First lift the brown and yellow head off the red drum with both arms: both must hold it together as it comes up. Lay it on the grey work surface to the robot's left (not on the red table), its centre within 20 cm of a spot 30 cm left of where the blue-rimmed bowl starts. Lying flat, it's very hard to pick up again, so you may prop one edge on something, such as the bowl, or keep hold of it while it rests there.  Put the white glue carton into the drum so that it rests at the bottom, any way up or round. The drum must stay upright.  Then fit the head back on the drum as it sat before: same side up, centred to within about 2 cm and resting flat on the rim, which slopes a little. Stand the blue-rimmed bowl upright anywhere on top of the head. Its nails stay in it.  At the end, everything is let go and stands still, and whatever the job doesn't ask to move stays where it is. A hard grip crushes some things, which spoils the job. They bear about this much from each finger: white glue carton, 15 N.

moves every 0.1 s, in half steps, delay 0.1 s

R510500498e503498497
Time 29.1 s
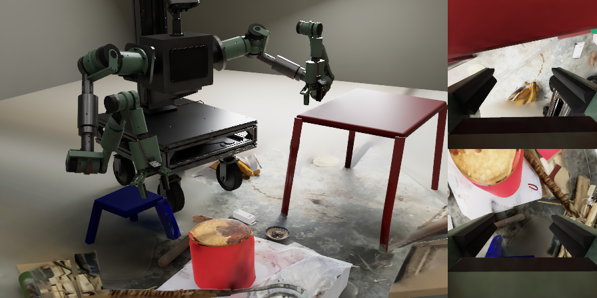C520 R442680616521596481426503433077e387663649 L600642775500600503426502433077e622619812

R532496488499502499500e515490484
R561500482500506497500e525484474
R591502476501508496500e539476462
R609504471503510497500e550468453
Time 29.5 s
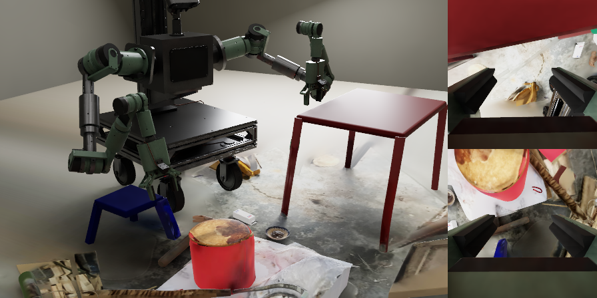C520 R455682615522596483422507437077e392660646 L600642775500600503426502433077e622619812

R618506466501516499500e558458447
R619510459497520500500e558452444
R612514450494524500500e558444441
R600514436492530500500e555438442
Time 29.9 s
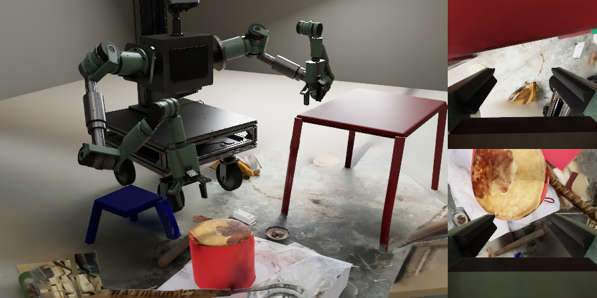C520 R480687608520596480413508451077e403651635 L600642775500600503426502433077e622619812

R585514420487534502500e555434444
R567510407486536501500e551432449
R548502398484536499500e541434454
R534494396483534498500e534436458
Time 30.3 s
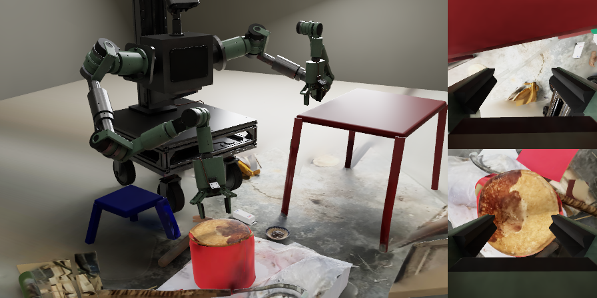C520 R495692591512594468403504477077e413639626 L600642775500600503426502433077e622619812

R519486404484530497500e525446466
R508484422487524496500e517458475
R503486449491514498500e509474484
R500488476496504499500e504488493
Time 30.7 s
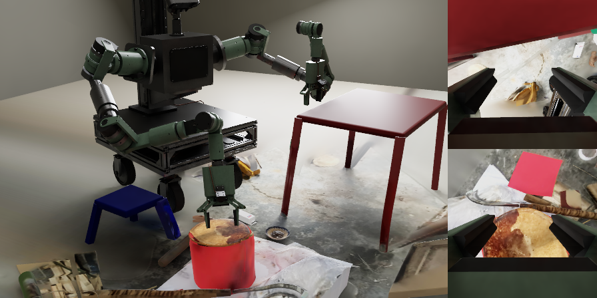C520 R498691577507591459400505494077e417631621 L600642775500600503426502433077e622619812

R499490489
R498492490
R498492490
R498490490
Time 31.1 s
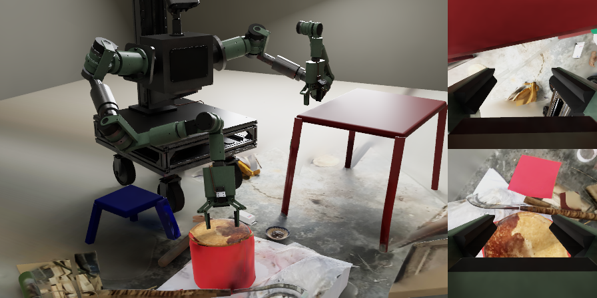C520 R498691576507591459400505494077e418631620 L600642775500600503426502433077e622619812

R498494493
R500496497
hold
hold
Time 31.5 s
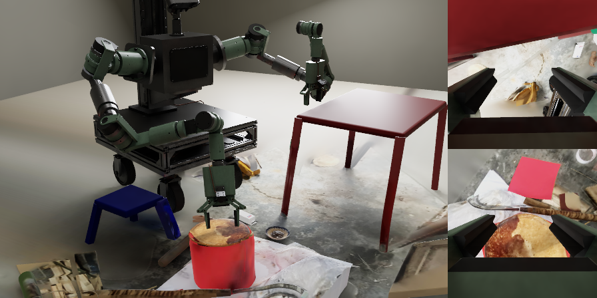C520 R498690575507591458400505494077e417630620 L600642775500600503426502433077e622619812

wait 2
R496512496499500501462
R494526492500502500462
R492530491500502500465
R491530492500502500485
R494522495e501522517
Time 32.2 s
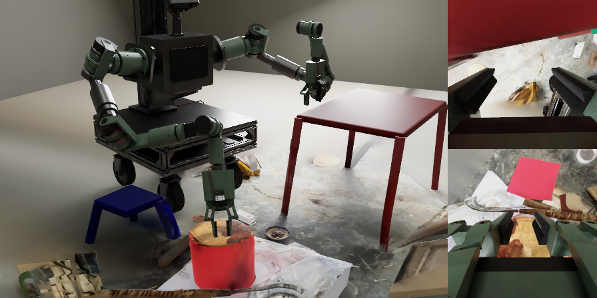C520 R497694573507590458400506495029e417632621 L600642775500600503426502433077e622619812

R496516496e504522520
R497510497
hold
hold
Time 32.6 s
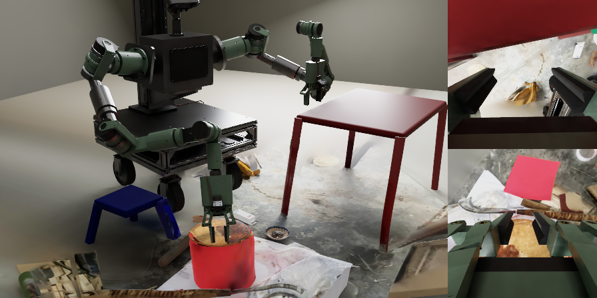C520 R496697572507590457400505496030e416634623 L600642775500600503426502433077e622619812

hold
R501500501
R501504501
R501504501
R501504501
R500504500
R500504500e506512514
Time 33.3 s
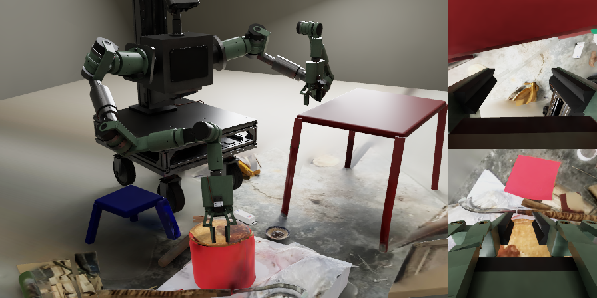C520 R496697572507590457400505496030e416635623 L600642775500600503426502433077e622619812

R500504500e508514515
R500506503
R500504500
R500504500
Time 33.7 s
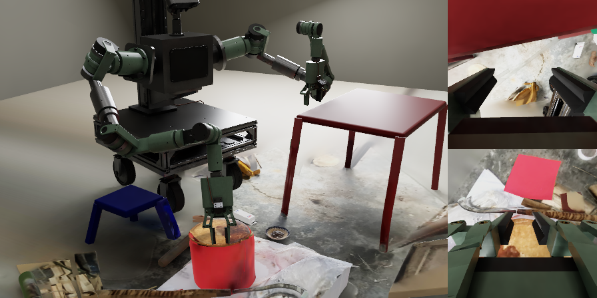C520 R496698572507590457400505496030e417637625 L600642775500600503426502433077e622619812

R500504500
R500504500
R501504501e506510511
R500504500e506510514
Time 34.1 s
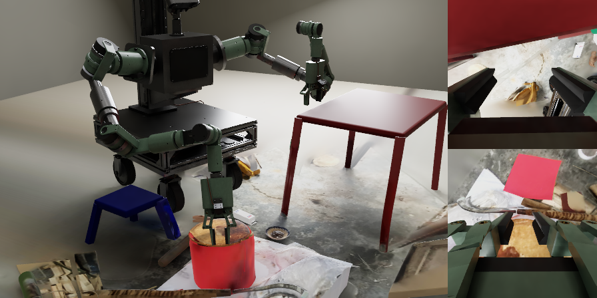C520 R497699572507590457400505496030e417637625 L600642775500600503426502433077e622619812

R500504503
R499504501
R500506500
R501506501
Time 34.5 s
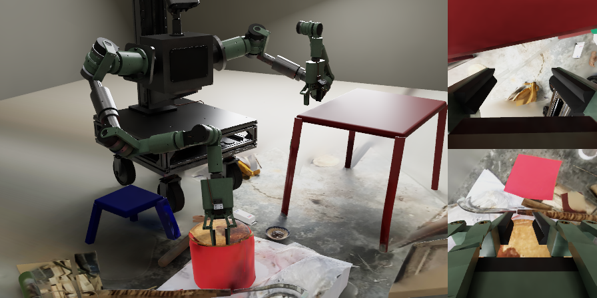C520 R497699571507590457400506496030e418638627 L600642775500600503426502433077e622619812

R500500500
R500500500
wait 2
R500492497
R500484494
R499490486500498500500
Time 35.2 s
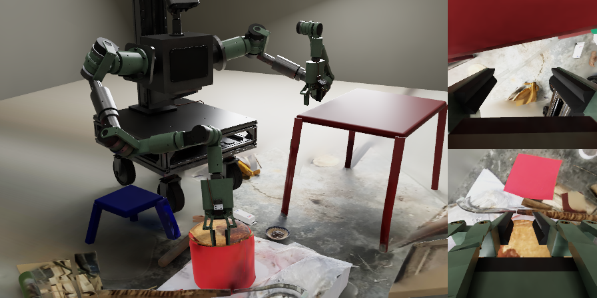C520 R496700572506590458400505496030e418638627 L600642775500600503426502433077e622619812

R499496477500496500500
R501506484
R501514496
R500512500
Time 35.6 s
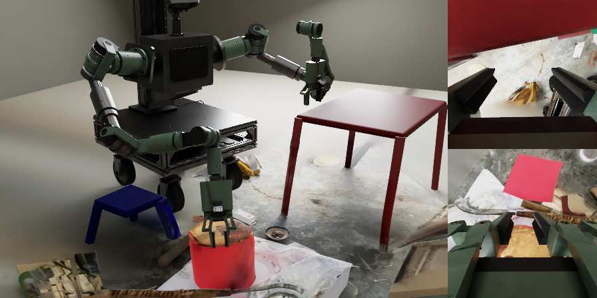C520 R496700569507590458400505494030e417638626 L600642775500600503426502433077e622619812

R500508500e505512512
R500504506e505514515
R499504513
R498502514
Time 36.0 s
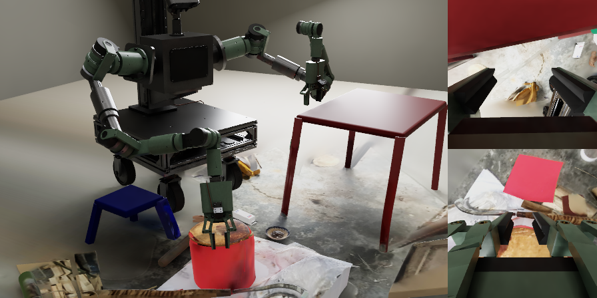C520 R496701569507590457400505494030e418639628 L600642775500600503426502433077e622619812

R499502513
R499502507
R499502504
hold
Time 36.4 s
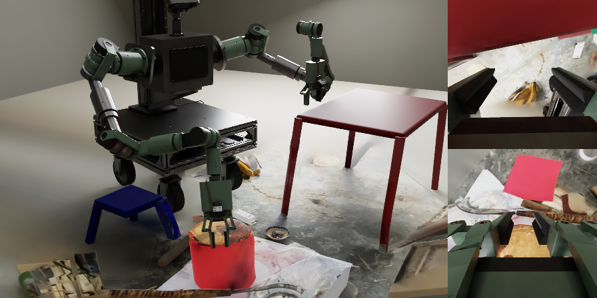C520 R496700570507590457400506495030e417640628 L600642775500600503426502433077e622619812

hold
R500500494
R502500486
R504500487
R501498490
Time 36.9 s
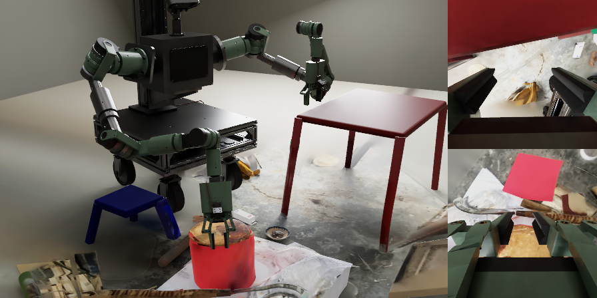C520 R495702569507590458400505495030e418640628 L600642775500600503426502433077e622619812

R501498496
hold
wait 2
R496490499500504500500
R491482498500508500500
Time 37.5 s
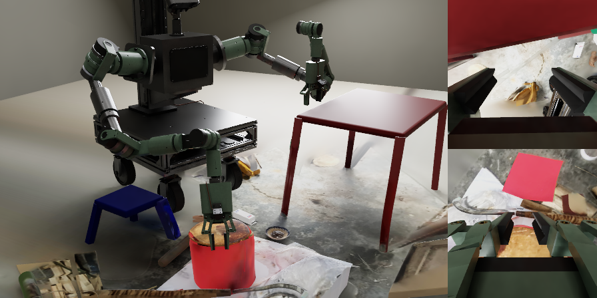C520 R496701569506591458400505495030e418639628 L600642775500600503426502433077e622619812

R482488500501520499500
R473496500501528496500
R485506502501516499500
R496514502
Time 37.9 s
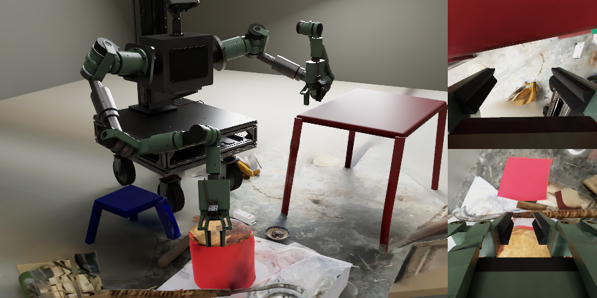C520 R492699568502591458401507509030e419639628 L600642775500600503426502433077e622619812

R500512500
R500510500
R500506506e504512514
R501502511e505514515
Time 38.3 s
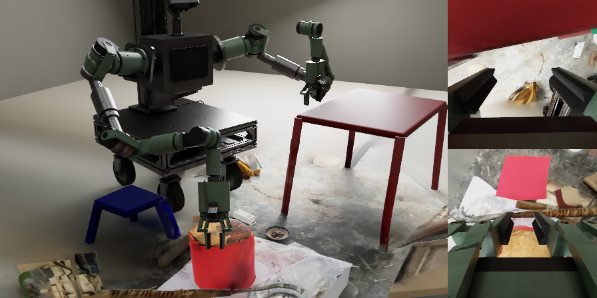C520 R492701568502591458401507510030e419640629 L600642775500600503426502433077e622619812

R502502515
R502502515
R500502508
hold
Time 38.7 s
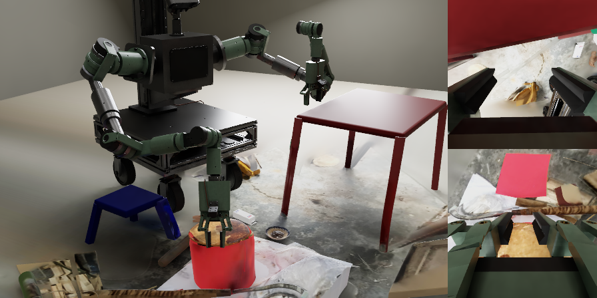C520 R492701571502591458401507510030e419641631 L600642775500600503426502433077e622619812

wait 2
R503502511499496501500 L485502478493500505492
R507502522499494501500 L471504458486500506492
R520502526499480501500 L447506434482496508487e501492496
R532504531500466503500 L426510415481492510492e499490483
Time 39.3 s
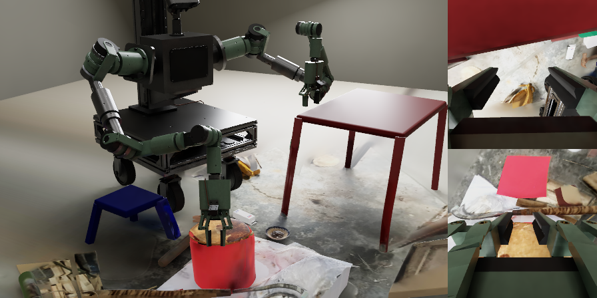C520 R494700573504589455400507503030e419642631 L593643766495600494428492431066e620620809

R532504534500462503500 L420512418486490504490
R530504535499462504500 L413514423489486501493
R526504534499462504500 L408516426490484499489
R525504538499462504500 L408518429494484497494
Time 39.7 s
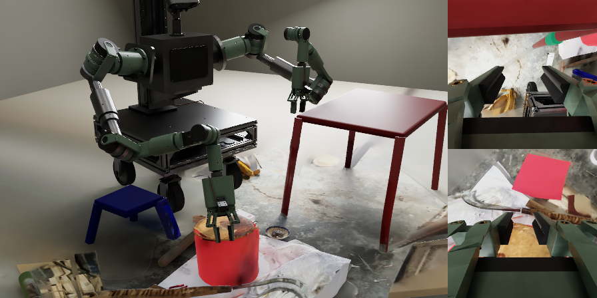C520 R502700579515589457403504475031e416644631 L575646749495599484437485424055e614621797

R518508534500470506500 L405522429496484496490
R512508529502476504500 L404522430494482495493
R505502518500484503500 L404526433491482495494
R501504517501492501500 L406526435491484495500
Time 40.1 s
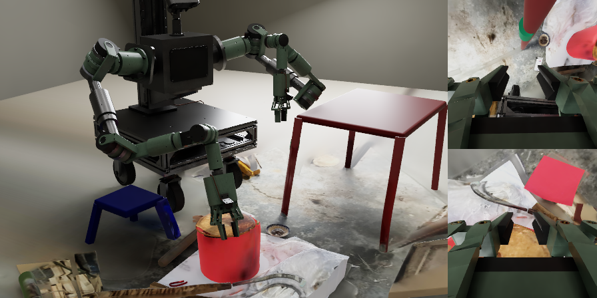C520 R505700584520589459409502459031e414645631 L555652734502598479448483416044e601623778

R495492509501496499500 L407530430488486495500
R489480509503496497500 L409534427487488496500
R473474516509494487500 L414538426484490499500
R456470520513494477500 L419540422482492500500e434534478
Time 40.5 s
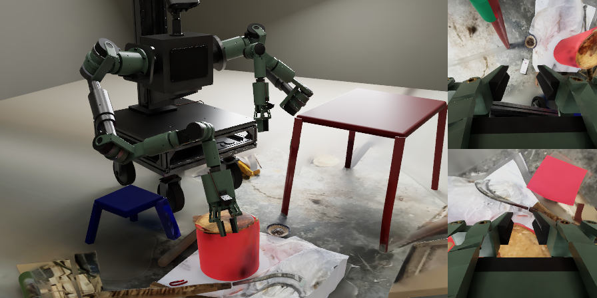C520 R503697588527589463411509456031e405646631 L536658718507595469456475414044e586627767

R439478523515494468505 L426544418479496503500e447538496
R431490529519492463500 L430546416476500506500
R431498532519494463505 L441548413474502509500
R434502535519498463500 L448552408471506512500
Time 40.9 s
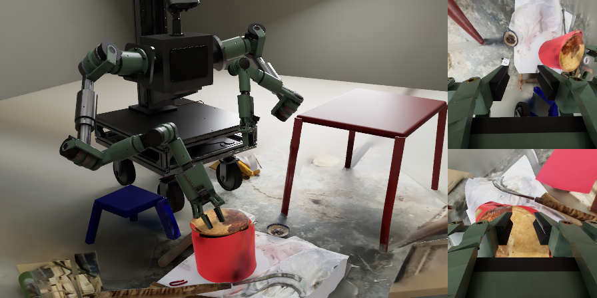C520 R490693594551583477419537454034e378652634 L520668699503588453459458419044e578634767

R436506539520498462500 L459556405470508513500
R437510543523500462500 L466556403470510516500
R439512542522504463500 L475556402471512517500
R444510544522504463500 L480558402473514519500
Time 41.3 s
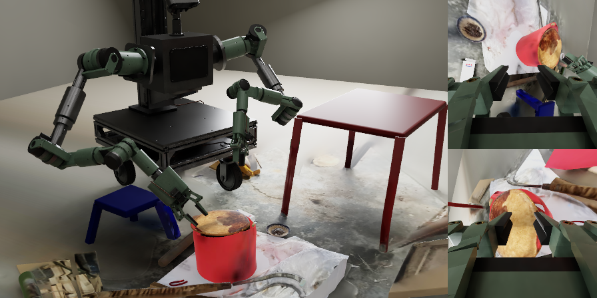C520 R477694603573567489434565461034e350655648 L512679677489574434459436435044e579643777

R442516547525506463505 L483558399474514520500
R447514544525508463505 L487556397476516521500e489530533
R449518545526510464505 L487554400477516523500
R454518545528510463500 L490554400480514522500
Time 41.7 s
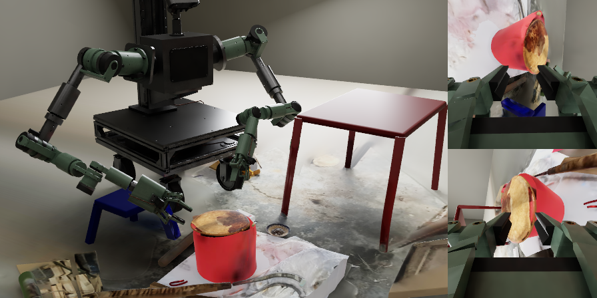C520 R466696612589546495454586476038e336658668 L510692655471557424463419454044e578648782

R467524537525510469500 L488546414485510516500
R483528528520510475500 L489536428491506513500
R498528517512506484500 L489526450495504506500
R513526509508504491500 L488516465497502503500
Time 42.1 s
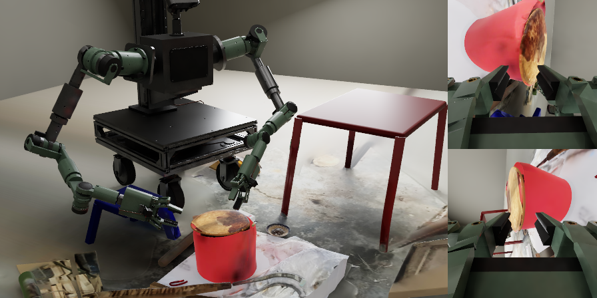C520 R461703619595530494470595491039e337662685 L508701640461548422469413462044e573647777

R513516504504502496505 L490510478
R510508501501500499505 L494504486
R506504500 L497502495
hold
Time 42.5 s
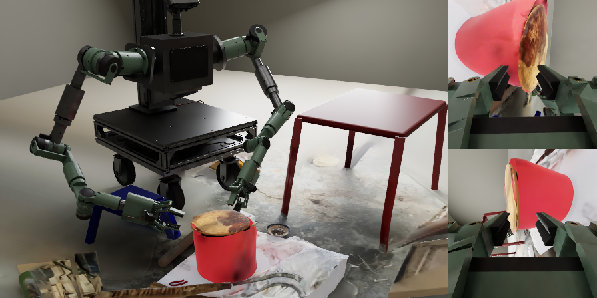C520 R463705618596528494472596493042e340664687 L506703637460548422469413462044e571645773

hold
hold
L492500500500502500506
L486504501500504500506
L489502501500504500505
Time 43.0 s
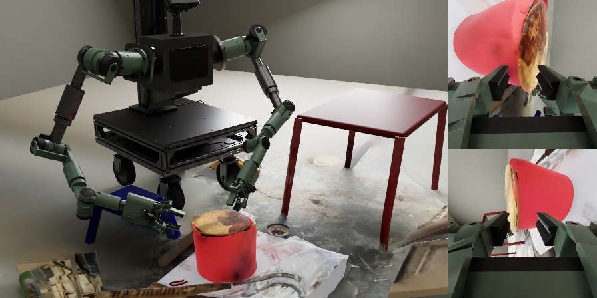C520 R463705618596528494472596493042e340664687 L504703637459548422469413463047e570644772

L489502501500504500507
L484504499500504500506
L483506501500504500505
L490504502
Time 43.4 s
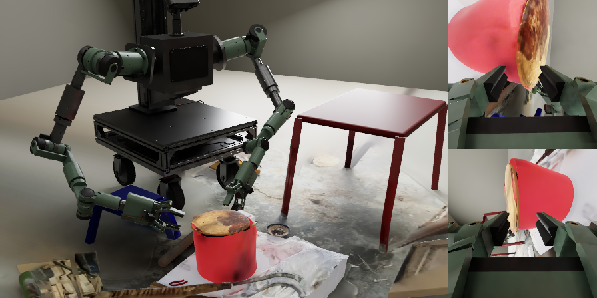C520 R463705618596528494472596493042e340664687 L501704637457548424468413464051e570643770

L490502496
L487502491
L491500486
L496500483
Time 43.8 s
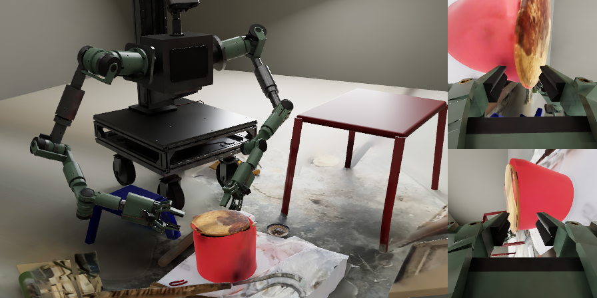C520 R463705618596528494472596493042e340664687 L499705636456548424468413464051e568642768

L499498489
L498498487
L498500482
L498498487
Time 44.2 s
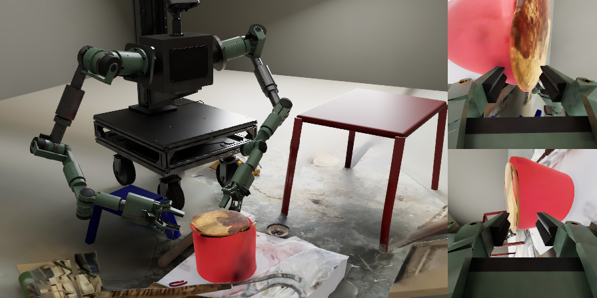C520 R463705618596528494472596493042e340664687 L499705632456547424468412464053e566640765

L500498492
L499500489
L500498492
L500500500
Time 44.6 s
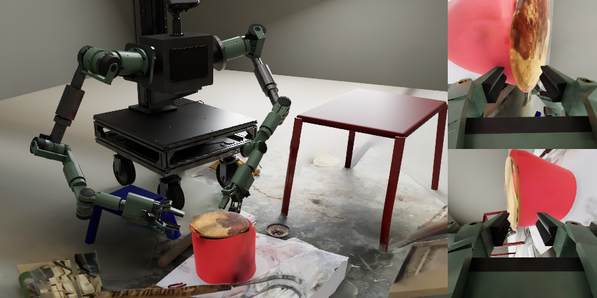C520 R463705618596528494472596493042e340664687 L499704631456548424468412464053e565638763

L500500500
hold
hold
hold
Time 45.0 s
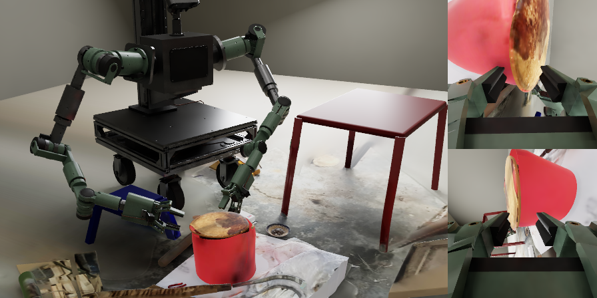C520 R463705618596528494472596493042e340664687 L499704631456548424468412464053e565637763

hold
L500500494
L502500489
L500500500
L500500500
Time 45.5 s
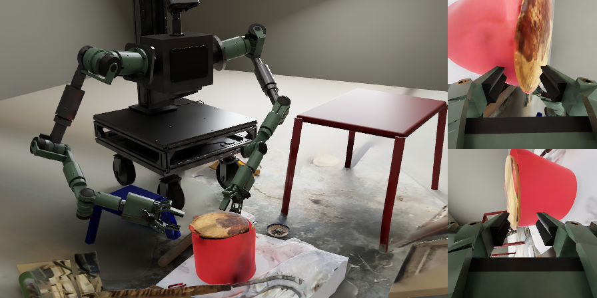C520 R463705618596528494472596493042e340664687 L499704630456548424467413464053e564637762

L503506494
L503502497
hold
hold
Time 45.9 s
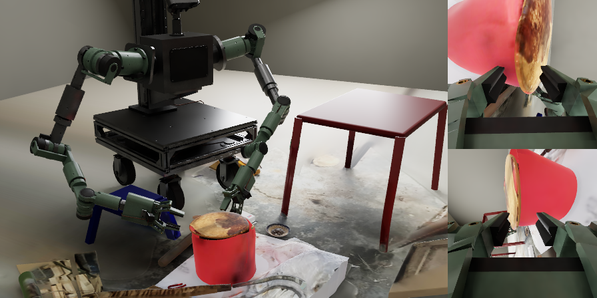C520 R463705618596528494472596493042e340664687 L500706630457548424468413463053e564636761

L498494496
L498492493
L499492489
L501492484
L501494490
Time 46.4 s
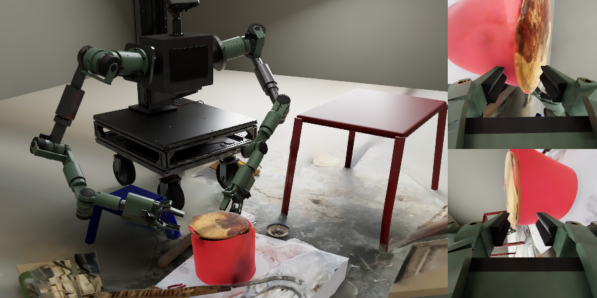C520 R463705618596528494472596493042e340664687 L499704628456548424468413463053e564634760

L500496492
L501498487
L501496487
L501496490
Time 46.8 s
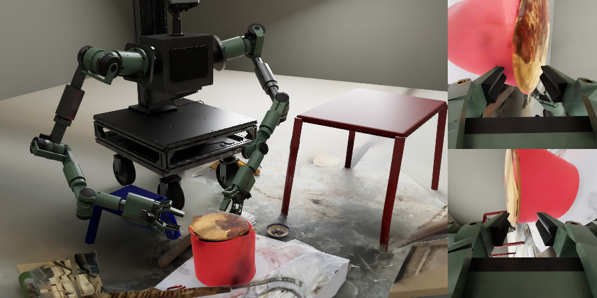C520 R463705618596528494472596493042e340664687 L500704626456548424468413463054e562631757

L499498489
L499498489
L500496492
L501498493
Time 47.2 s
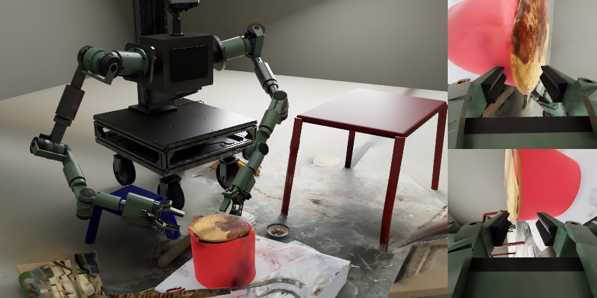C520 R463705618596528494472596493042e340664687 L499704624456548424468413463054e560629754

L501498493
L501498493
L501498493
L501498493
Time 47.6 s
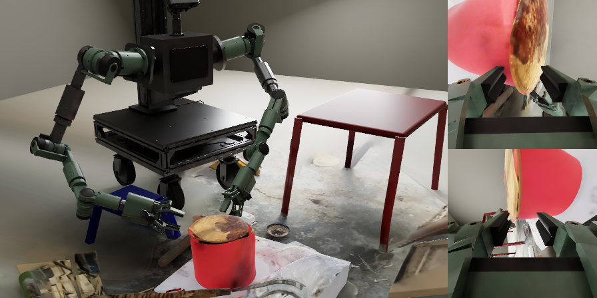C520 R463705618596528494472596493042e340664687 L500703623456548424468413464054e558627753

L500498494
L500498494
L500500494
L501500496
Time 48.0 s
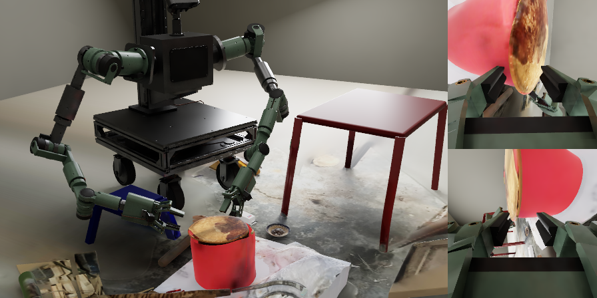C520 R463705618596528494472596493042e340664687 L500703621456548424468413464054e557626752

L501498496
L501498496
L501498496
L500500494
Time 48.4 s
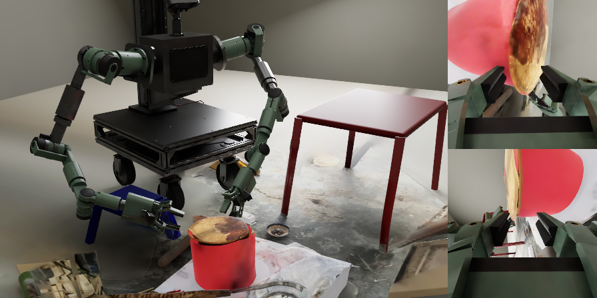C520 R463705618596528494472596493042e340664687 L500703621456548424468413464054e555625751

L500500494
L500500494
hold
hold
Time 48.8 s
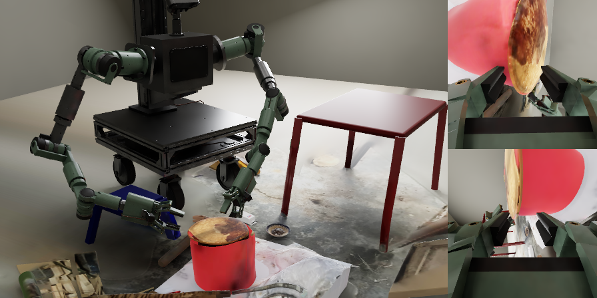C520 R463705618596528494472596493042e340664687 L500703619456548424468413464054e554625750

hold
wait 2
R505498491500502500500 L503498508
R513496482501504501500 L505498518
R520496475500506503500 L506500535499500501500
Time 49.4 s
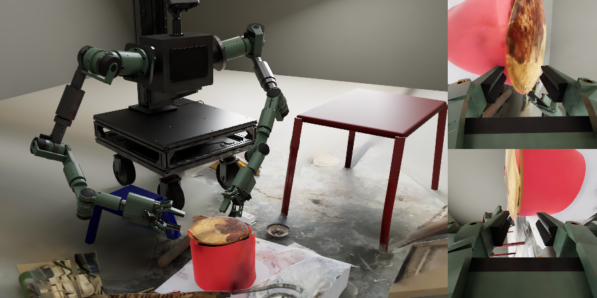C520 R464705617596528493471596494042e341665686 L500702621456547424467412465054e558627753

R524494467500506503500 L511500548497500503500
R526498477500504500495 L516504552497500506500
R526502486500502500495 L516504554495500506500
R524504492500502500495 L513502546496500504495
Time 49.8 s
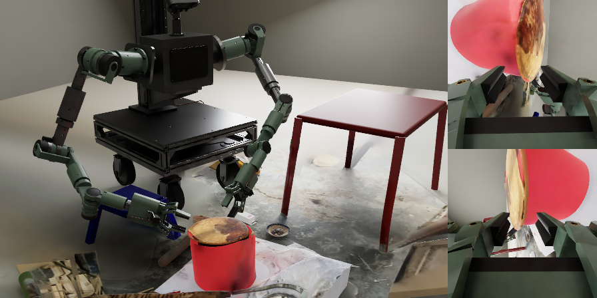C520 R469704612595529490470595495037e345666683 L502701631454543422469410468054e568636763

R520504496500502500494 L509504538497500503495
R514504499500500500495 L504500525497500503495
R510504498500500500494 L504500517499498501494
R504502498500500500494 L502502510500500500495
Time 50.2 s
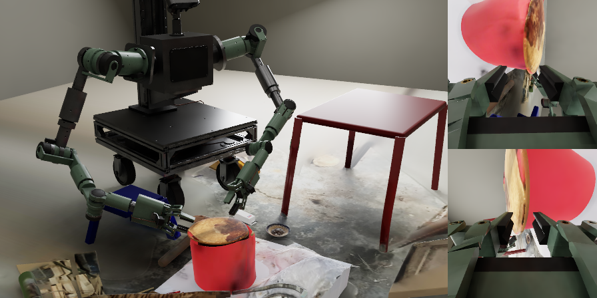C520 R473705611595529489470595495031e347667682 L504702637454541421470409470048e572643772

R500500500500500500495 L500502503501500501495
R500500500500500500494
R500500500500500500494
R500500500500500500495
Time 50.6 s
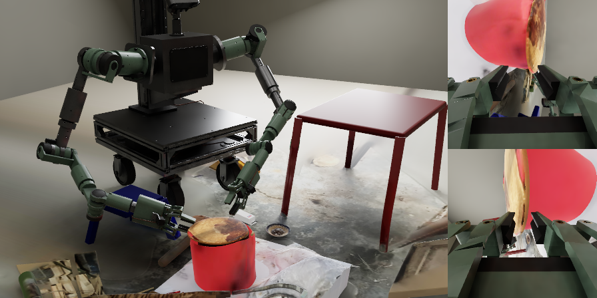C520 R473705611595529489470595495021e348667682 L504703638454542422470410469044e572644773

R500500500500500500494
R500500500500500500494
R500500500500500500494
R500500500500500500495
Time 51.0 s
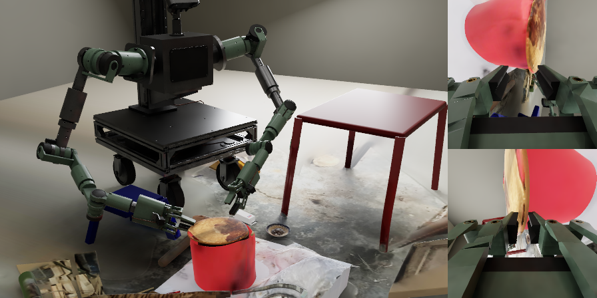C520 R473705611595529489470595495013e348667682 L504702638454542422470410469044e572644773

R500500500500500500495
R500500500500500500495
R501500499500500500495
R500500500500500500495
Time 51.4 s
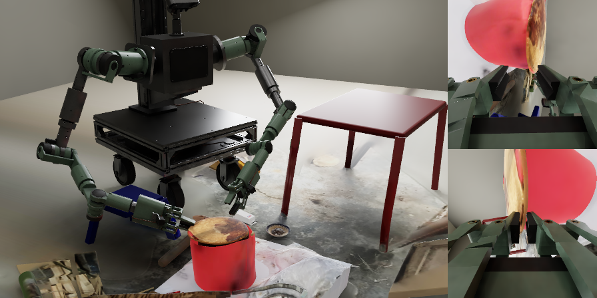C520 R473705611595529489470595495009e348667682 L504702638454542422470410469044e572644773

R500500500500500500495
R500500500500500500507
hold
hold
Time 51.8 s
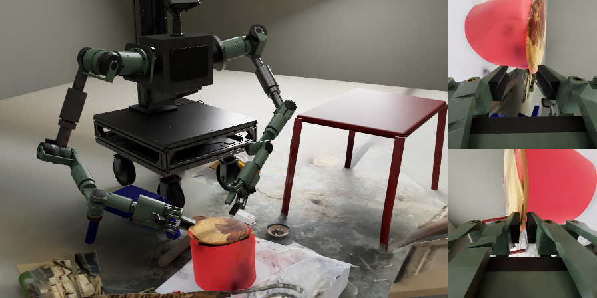C520 R473705611595529489470595495009e348667682 L504702638454542422470410469044e572644773

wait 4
R499500501
R499500504
R499500504
R499502504
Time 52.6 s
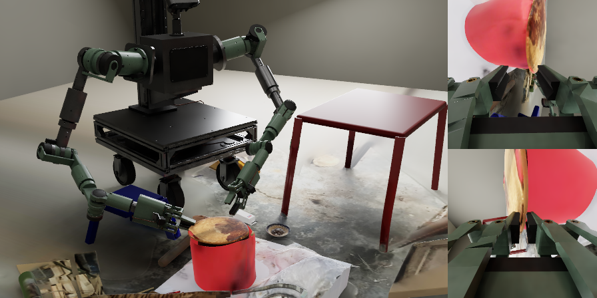C520 R473705611595529489471595495009e348667683 L504702638454542422470410469044e572644773

R499500504
R499500504
hold
R497500503
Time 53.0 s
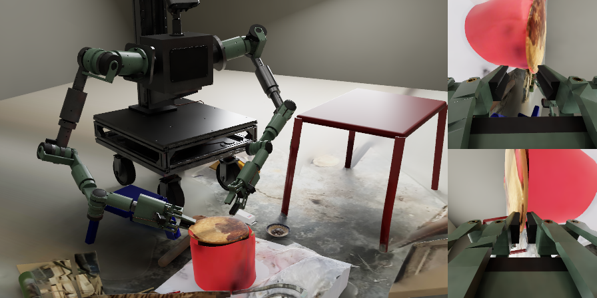C520 R473705612595528489471596495009e348667683 L504702638454542422470410469044e572644773

R496502504
R499502504
R499500504
R497500506
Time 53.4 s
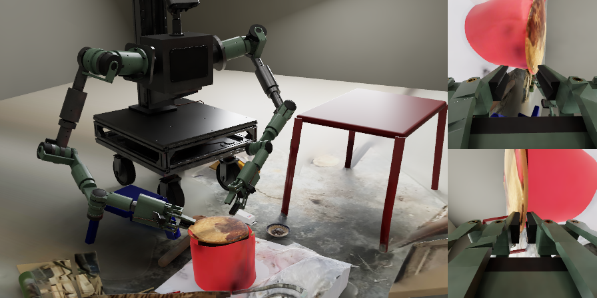C520 R473705613595528489471595495009e347667684 L504702638454542422470410469044e572644773

R497500506
R499502504
R499502504
hold
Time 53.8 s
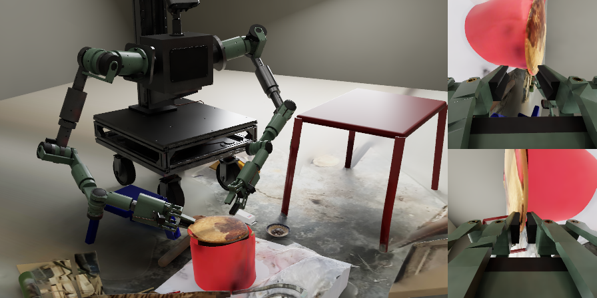C520 R472705614595528489471596495009e347667685 L504702638454542422470410469044e572644773

R497500503
R499500504
R499502504
R497502506
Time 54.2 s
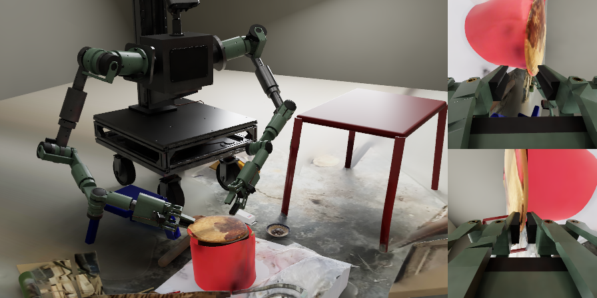C520 R472705615595528489471596495009e347667686 L504702638454542422470410469044e572644773

R497500506
R499500504
R497502503
R497500503
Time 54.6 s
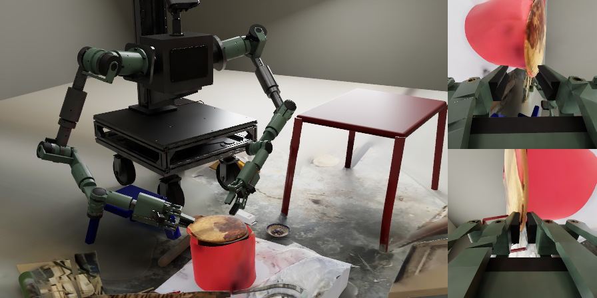C520 R472705616595529489471595495009e346667686 L504702638454542422470410469044e572644773

R499500504
R499500504
R499500504
R499502504
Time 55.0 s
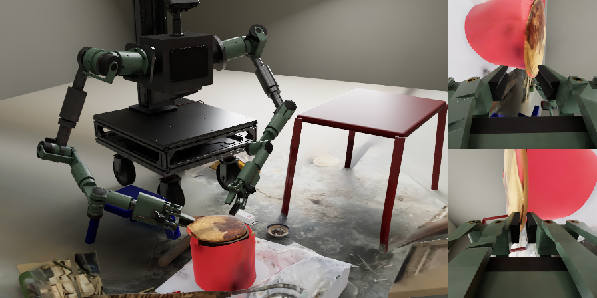C520 R472705616595528489471595495009e346667687 L504702638454542422470410469044e572644773

R497502506
R496500504
R497500503
R499502504
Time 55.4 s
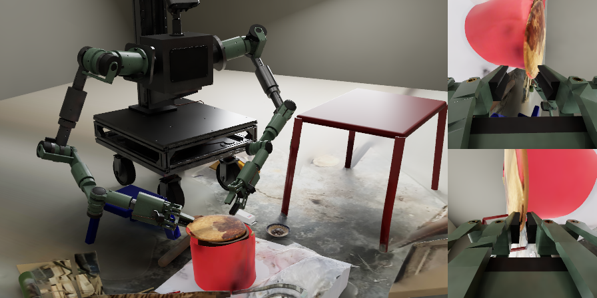C520 R471705617595529489471595495009e346667688 L504702638454542422470410469044e572644773

R497500506
hold
R500502503
R499502504
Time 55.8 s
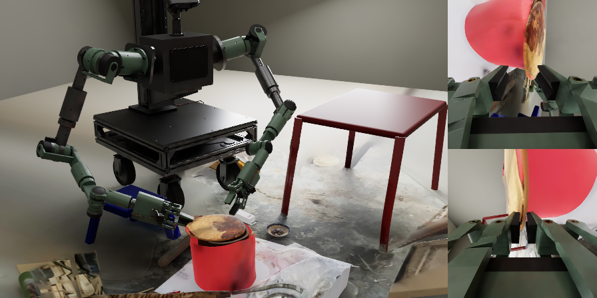C520 R471705618595528489471596495009e345667689 L504702638454542422470410469044e572644773

R499500504
R497500503
R497500506
R497500506
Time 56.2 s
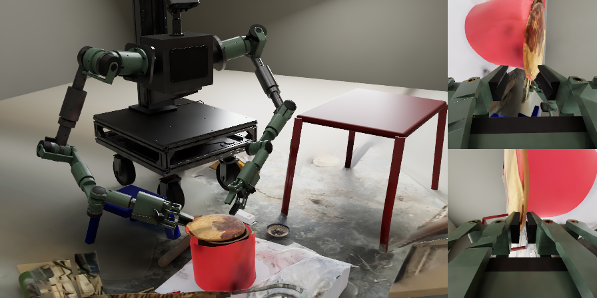C520 R471705619595529489471596495009e345667690 L504702638454542422470410469044e572644773

R497502503
R499502504
R499500504
R497500506
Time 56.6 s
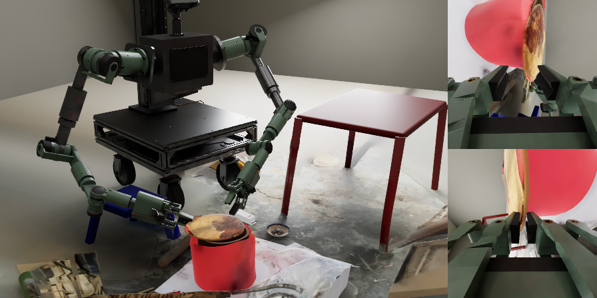C520 R471705620595529489471595495009e345667690 L504702638454542422470410469044e572644773

hold
hold
hold
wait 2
R500500500500500500518 L487504488
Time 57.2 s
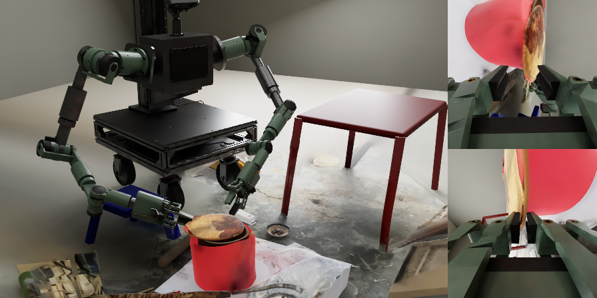C520 R470705620595529489471595495009e345667691 L504702638454542422470410469044e570644772

R500500500500500500518 L472508478
R500500500500500500514 L466510469
L464512462
R506502500 L473512468499500499495
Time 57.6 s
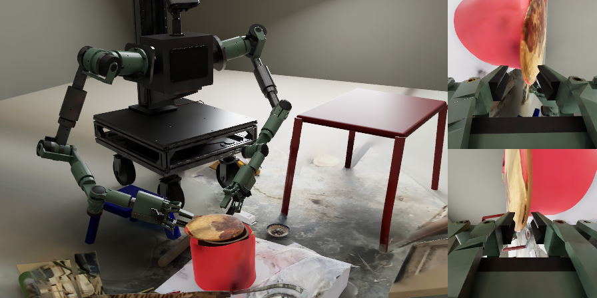C520 R470706620595529489471595495025e345667691 L498705632454542422471410469044e564642767

R513504498 L480508474499502499495
R515502498 L486508482500500500494
R515502498 L491502486500500500494
R508502500500500500495 L495502493500500500495
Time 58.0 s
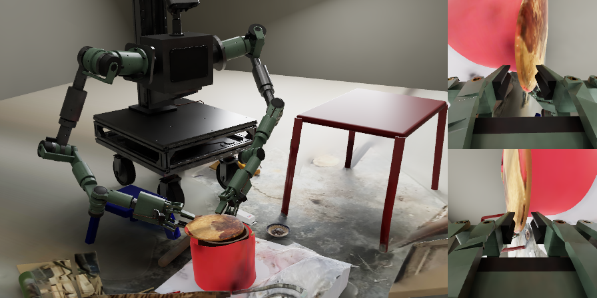C520 R472707620595529489470595494025e346667691 L494707628454542422471410469037e557639761

R503500500500500500495 L499500499499500499494
R500500500500500500495 L500500500500500500494
R500498500500500500494 L500500500500500500495
R500500500500500500495 L500500500500500500494
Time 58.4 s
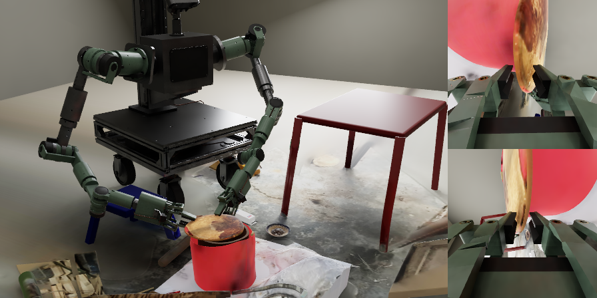C520 R473707620595529489470595494019e347667690 L494706627454541421470409470029e556638761

R500500500500500500494 L500500500500500500494
R500498500500500500495 L500500500500500500495
R500500500500500500495 L500500500500500500494
R500500500500500500495 L500500500500500500494
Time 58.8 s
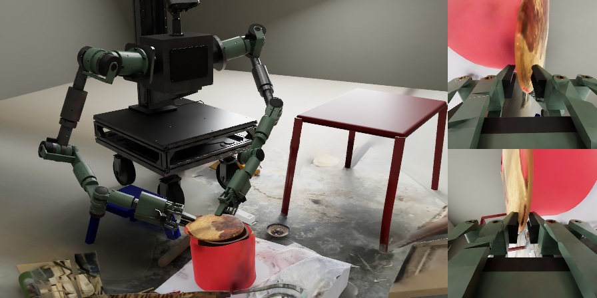C520 R473707620595529489470595494013e347667690 L495707627454542421470410469024e556638761

R500500500500500500495 L499500501500500500495
R500500500500500500495 L500500500500500500494
R500500500500500500507 L500500500500500500495
L500500500500500500495
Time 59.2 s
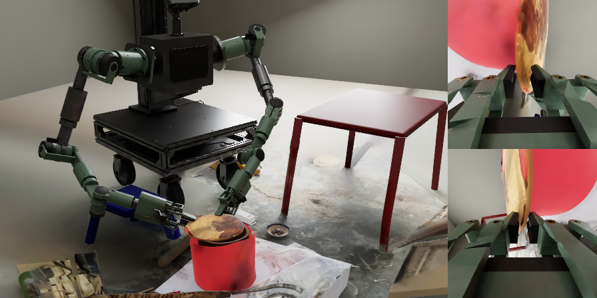C520 R473706620595529489470595495012e347667690 L495706627454541421471409469022e556638760

L500500500500502500507
hold
hold
hold
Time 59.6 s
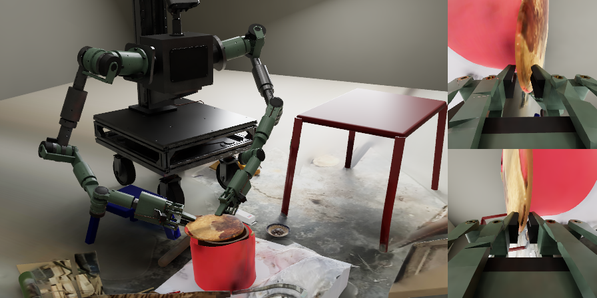C520 R473707620595529489470595495012e347668690 L495706627454541422471409469022e556638760

hold
hold
R500492500 L500494500
R500486500 L500486500
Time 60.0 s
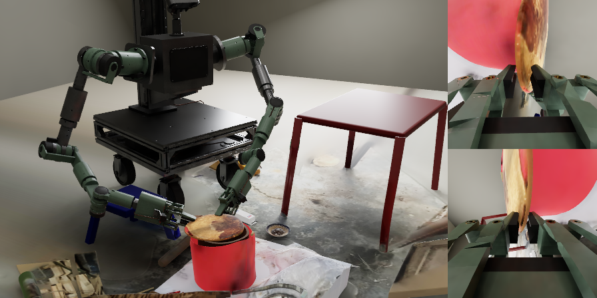C520 R473706620595529489470595496012e346667690 L495706627454541422471409469022e557638760

R499472499 L500472500
R500460500 L500460500
R500454500 L500452500
R500450500 L501450499
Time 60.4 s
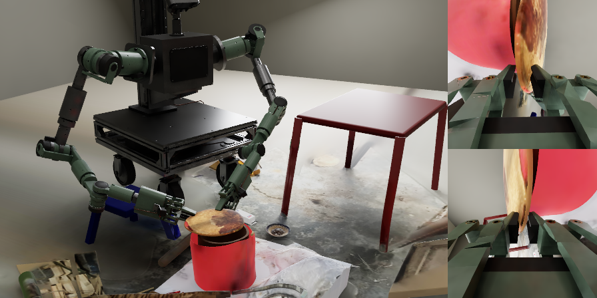C520 R473699621595529489471596497012e344666690 L495699627454542422471410469022e562637761

R500462500 L501462499
R499476499 L501474499
R500488500 L500488500
hold
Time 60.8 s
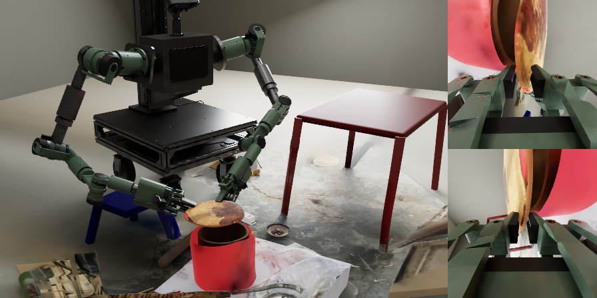C520 R473692620595529489471596496012e341665688 L495692627454542422471409469022e565636762

hold
hold
R500500500499500501518 L499494501500500500505
R500500500499500501518 L499490501
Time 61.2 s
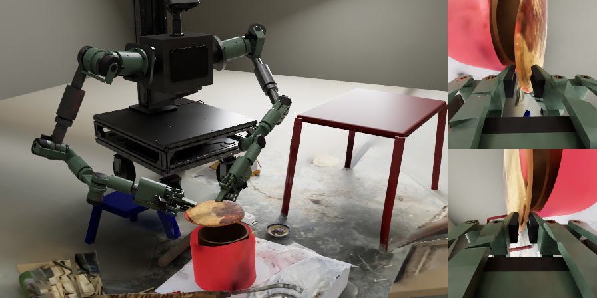C520 R473693621595529489470595495016e341665688 L495692627454542422470410469021e565636762

R500498500500500500529 L500478500
R500498500501500499519 L501468499500498500505
R492498500500500500512 L501466499
R485496502 L500470500
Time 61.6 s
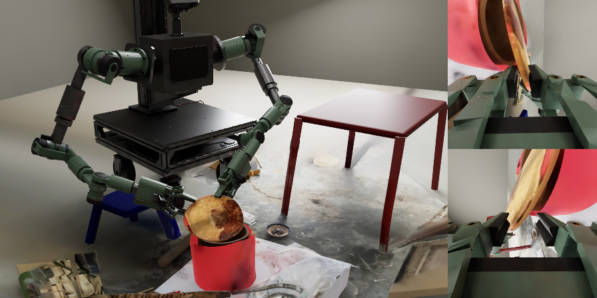C520 R473692621595529489471595495045e340665688 L494686627454541421470409470014e567636763

R479490503 L508482515499502501505
R473488503 L514492529
R465484503 L523496553496502504500
R458478505 L527494572493504505505
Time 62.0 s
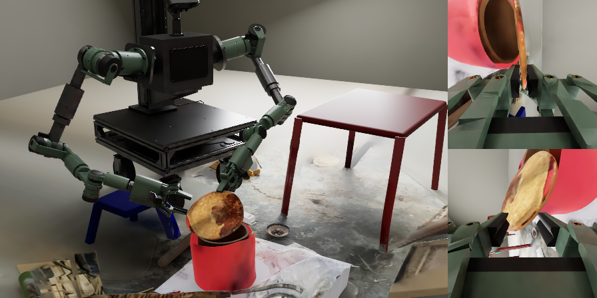C520 R468689621595529489470595494045e337663688 L496682633452539421471408472009e574640770

R478486513503496503500 L532494596489506506500
R501494520506490505500 L542496610485506508500
R520498526506486508500 L542500615485508508505
R500500500500500500500 L500500500500500500500
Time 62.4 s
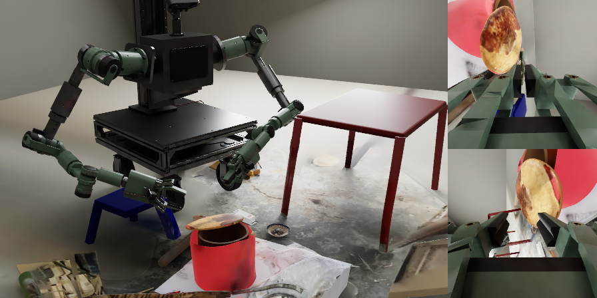C520 R466687625594533496467594497045e333660687 L503680655446528421474405484005e583648787

R500500500500500500500 L500500500500500500500
R505504510504498504500 L500486533495504503505
R504498504 L509508516
hold
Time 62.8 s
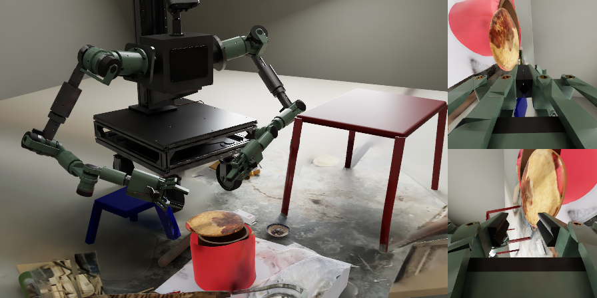C520 R466687626594533496467594497045e333660685 L504681656446528421474405484000e586649792

L500500500500500500505
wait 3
R493508493500496497500 L502516491503498500518
R486516485498494496500 L506530481503498500518
R480528477497494495500 L508546470505496497534
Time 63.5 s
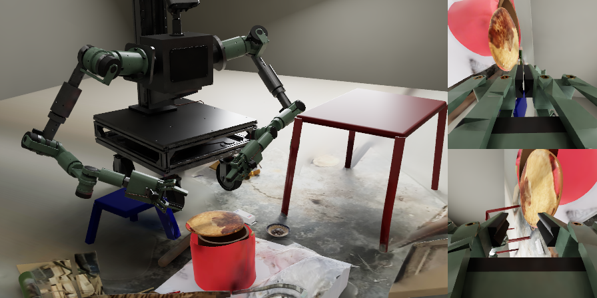C520 R465690625595532498468595495045e334660684 L504683654447529420474405483013e584649790

R474534472495490493500 L511558461508492497523
R479540476498492493500 L509560460510492498522
R488542481500496494500 L508560461508494497511
R498536490 L501548472504496498506
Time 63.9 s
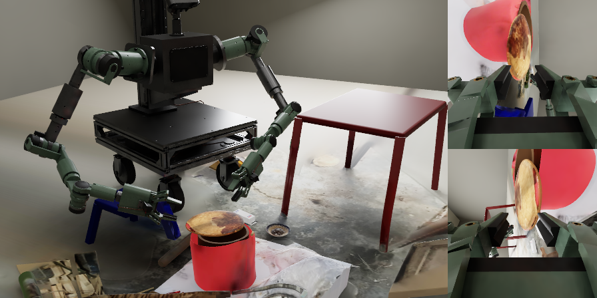C520 R460698619596528502472596490045e337662682 L507697646452536420473407475041e579649784

R503532497 L496536480
R503524500 L495524488
R503516500 L497516492
R503510500 L498510496
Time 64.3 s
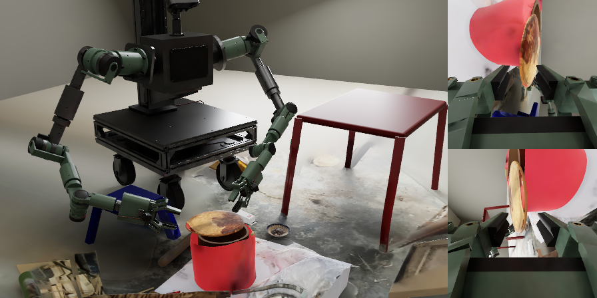C520 R460703618596528502473596490045e340664682 L506703643453536420473407474041e574649780

R501504499 L499506499
hold
hold
hold
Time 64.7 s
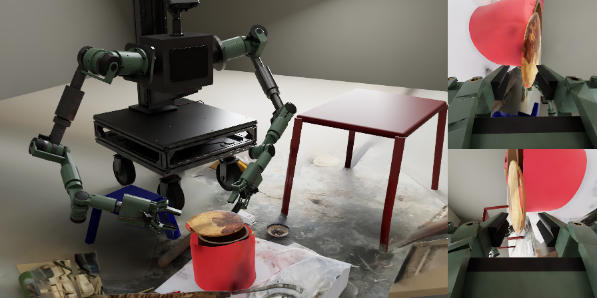C520 R460704618596528502473596490045e342664682 L506704642452536420473407474041e573649779

hold
R514502505 L494502489
R527504508 L487504478
R533506508 L484506473
R536508505 L483508471
R533508502500500500495 L484508475500500500495
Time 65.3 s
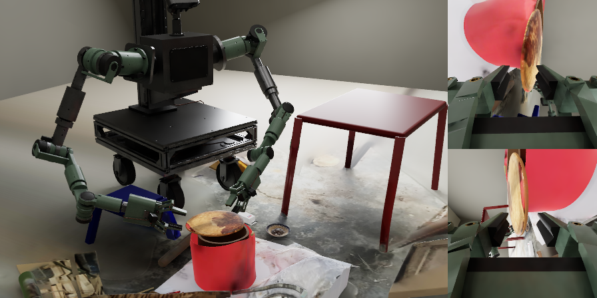C520 R467705620596527502473596490045e345666682 L504705637453536420473407474041e569647774

R527506500500500500495 L486508480500500500495
R518504500500500500495 L489504485500500500495
R513504501500500500493 L492502491500500500493
R506502500500500500495 L496500496500500500493
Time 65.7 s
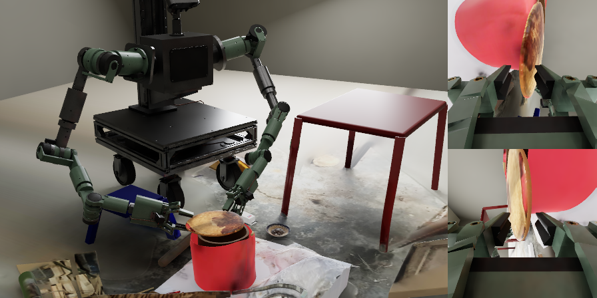C520 R471706620596527502473596490038e348667681 L501707634453536420473407474036e564645770

R500500500500500500493 L499500499500502500493
R500500500500500500493 L500500500500500500493
R500500500500500500495 L501498499499500499493
R500502500500500500493 L500500500500500500493
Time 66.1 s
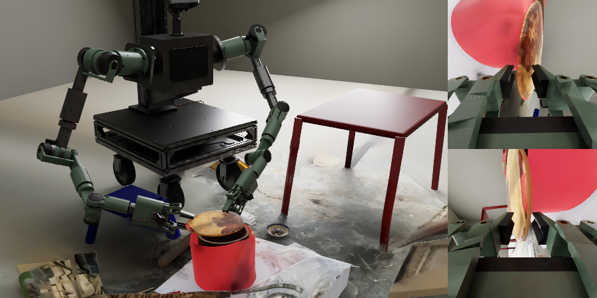C520 R471706620596527503473596490027e349667681 L501706633452536420473407474024e564645769

R500500500500500500493 L500500500500500500493
R500500500500500500493 L500500500500500500495
R500500500500500500493 L500500500500500500493
R500500500500500500493 L500500500500500500493
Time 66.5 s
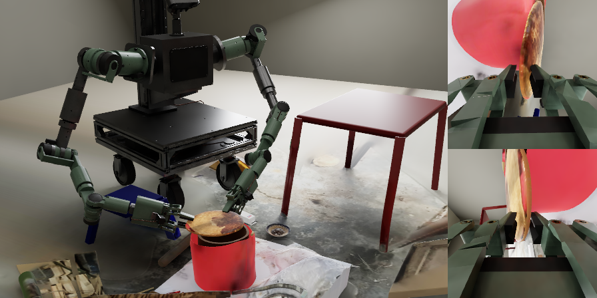C520 R471706620596527502473596490018e349667681 L501706634452536420473407474020e564645770

R500500500500500500493 L500500500500500500495
R500500500500500500494 L500500500500500500506
R500500500500500500495
R500500500500500500495
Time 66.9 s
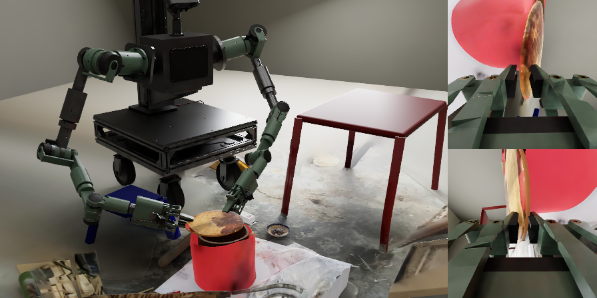C520 R471707620596528502473596491012e349667681 L501706634452536420474407474019e564645770

R500500500500500500506
hold
hold
hold
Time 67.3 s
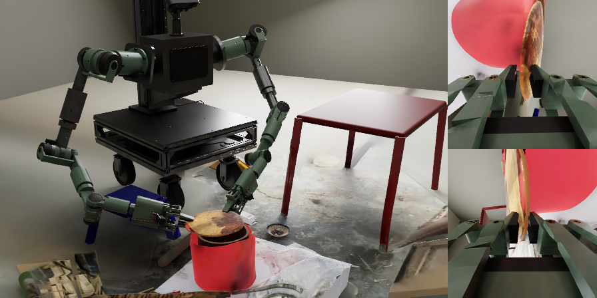C520 R471706620596528502473596491012e348667681 L501706634452536420474407474019e564645770

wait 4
R500494500500500500504 L500494500500500500504
R500486500 L500486500
R500474500 L500474500
R500464500 L500464500
R500464500507498495500 L503456500
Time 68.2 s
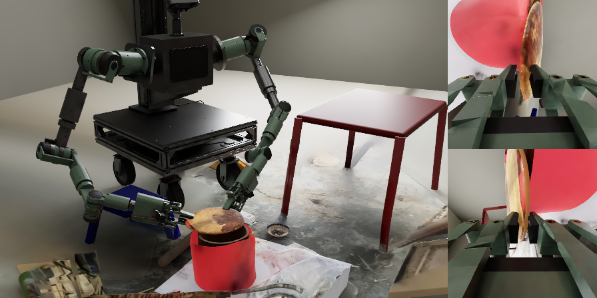C520 R471702620596528502473596491012e348667681 L501701634453536420474407473019e567644771

R500468500512498492500 L501450499
R503470500515498489500 L500450500
R503472500519498488500 L500448500
R504474501519498488500 L500452500500500500504
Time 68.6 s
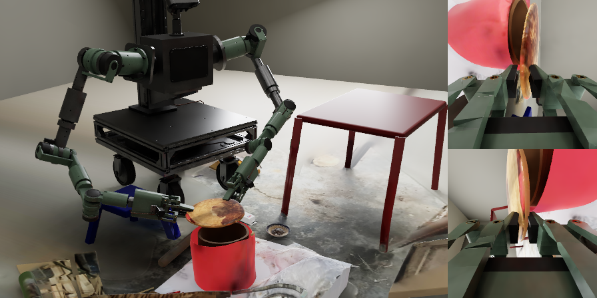C520 R472695620598519506480598502012e348667679 L502691634453537420473407473016e572643771

R504478501519498488500 L503456500
R506484503518498489500 L501462499499500499504
R506490503515498489500 L501472499
R503494503512498492500 L500482500500500500504
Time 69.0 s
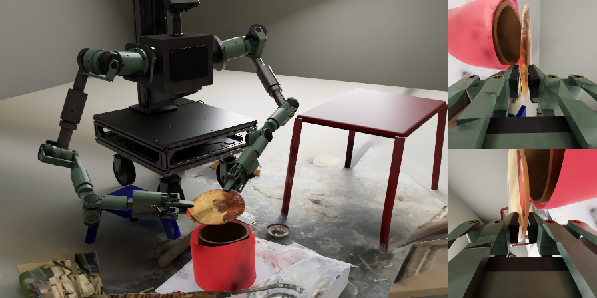C520 R472691620599510510489598514011e351668678 L502683634453537420473407473012e575641771

R503498503508500494500 L500486500
R501500501505500497500 L500492500500500500504
R501500501
hold
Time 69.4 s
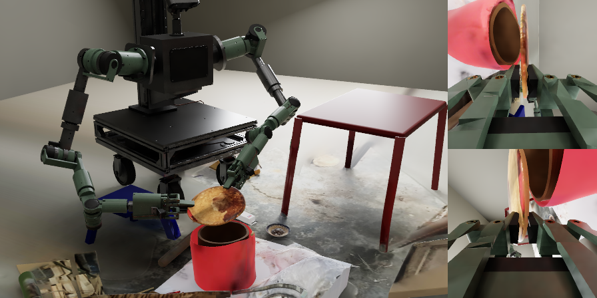C520 R473691620599507510492598519011e353668678 L502682634453537420473407473010e576640771

hold
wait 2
R501500501501500499514 L500498500500500500490
R500500500501500499513 L500494500
R496500499500500500532 L500492500500500500492
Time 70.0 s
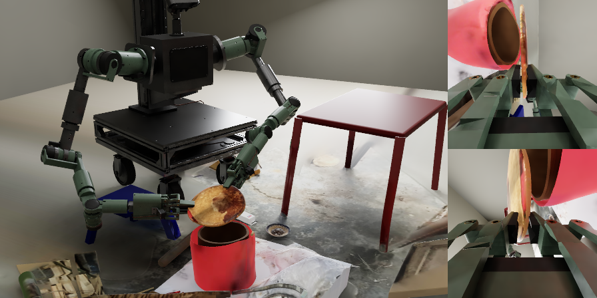C520 R473692621599507511491598519022e353668678 L501680634452536420474407474006e576640771

R493500499500500500524 L500490500500500500493
R476500497500500500515 L501492499500500500494
R461498495 L500494500499500501494
R447488493 L505496510
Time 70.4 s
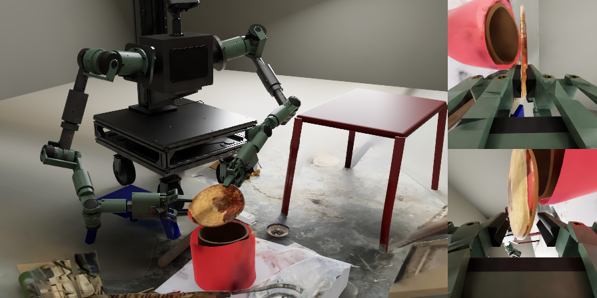C520 R470690621599506511492598518045e351667678 L501679633453536420473407474006e577640772

R434478492 L509496516
R465490503500498503500 L516498536
R499506516499496507500 L520498550
R517514529494492513500 L527504569500502500494
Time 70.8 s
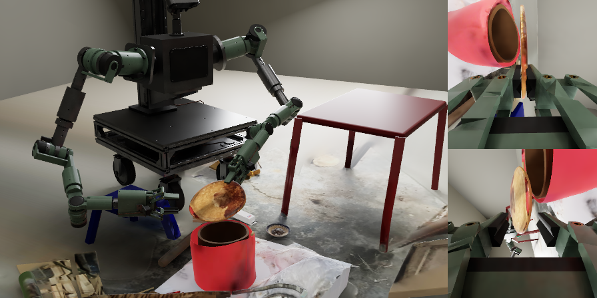C520 R461688621599509512489598517045e345665678 L503678641452536420473407475006e582643779

R526520537492488517500 L530506586499504501494
R535526548491484522500 L537510600499504501494
R543532554490484526500 L543514608497504500494
R547532553490482526505 L543516611497504503494
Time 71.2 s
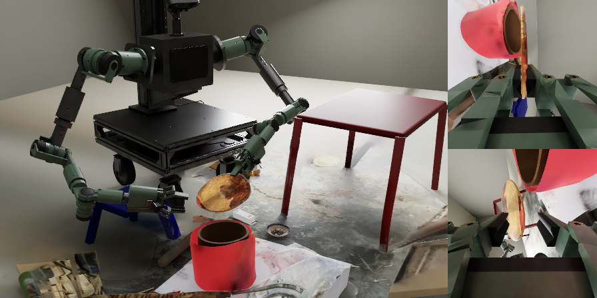C520 R469694631594526522472595509045e345664674 L510679662449534421472406478006e592646796

R550534552489482528505 L541516614499504504494
R551534551489482528505 L542516612497506503494
R552534549490480526500 L543518611497506503494
R554536548492480527500 L543518611499504504494e540478605
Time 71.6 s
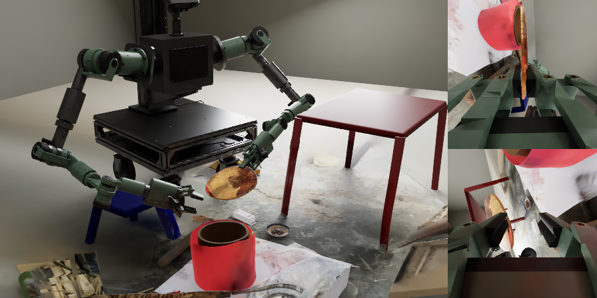C520 R480701643583546532452588497048e351664665 L519682685445530422474405482006e603645819

R557536548492482527500 L543522611499504504494
R559534548490482526500 L544522609499504504494
R561532546490482526500 L544522609499506504494
R561530546490482526505 L546526611500506506494
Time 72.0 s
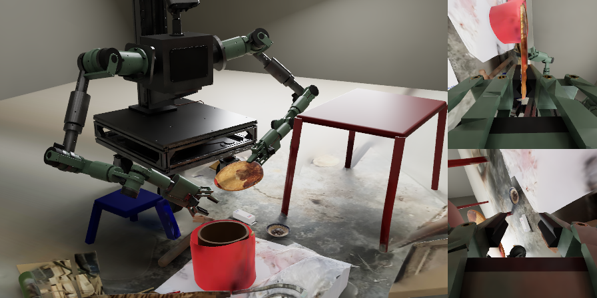C520 R492709653566565539436575484048e368664654 L528686709440527424476404485006e610638839

R560532550492480527505 L549526608500504506494
R561532552490480529505 L547530606499504507494
R561528552489482528500 L547532606499504507494e525444544
R558526555489482525500 L550538603500504506494e523448534
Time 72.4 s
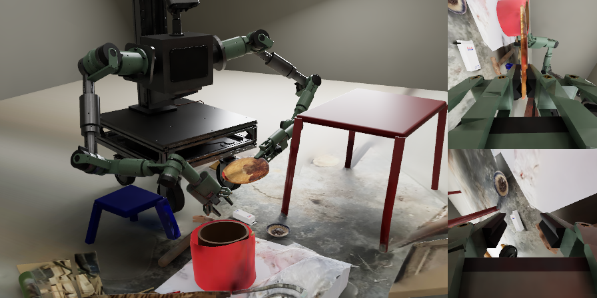C520 R504717664544579541424558470052e393662649 L536692733436523427479403488006e615628853

R556524555489482525500 L555540597502502507494
R550524558489482528500 L554546596502502507494
R549520562487482526500 L551554593502502507494
R543518566485482526505 L550562585503498505494
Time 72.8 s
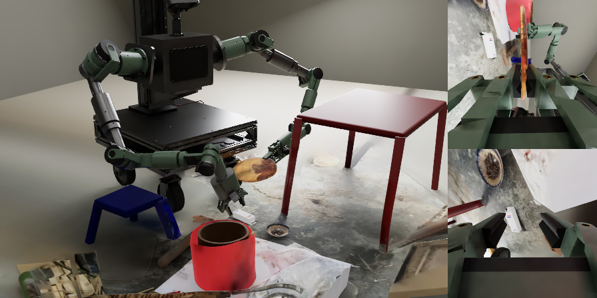C520 R515723677522590538420539455052e420657652 L548701753434520428484402488006e616623859

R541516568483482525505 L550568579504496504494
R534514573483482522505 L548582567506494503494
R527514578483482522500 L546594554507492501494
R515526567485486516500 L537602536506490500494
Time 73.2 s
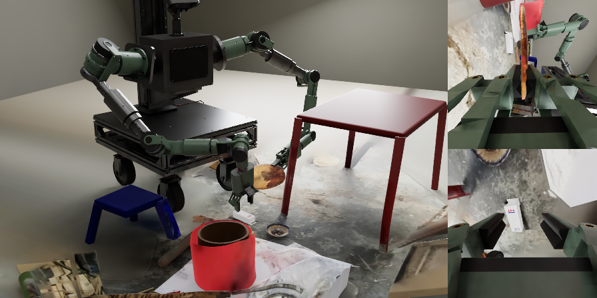C520 R521727692500596528421517440056e442649663 L559719768436522426485402484006e612629860

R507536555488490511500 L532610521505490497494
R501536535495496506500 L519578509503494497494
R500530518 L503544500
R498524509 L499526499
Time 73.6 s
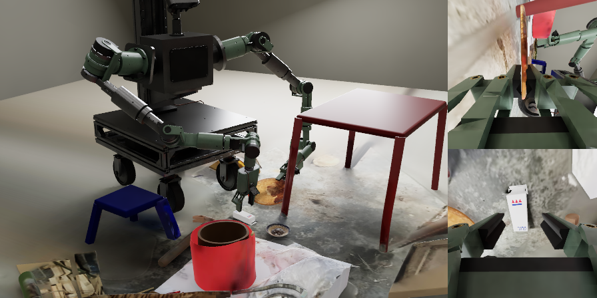C520 R522734700494597522423510437056e450645673 L564735771440524423484403481006e605640856

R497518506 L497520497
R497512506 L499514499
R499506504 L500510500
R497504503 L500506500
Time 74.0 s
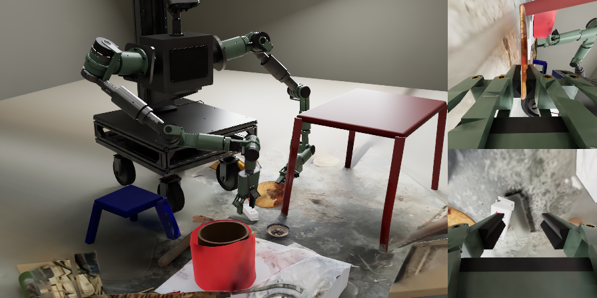C520 R522737699495597522423510437056e451645673 L564738771440524423485403482006e602644854

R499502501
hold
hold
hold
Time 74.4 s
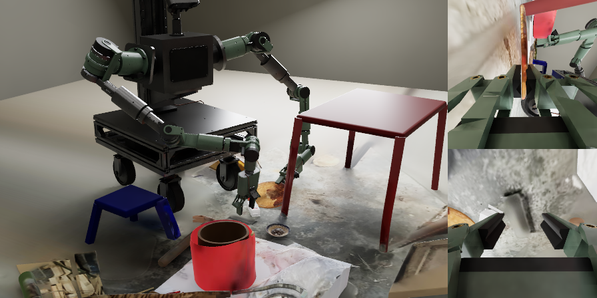C520 R522737699495597522423510437056e451645673 L563738770440523423485403482006e601645854

hold
R502498504e499500499
R511496512500506497500e501498496
R521494521501516496500e502496491
R527490527503522497500e506492490
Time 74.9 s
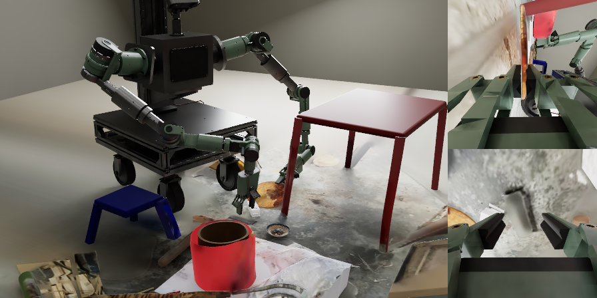C520 R524737703497597523420511442056e451645673 L563738770440523423485403482006e601645854

R529488534503526497500e509488487
R528490541504528496500e508488483
R521492543506528500500e508486483
R515494540507530501500e512482484
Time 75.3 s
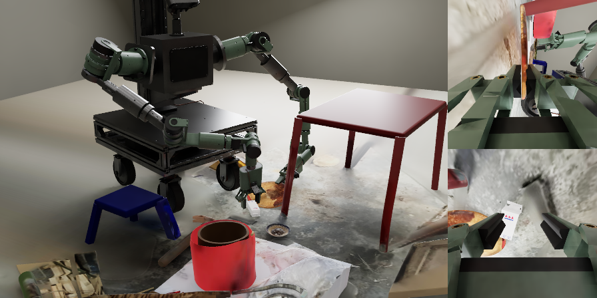C520 R529735712503596526409514461056e453643670 L563738770440523423485403482006e601645854

R511494536507530504500e509484481
R502496534507528507500e509484487
R500498527506524505500e508486485
R500500518504518504500e505490488
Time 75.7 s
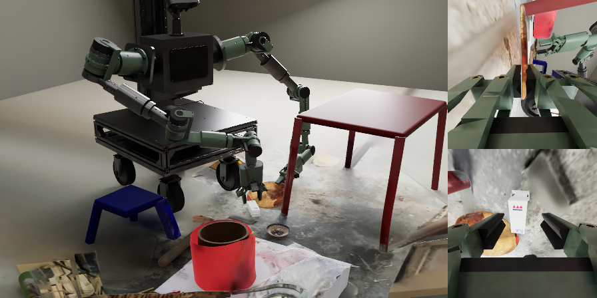C520 R530734719506595530402511483056e454640667 L563738770440523423485403482006e601645854

R499500510503510503500e502494491
Re501498496
hold
hold
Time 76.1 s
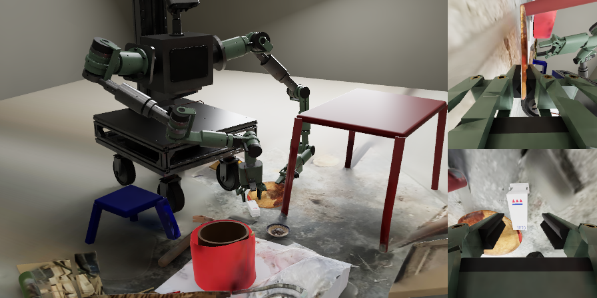C520 R530734720506595531401510487056e455638666 L563738770440523423485403482006e601645854

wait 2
R503510503
R506518505500500497500
R505524510
R506530511498498496500e488528535
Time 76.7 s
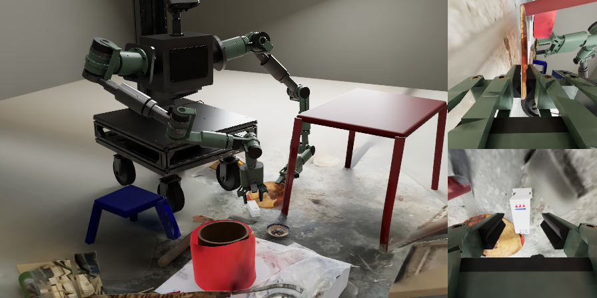C520 R532737720508595531401512488056e455640669 L563738770440523423485403482006e601645854

R508530512e484532539
R505530512500500497500
R503528511501500496500
R505522510501498496500
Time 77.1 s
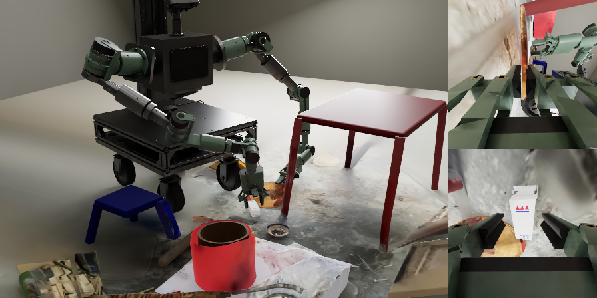C520 R533743722510595530402515487056e453644675 L563738770440523423485403482006e601645854

R505516507e493516529
R503510505e492516530
R499506504
hold
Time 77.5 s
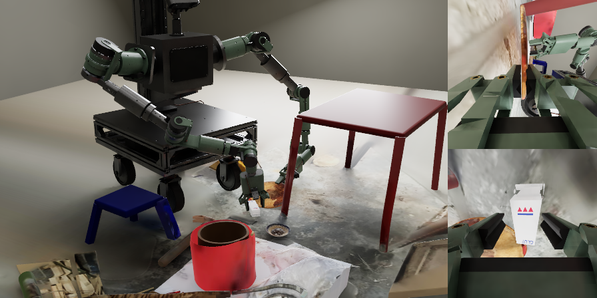C520 R534746723511595530402516486056e452646679 L563738770440523423485403482006e601645854

hold
hold
R499500501499500499489
R500500500499500499489
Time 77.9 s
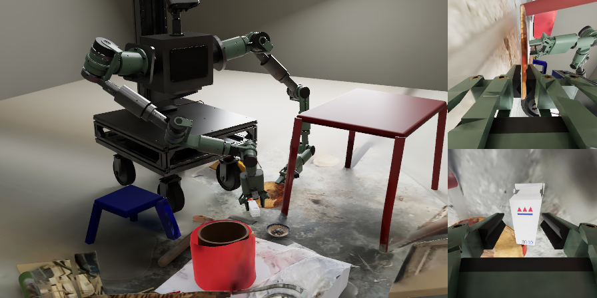C520 R534746723511595530402516486054e452646679 L563738770440523423485403482006e601645854

R499502499500500500491
hold
hold
hold
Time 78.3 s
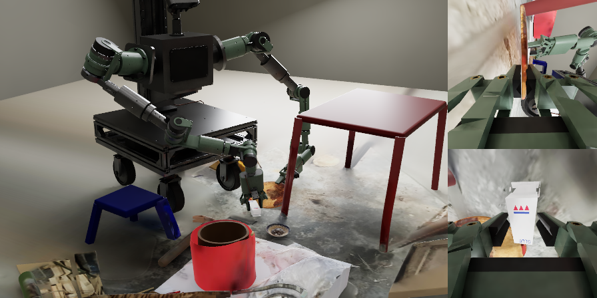C520 R534746724511595530402516486043e452646679 L563738770440523423485403482006e601645854

hold
R500500500500500500494
R500500500500500500494
R500500500500500500495
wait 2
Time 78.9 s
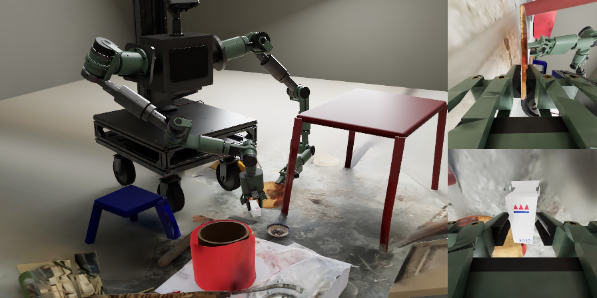C520 R534746724511595530402516486040e452646679 L563738770440523423485403482006e601645854

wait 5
R499492499
R500484497
R498476496
R497468492
R491442468505500507500
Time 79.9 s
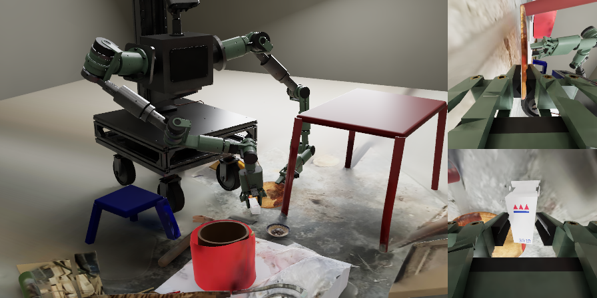C520 R533741724511595530402516485040e451645675 L563738770440523423485403482006e601645854

R485420444508502512500e505478456
R477434415512502513500e494482447
R467454398515500513500
R461462390513504506500
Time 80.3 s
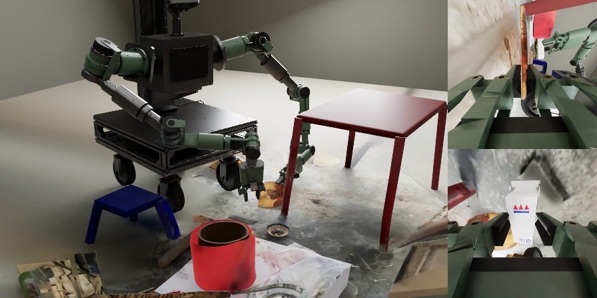C520 R527728707501592538401507487040e448643663 L563738770440523423485403482006e601645854

R461462390510504498500
R458460390505504491500
R457458392504504487500
R457454395499504483500
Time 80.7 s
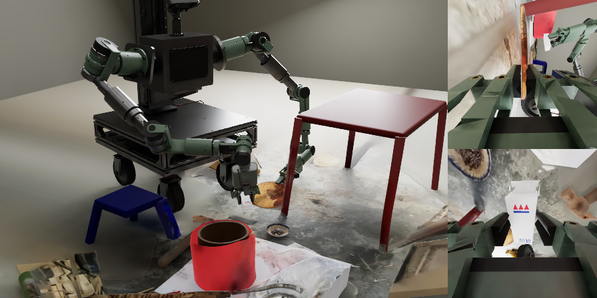C520 R520718684508590543402514489040e436643646 L563738770440523423485403482006e601645854

R459450396495506482500
R461446396492508482500e412504443
R463444394491510484500e418500451
R466446394487512488500
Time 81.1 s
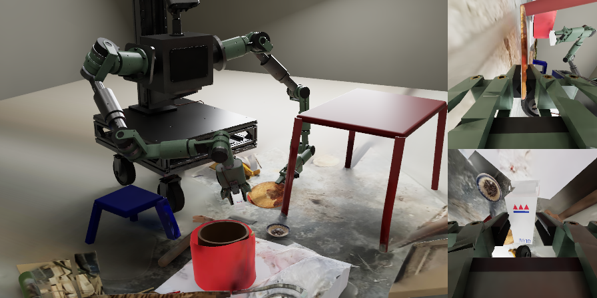C520 R512706662523590538404527493040e418643632 L563738770440523423485403482006e601645854

R473444395484512491500
R477446394481512497500
R478448389480514498500
R482450388479514503500
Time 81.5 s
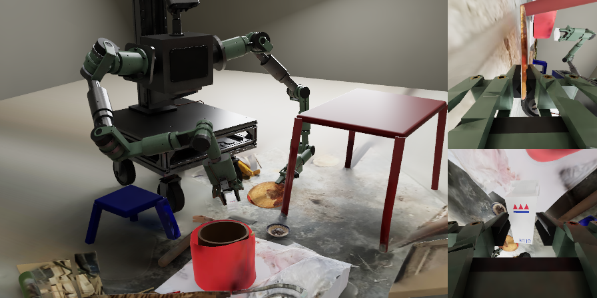C520 R506696640529593523405530499040e409638623 L563738770440523423485403482006e601645854

R484454386479516508500
R489456386480516514500
R492462383480518517500
R496472397483516517500e549464496
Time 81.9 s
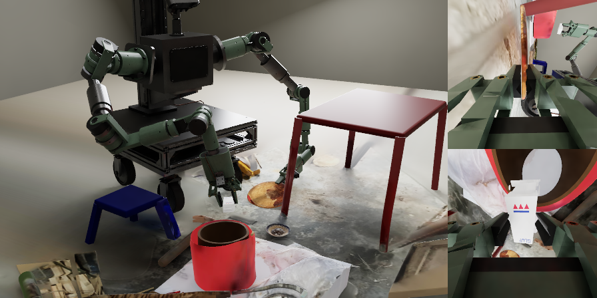C520 R503687615521598505402521506040e412628617 L564738770440523423485403482006e601645854

R498482412487514518500e553474507
R499496441490512515500
R502504459492508512500
R501508474496504507500
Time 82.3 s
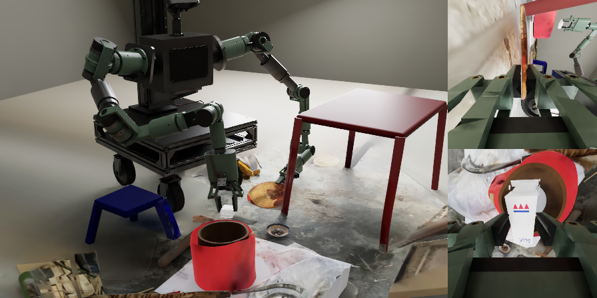C520 R502686599510599495402510515040e420623617 L564738770440523423485403482006e601645854

R499510489e512512513
R500506494e508516512
hold
hold
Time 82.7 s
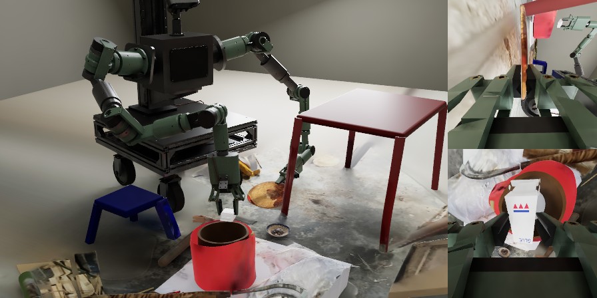C520 R503686597509599494402510515040e423623618 L564738770440523423485403482006e601645854

hold
hold
R497518500
R496538499
R494564497
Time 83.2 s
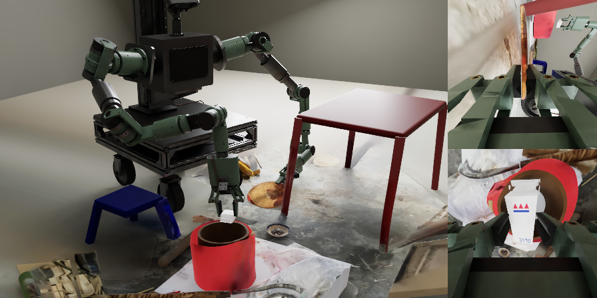C520 R502690597509599494402510515040e422626620 L564738770440524423485403482006e601645854

R491584498
R491590498e493546529
R494590497e499544531
R499590501
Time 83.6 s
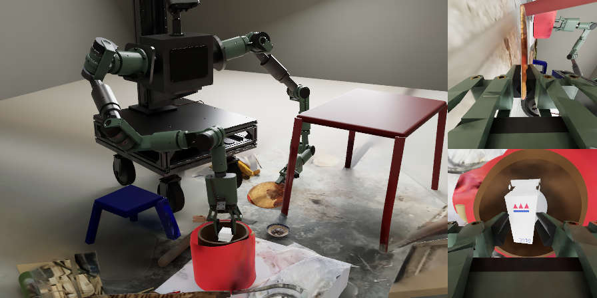C520 R501709596509599494402510515040e420633624 L564738770440524423485403482006e601645854

R497590503
R499590501
R500590503
R500578503
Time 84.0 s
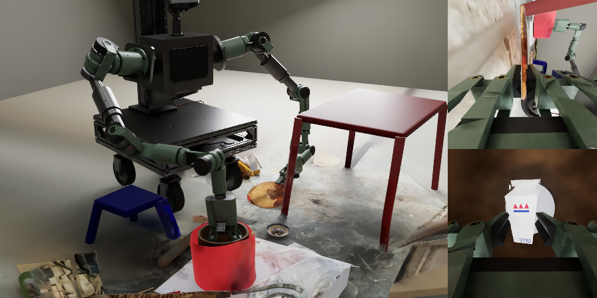C520 R501728596509599494402510515040e421639629 L564738770440524423485403482006e601645854

R500566500
R500548500
R501534501
R500522500
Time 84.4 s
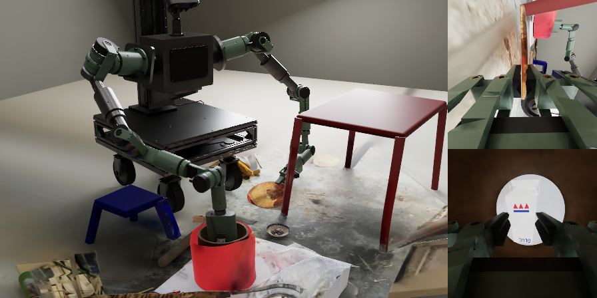C520 R501739596509599494402510515040e424641633 L564738770440524423485403482006e601645854

R500514500
R500506500
hold
hold
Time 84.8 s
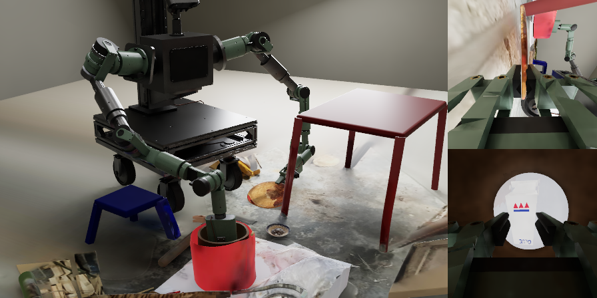C520 R501741596509599494402510515040e424641633 L564738770440524423485403482006e602644854

hold
hold
R500500500500500500513 L500484500
R500500500500500500513 L500470500
R500500500500500500511 L487432499506502500494
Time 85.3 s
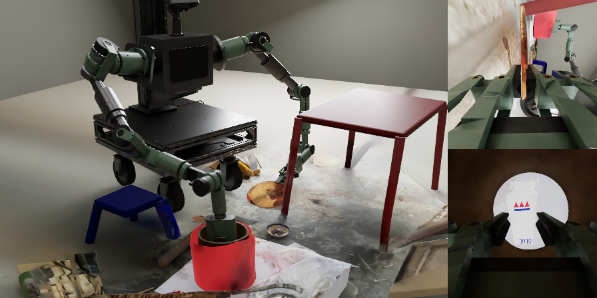C520 R501741596509599494402510515049e424641633 L563737771440525424485403480006e605639857

L472396499510504501494
R500478500 L465388485510504498494
R500456500 L461394468510504498494
R500428497 L459406450508502497494
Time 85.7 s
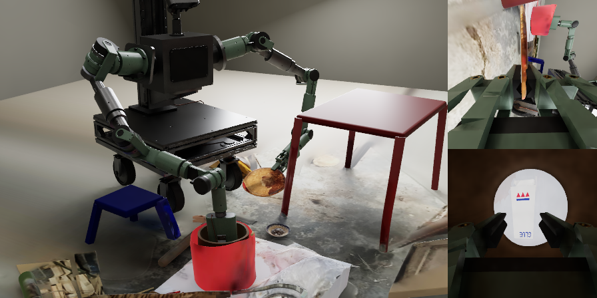C520 R501737598509599495401510514051e423641632 L555715767438531427484405473006e615622864

R500406497 L454414437507502495494
R499390499 L453426426505500497494
R500378497 L448430414501498496494
R498374496 L449442409501496496494
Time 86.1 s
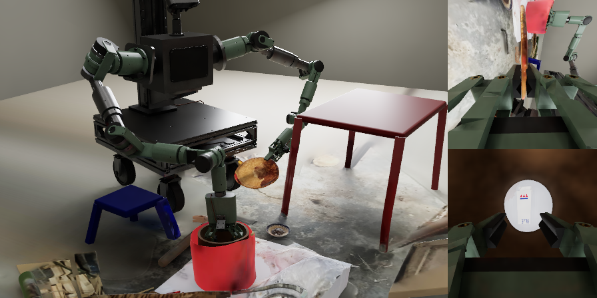C520 R500715598508600495401509514051e421636626 L545699752440537429480407469006e618616863

R497374497 L451450405501496496494
R484374497e502468477 L450454397501496496494
R476378497e499470480 L452458395500496497494
R474398499 L454462395497496497494
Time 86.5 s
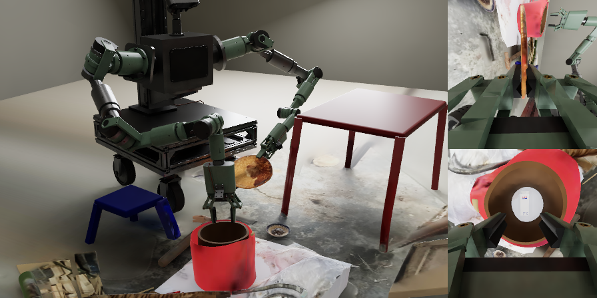C520 R497688598508600495401509514051e420629621 L535690730444539427478408467006e615626855

R472416499 L454466392497496497494
R480440498 L456470391498496496494
R486460498 L455472388497496495494
R493474499e507500504 L457474386496496496494
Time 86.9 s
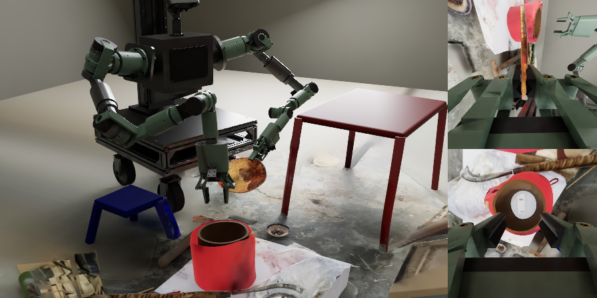C520 R493674598508600495401509514051e419625618 L526684706448541425477409467006e607641838

R494484500e510506509 L457476386496496499493
R496494499 L461480385497496497494
L464480385497496497494e440534396
L464480385497496497493e438528399
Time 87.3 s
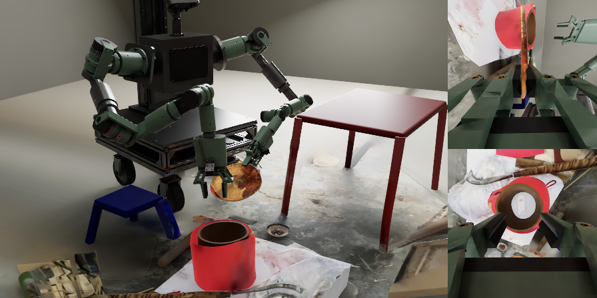C520 R492671597509599494402510515051e420624618 L518681682452540422475409468006e597650816

L464482385499496499494
Re509510511 L465482383497496497494
Re512512513 L468486383496496499494
L466488384496496499494
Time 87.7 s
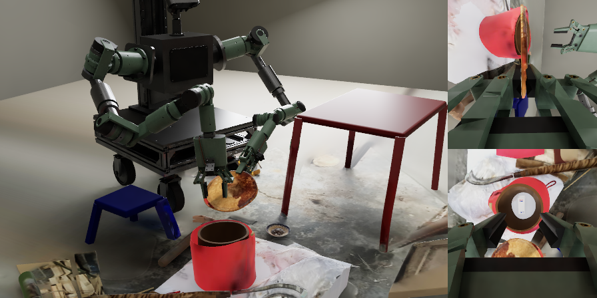C520 R492671597509599494402510515051e421625619 L512679657455540420475409468006e584651794

L469488381
L468490383497498497494
L471490383e432458402
L466494384499498499494
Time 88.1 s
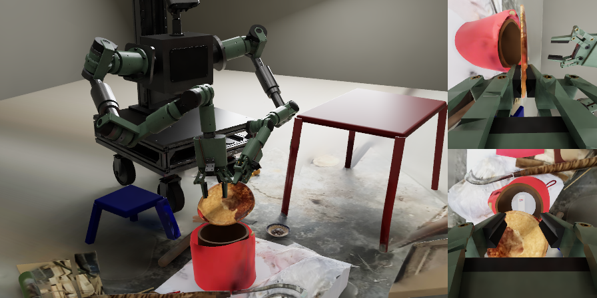C520 R492671597509599494402510515051e421626620 L506679632458541419473409469006e572643773

Re512510513 L468502383499496501494
Re512512513 L476508422
L485510460
L491516484
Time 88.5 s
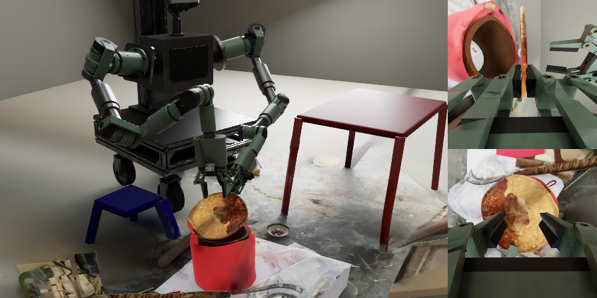C520 R492671597509599494402510515051e422627621 L501682615459540418474409469006e561632757

L497514495
L500510497
L500508500
Re509508511
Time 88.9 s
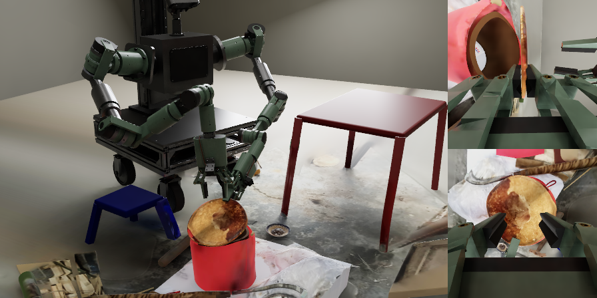C520 R492671597509599494402510515051e423627621 L501684614459539418474408469006e559629755

Re509508511
hold
hold
hold
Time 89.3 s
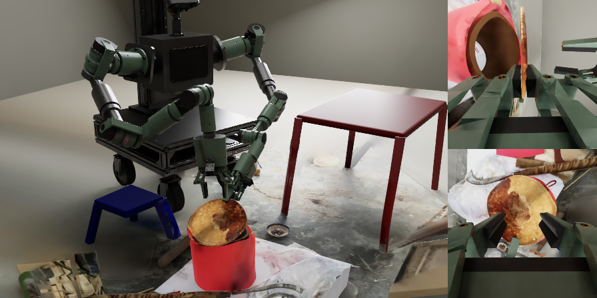C520 R492671597509599494402510515051e423628622 L501684614459539418474408469006e559629754

hold
L501506499500500500514
L503512500500500500507
L504524504500500500512e497492495
L506538505500500500506e492484488
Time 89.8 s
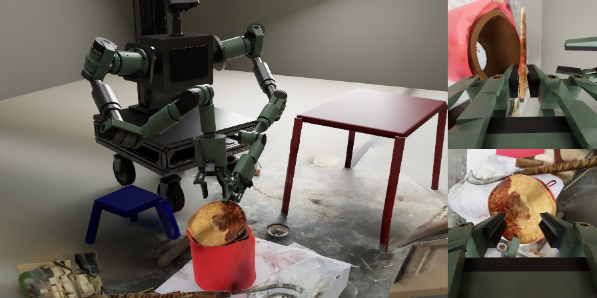C520 R492671597509599494402510515051e424628622 L501687614459539418474408469014e558627753

L507544504500500500508
L510542504500500500505
Re509506511 L506536505e476514503
Re511508512 L503528503e478518504
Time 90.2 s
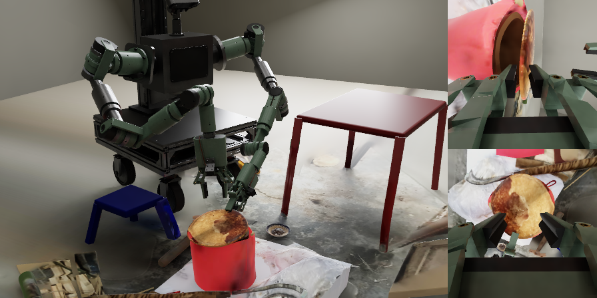C520 R492671596509599494402510515051e424628623 L504695615459539417475408469019e556624751

L500518503
L500508503
L506504508
L508504515
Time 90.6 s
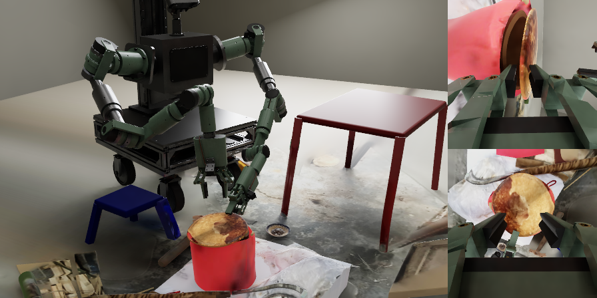C520 R492671597509599494402510515051e425630624 L503698616459539418473408470019e555627752

R510512519500498497496 L511502523
R519526539501496493500 L519502530
R533546565502492486491 L517496550505500507500
R544560582500488482493e485572556 L514494569506502508500
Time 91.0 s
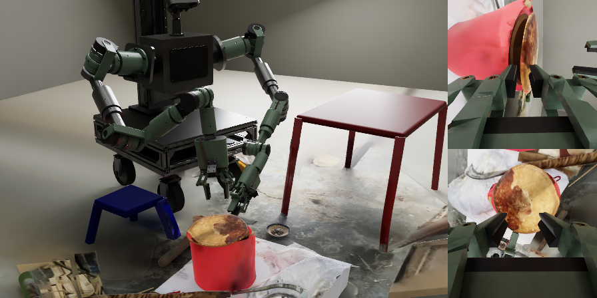C520 R497676604515599495402516512046e423636629 L506698623458540418473409470019e564635762

R546568587502488480491 L508486596508504512500
R546570587503488479494 L497484618508508509500
R546570581503488476491 L507478621507508504500
R546572581503488476494 L517474622506506500500
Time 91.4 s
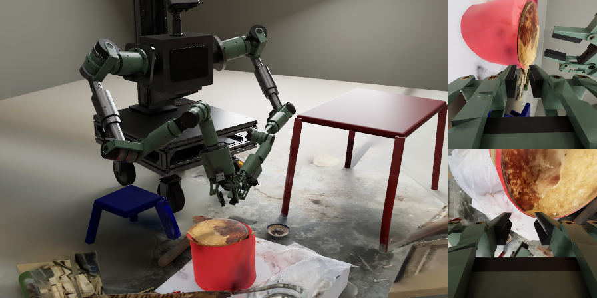C520 R507691622532595498405532503034e417651641 L506693646451541423477409466019e574651784

R547572579504488474491 L530474620503502497500e532544614
R547574579504488474494 L537476618503502494500e525538613
R546576578504488474491e447548557 L543478617501500493500
R546576578504488474495e449540554 L550480615500498492500
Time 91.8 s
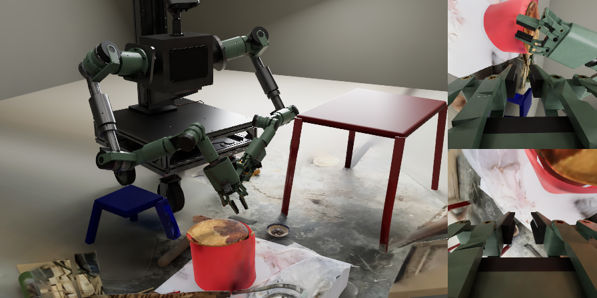C520 R519705639551586504414551495023e408662655 L513686671451543424473410466019e582658808

R545574575503488476500 L555488613500496492500
R547574577504490477500 L559490611500496492500
R545574575505492480500 L564498611498494493500
R544574577503492481500 L564502611497494495500
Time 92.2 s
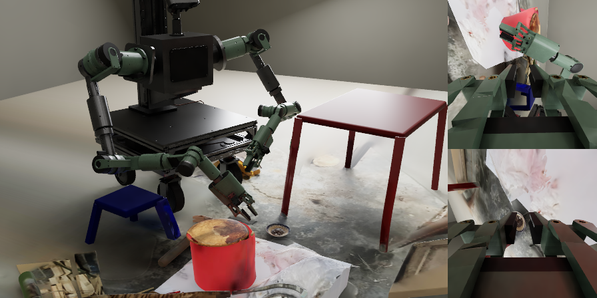C520 R529721655565576510425565490019e402669667 L525683695456545422469411466019e588657834

R547576574502492486500 L562514611497494497500
R548582570502494489500 L563520610497494500500
R534564543501498493500 L552528592497496503500
R518548519e514498505 L543532575497496506500e512454589
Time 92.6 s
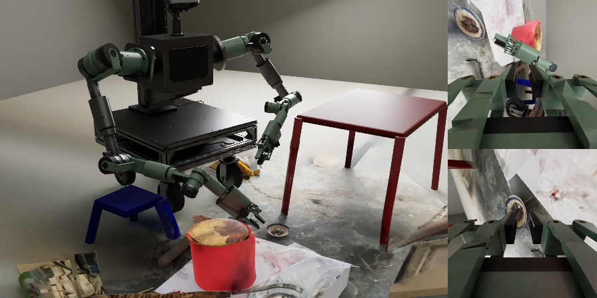C520 R537739670570570515431571487019e403671675 L538686717459542419470410469019e593650859

R507530507e508498494 L528526552497496506500e508466560
R504514498 L516524536500498506500
R501508499 L510516522
R500504500 L508508512499498501500
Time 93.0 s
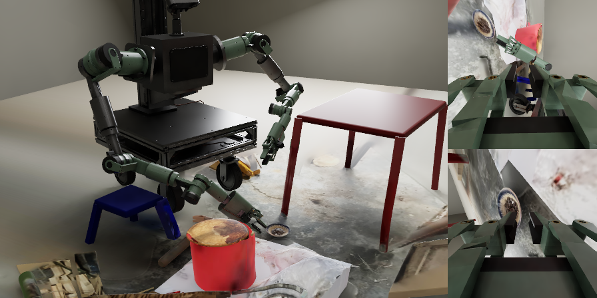C520 R538743671570570515431572488019e404671676 L543690726459540418473409469019e596643869

L503504505
hold
hold
hold
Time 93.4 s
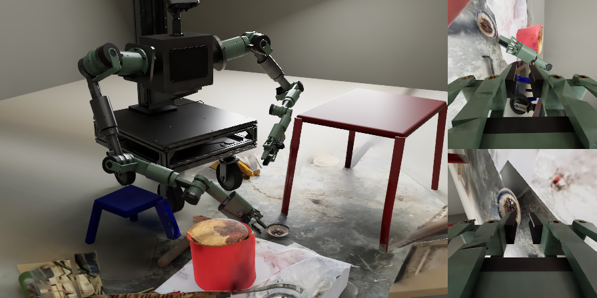C520 R538743671570570515431572488019e404671676 L543691726459539417474409469019e596642871

R501502499
R501504499
R500504500
hold
R501502501
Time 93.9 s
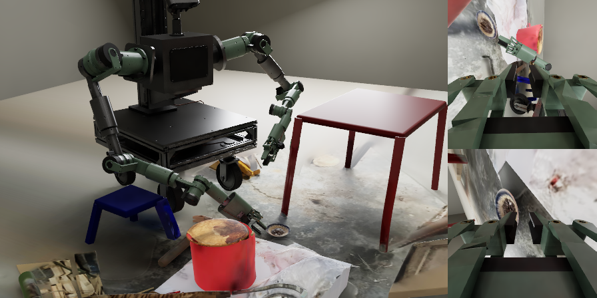C520 R538744671570570515431572487019e404671676 L543691726459539417474409469019e596642871

R500504500
R500506500
R501506499
R500504500
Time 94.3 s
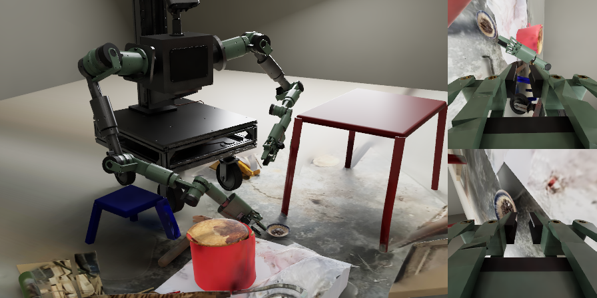C520 R538745670570570514431571488019e404671676 L543691726459539417474409469019e596642871

R500504500
hold
R501502499
R500504500
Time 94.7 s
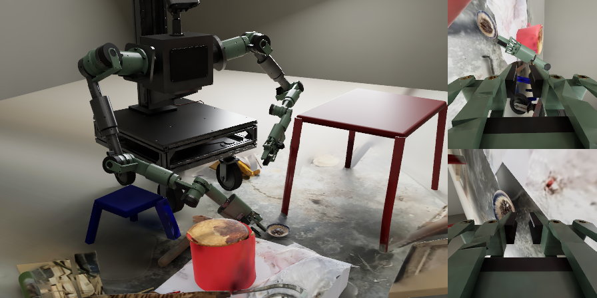C520 R538745670570570514431571488019e405671676 L543691726459539417474409469019e596642871

R500500500
hold
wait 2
R506498503
R512496505
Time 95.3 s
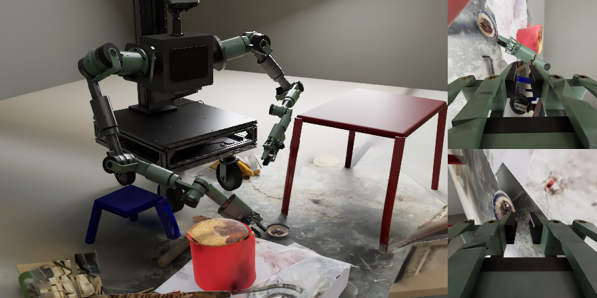C520 R539745670570570514431572487019e405671676 L543691726459539417474409469019e596642871

R519496506
R525498509
R526500507
R525500509
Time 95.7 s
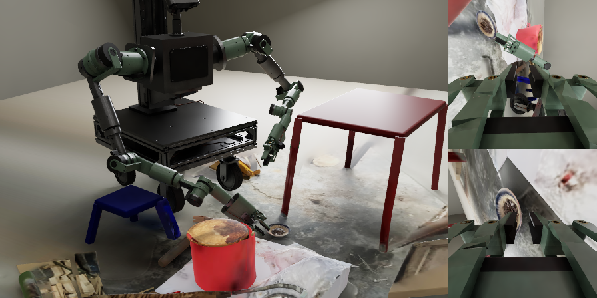C520 R543745672570570514431572488019e409670677 L543691726459539417474409469019e596642871

R522498509
R519498506
R514500505
R509498502
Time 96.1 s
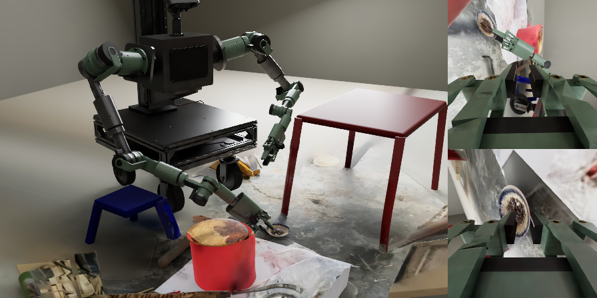C520 R547745673570570514431572488019e413669677 L543691726459539417474409469019e596642871

R504498501500498497495
R501500501501500499495
R500500500501502501492
R500500500500500500494
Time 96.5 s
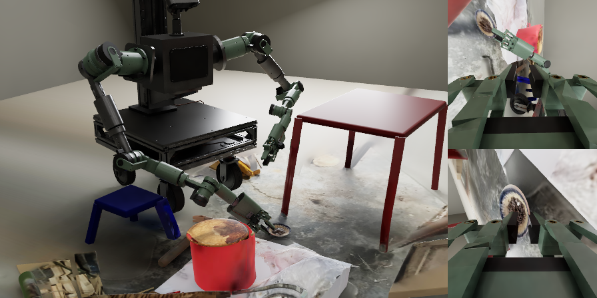C520 R547745673570570515432572488013e414669677 L543691726459539417474409469019e596642871

R500500500500500500494
R500500500500500500495
R500500500500500500495
hold
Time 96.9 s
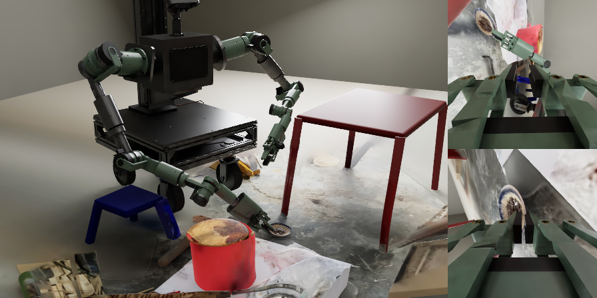C520 R547745673570569515432572487003e414669677 L543691726459539417474409469019e596642871

hold
hold
R500500500500500500506
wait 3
R500486500500500500504
R501472499
R491442492
R482412484499498499500
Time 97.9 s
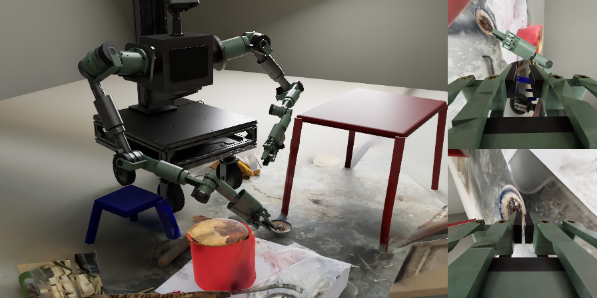C520 R547738675570569516432572488003e411669676 L543691726459539417474409469019e596642871

R455422460494500497500
R433436440493502496500
R428438436494506495500e420506458
R430436435496510496500e423500458
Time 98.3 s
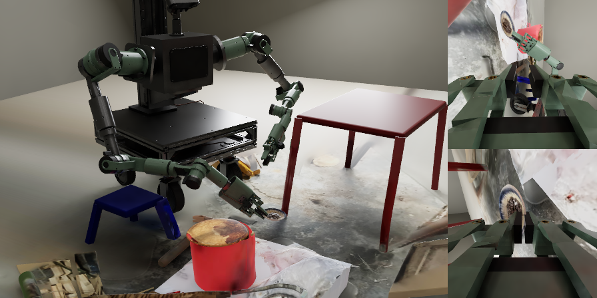C520 R535722664573568511434574487003e400670670 L543691726459539417474409469019e596642871

R434430433496510496500
R441424434497510497500
R442428430499510499500
R443430425499510499500
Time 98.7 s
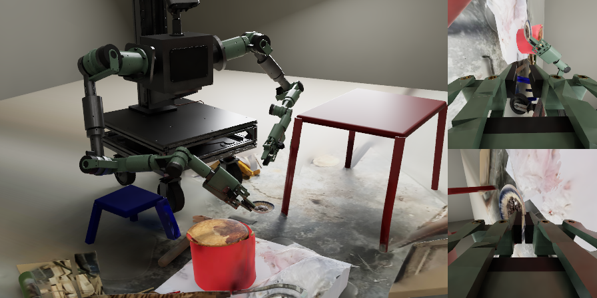C520 R523705649575566505435575490003e387669662 L543691726459539417474409469019e596642871

R443434420496512499500
R440442417496510499500
R437450414499508499500
R435458410499510499500
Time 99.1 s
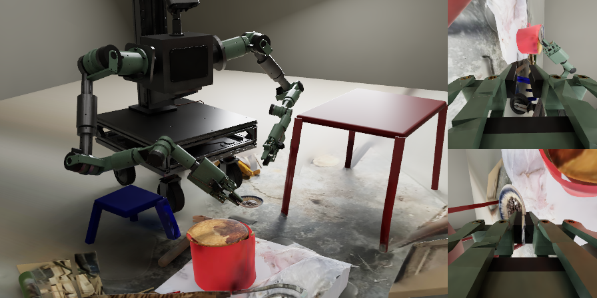C520 R510692631576565498435576493003e377665653 L543691726459539417474409469019e596642871

R434468409499508499500e438466453
R432476408499508499500e434462454
R431486406499508499500
R430496408
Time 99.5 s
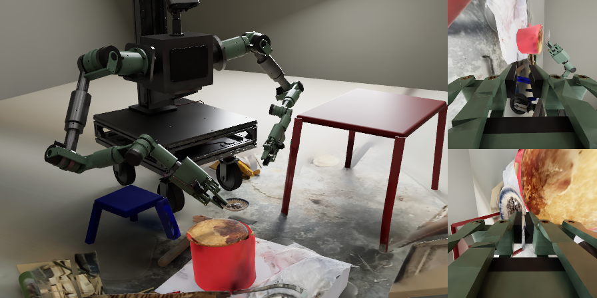C520 R496687612576564492436576497003e364659646 L543691726459539417474409469019e596642871

R439520419499504499500
R449540433
R472536465
R494526492
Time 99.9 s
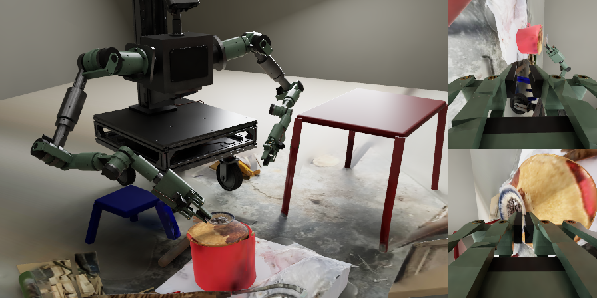C520 R485694598576564491435576498003e356656644 L543691726459539417474409469019e596642871

R500520500
R500516500
R501512501
R501510501
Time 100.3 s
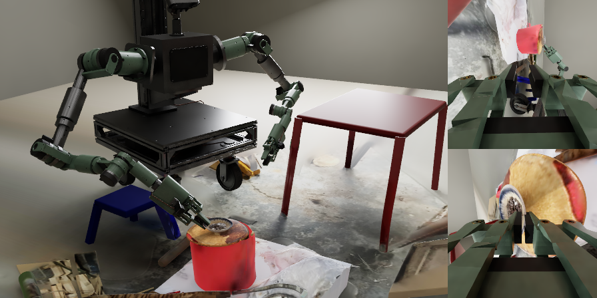C520 R485697597576564490435576497003e356657645 L543691726459539417474409469019e596642871

R500504500
hold
hold
hold
R500500500500502500516
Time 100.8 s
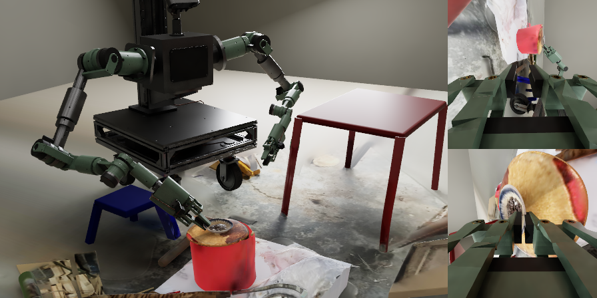C520 R485697597576564490436576497003e356657646 L543691726459539417474409469019e596642871

R500500500500502500516
R500500500500500500513
hold
hold
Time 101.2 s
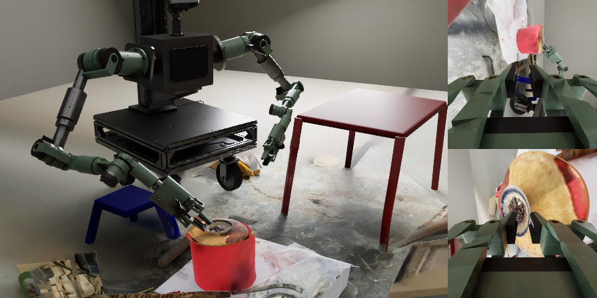C520 R486697597576564490436577497017e356657646 L543691726459539417474409469019e596642871

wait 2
R492496500
R486492501
R475484501
R466478502
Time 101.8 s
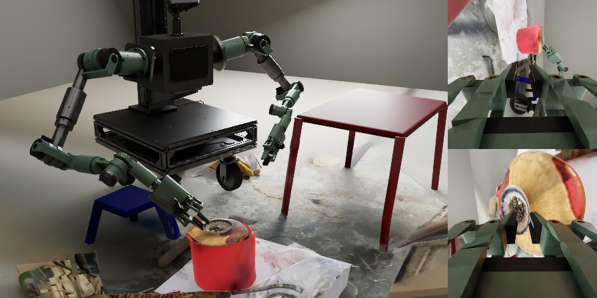C520 R483695598577563490436577497017e353656646 L543691726459539417474409469019e596642871

R465458501
R465440501
R469438502500500500512
R475444501500500500512
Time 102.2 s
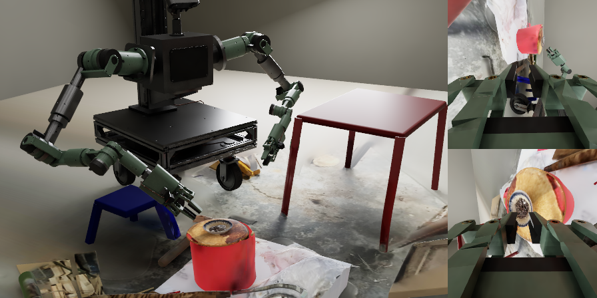C520 R476684598577563490436577498021e347651644 L543691726459539417474409469019e596642871

R482460500497500500519
R489472498499500501512
R493482499500500500518
R496490499500500500513
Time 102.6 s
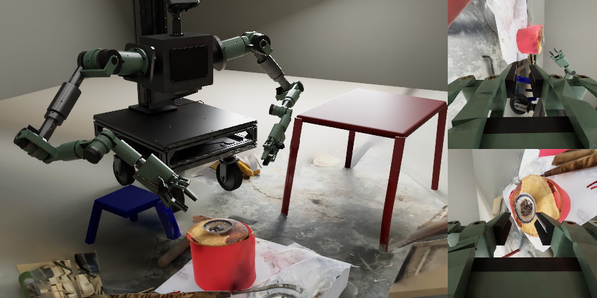C520 R473677598576564490436577498041e343648642 L543691726459539417474409469019e596642871

R497496500500500500509
hold
hold
hold
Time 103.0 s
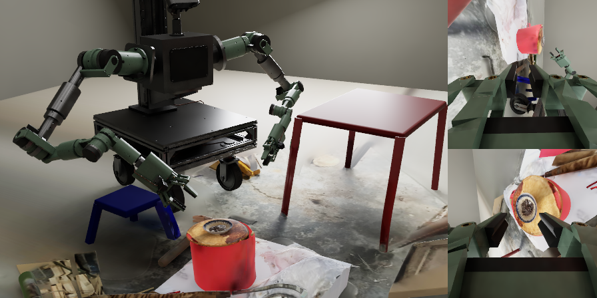C520 R472677598576564490436577498049e343648641 L543691726459539417474409469019e596642871

hold
hold
hold
hold
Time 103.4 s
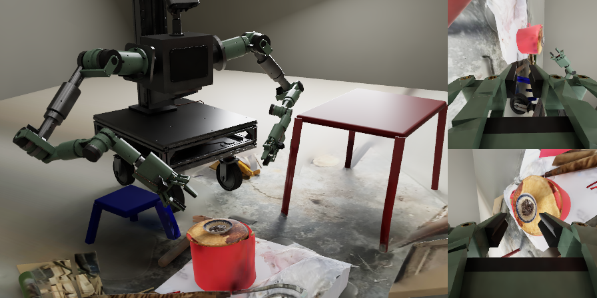C520 R472677598577564490436577498049e343648641 L543691726459539417474409469019e596642871

hold
hold
hold
hold
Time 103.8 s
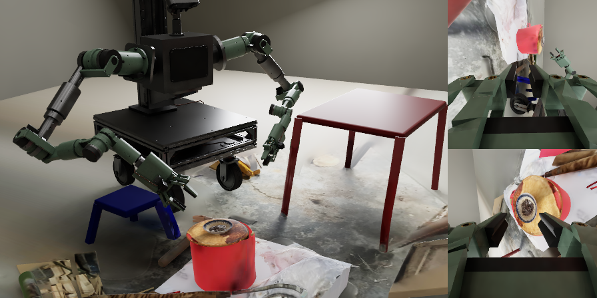C520 R472677598577564490436577498049e343648641 L543691726459539417474409469019e596642871

hold
hold
hold
hold
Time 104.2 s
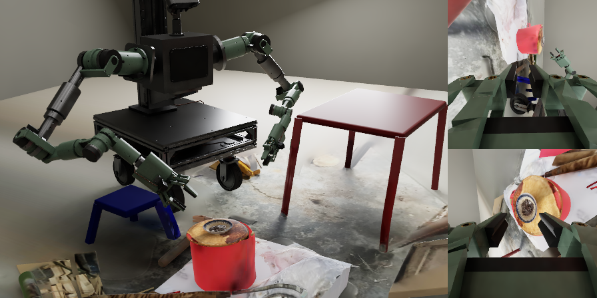C520 R472677598577564490436577498049e343648641 L543691726459539417474409469019e596642871

done
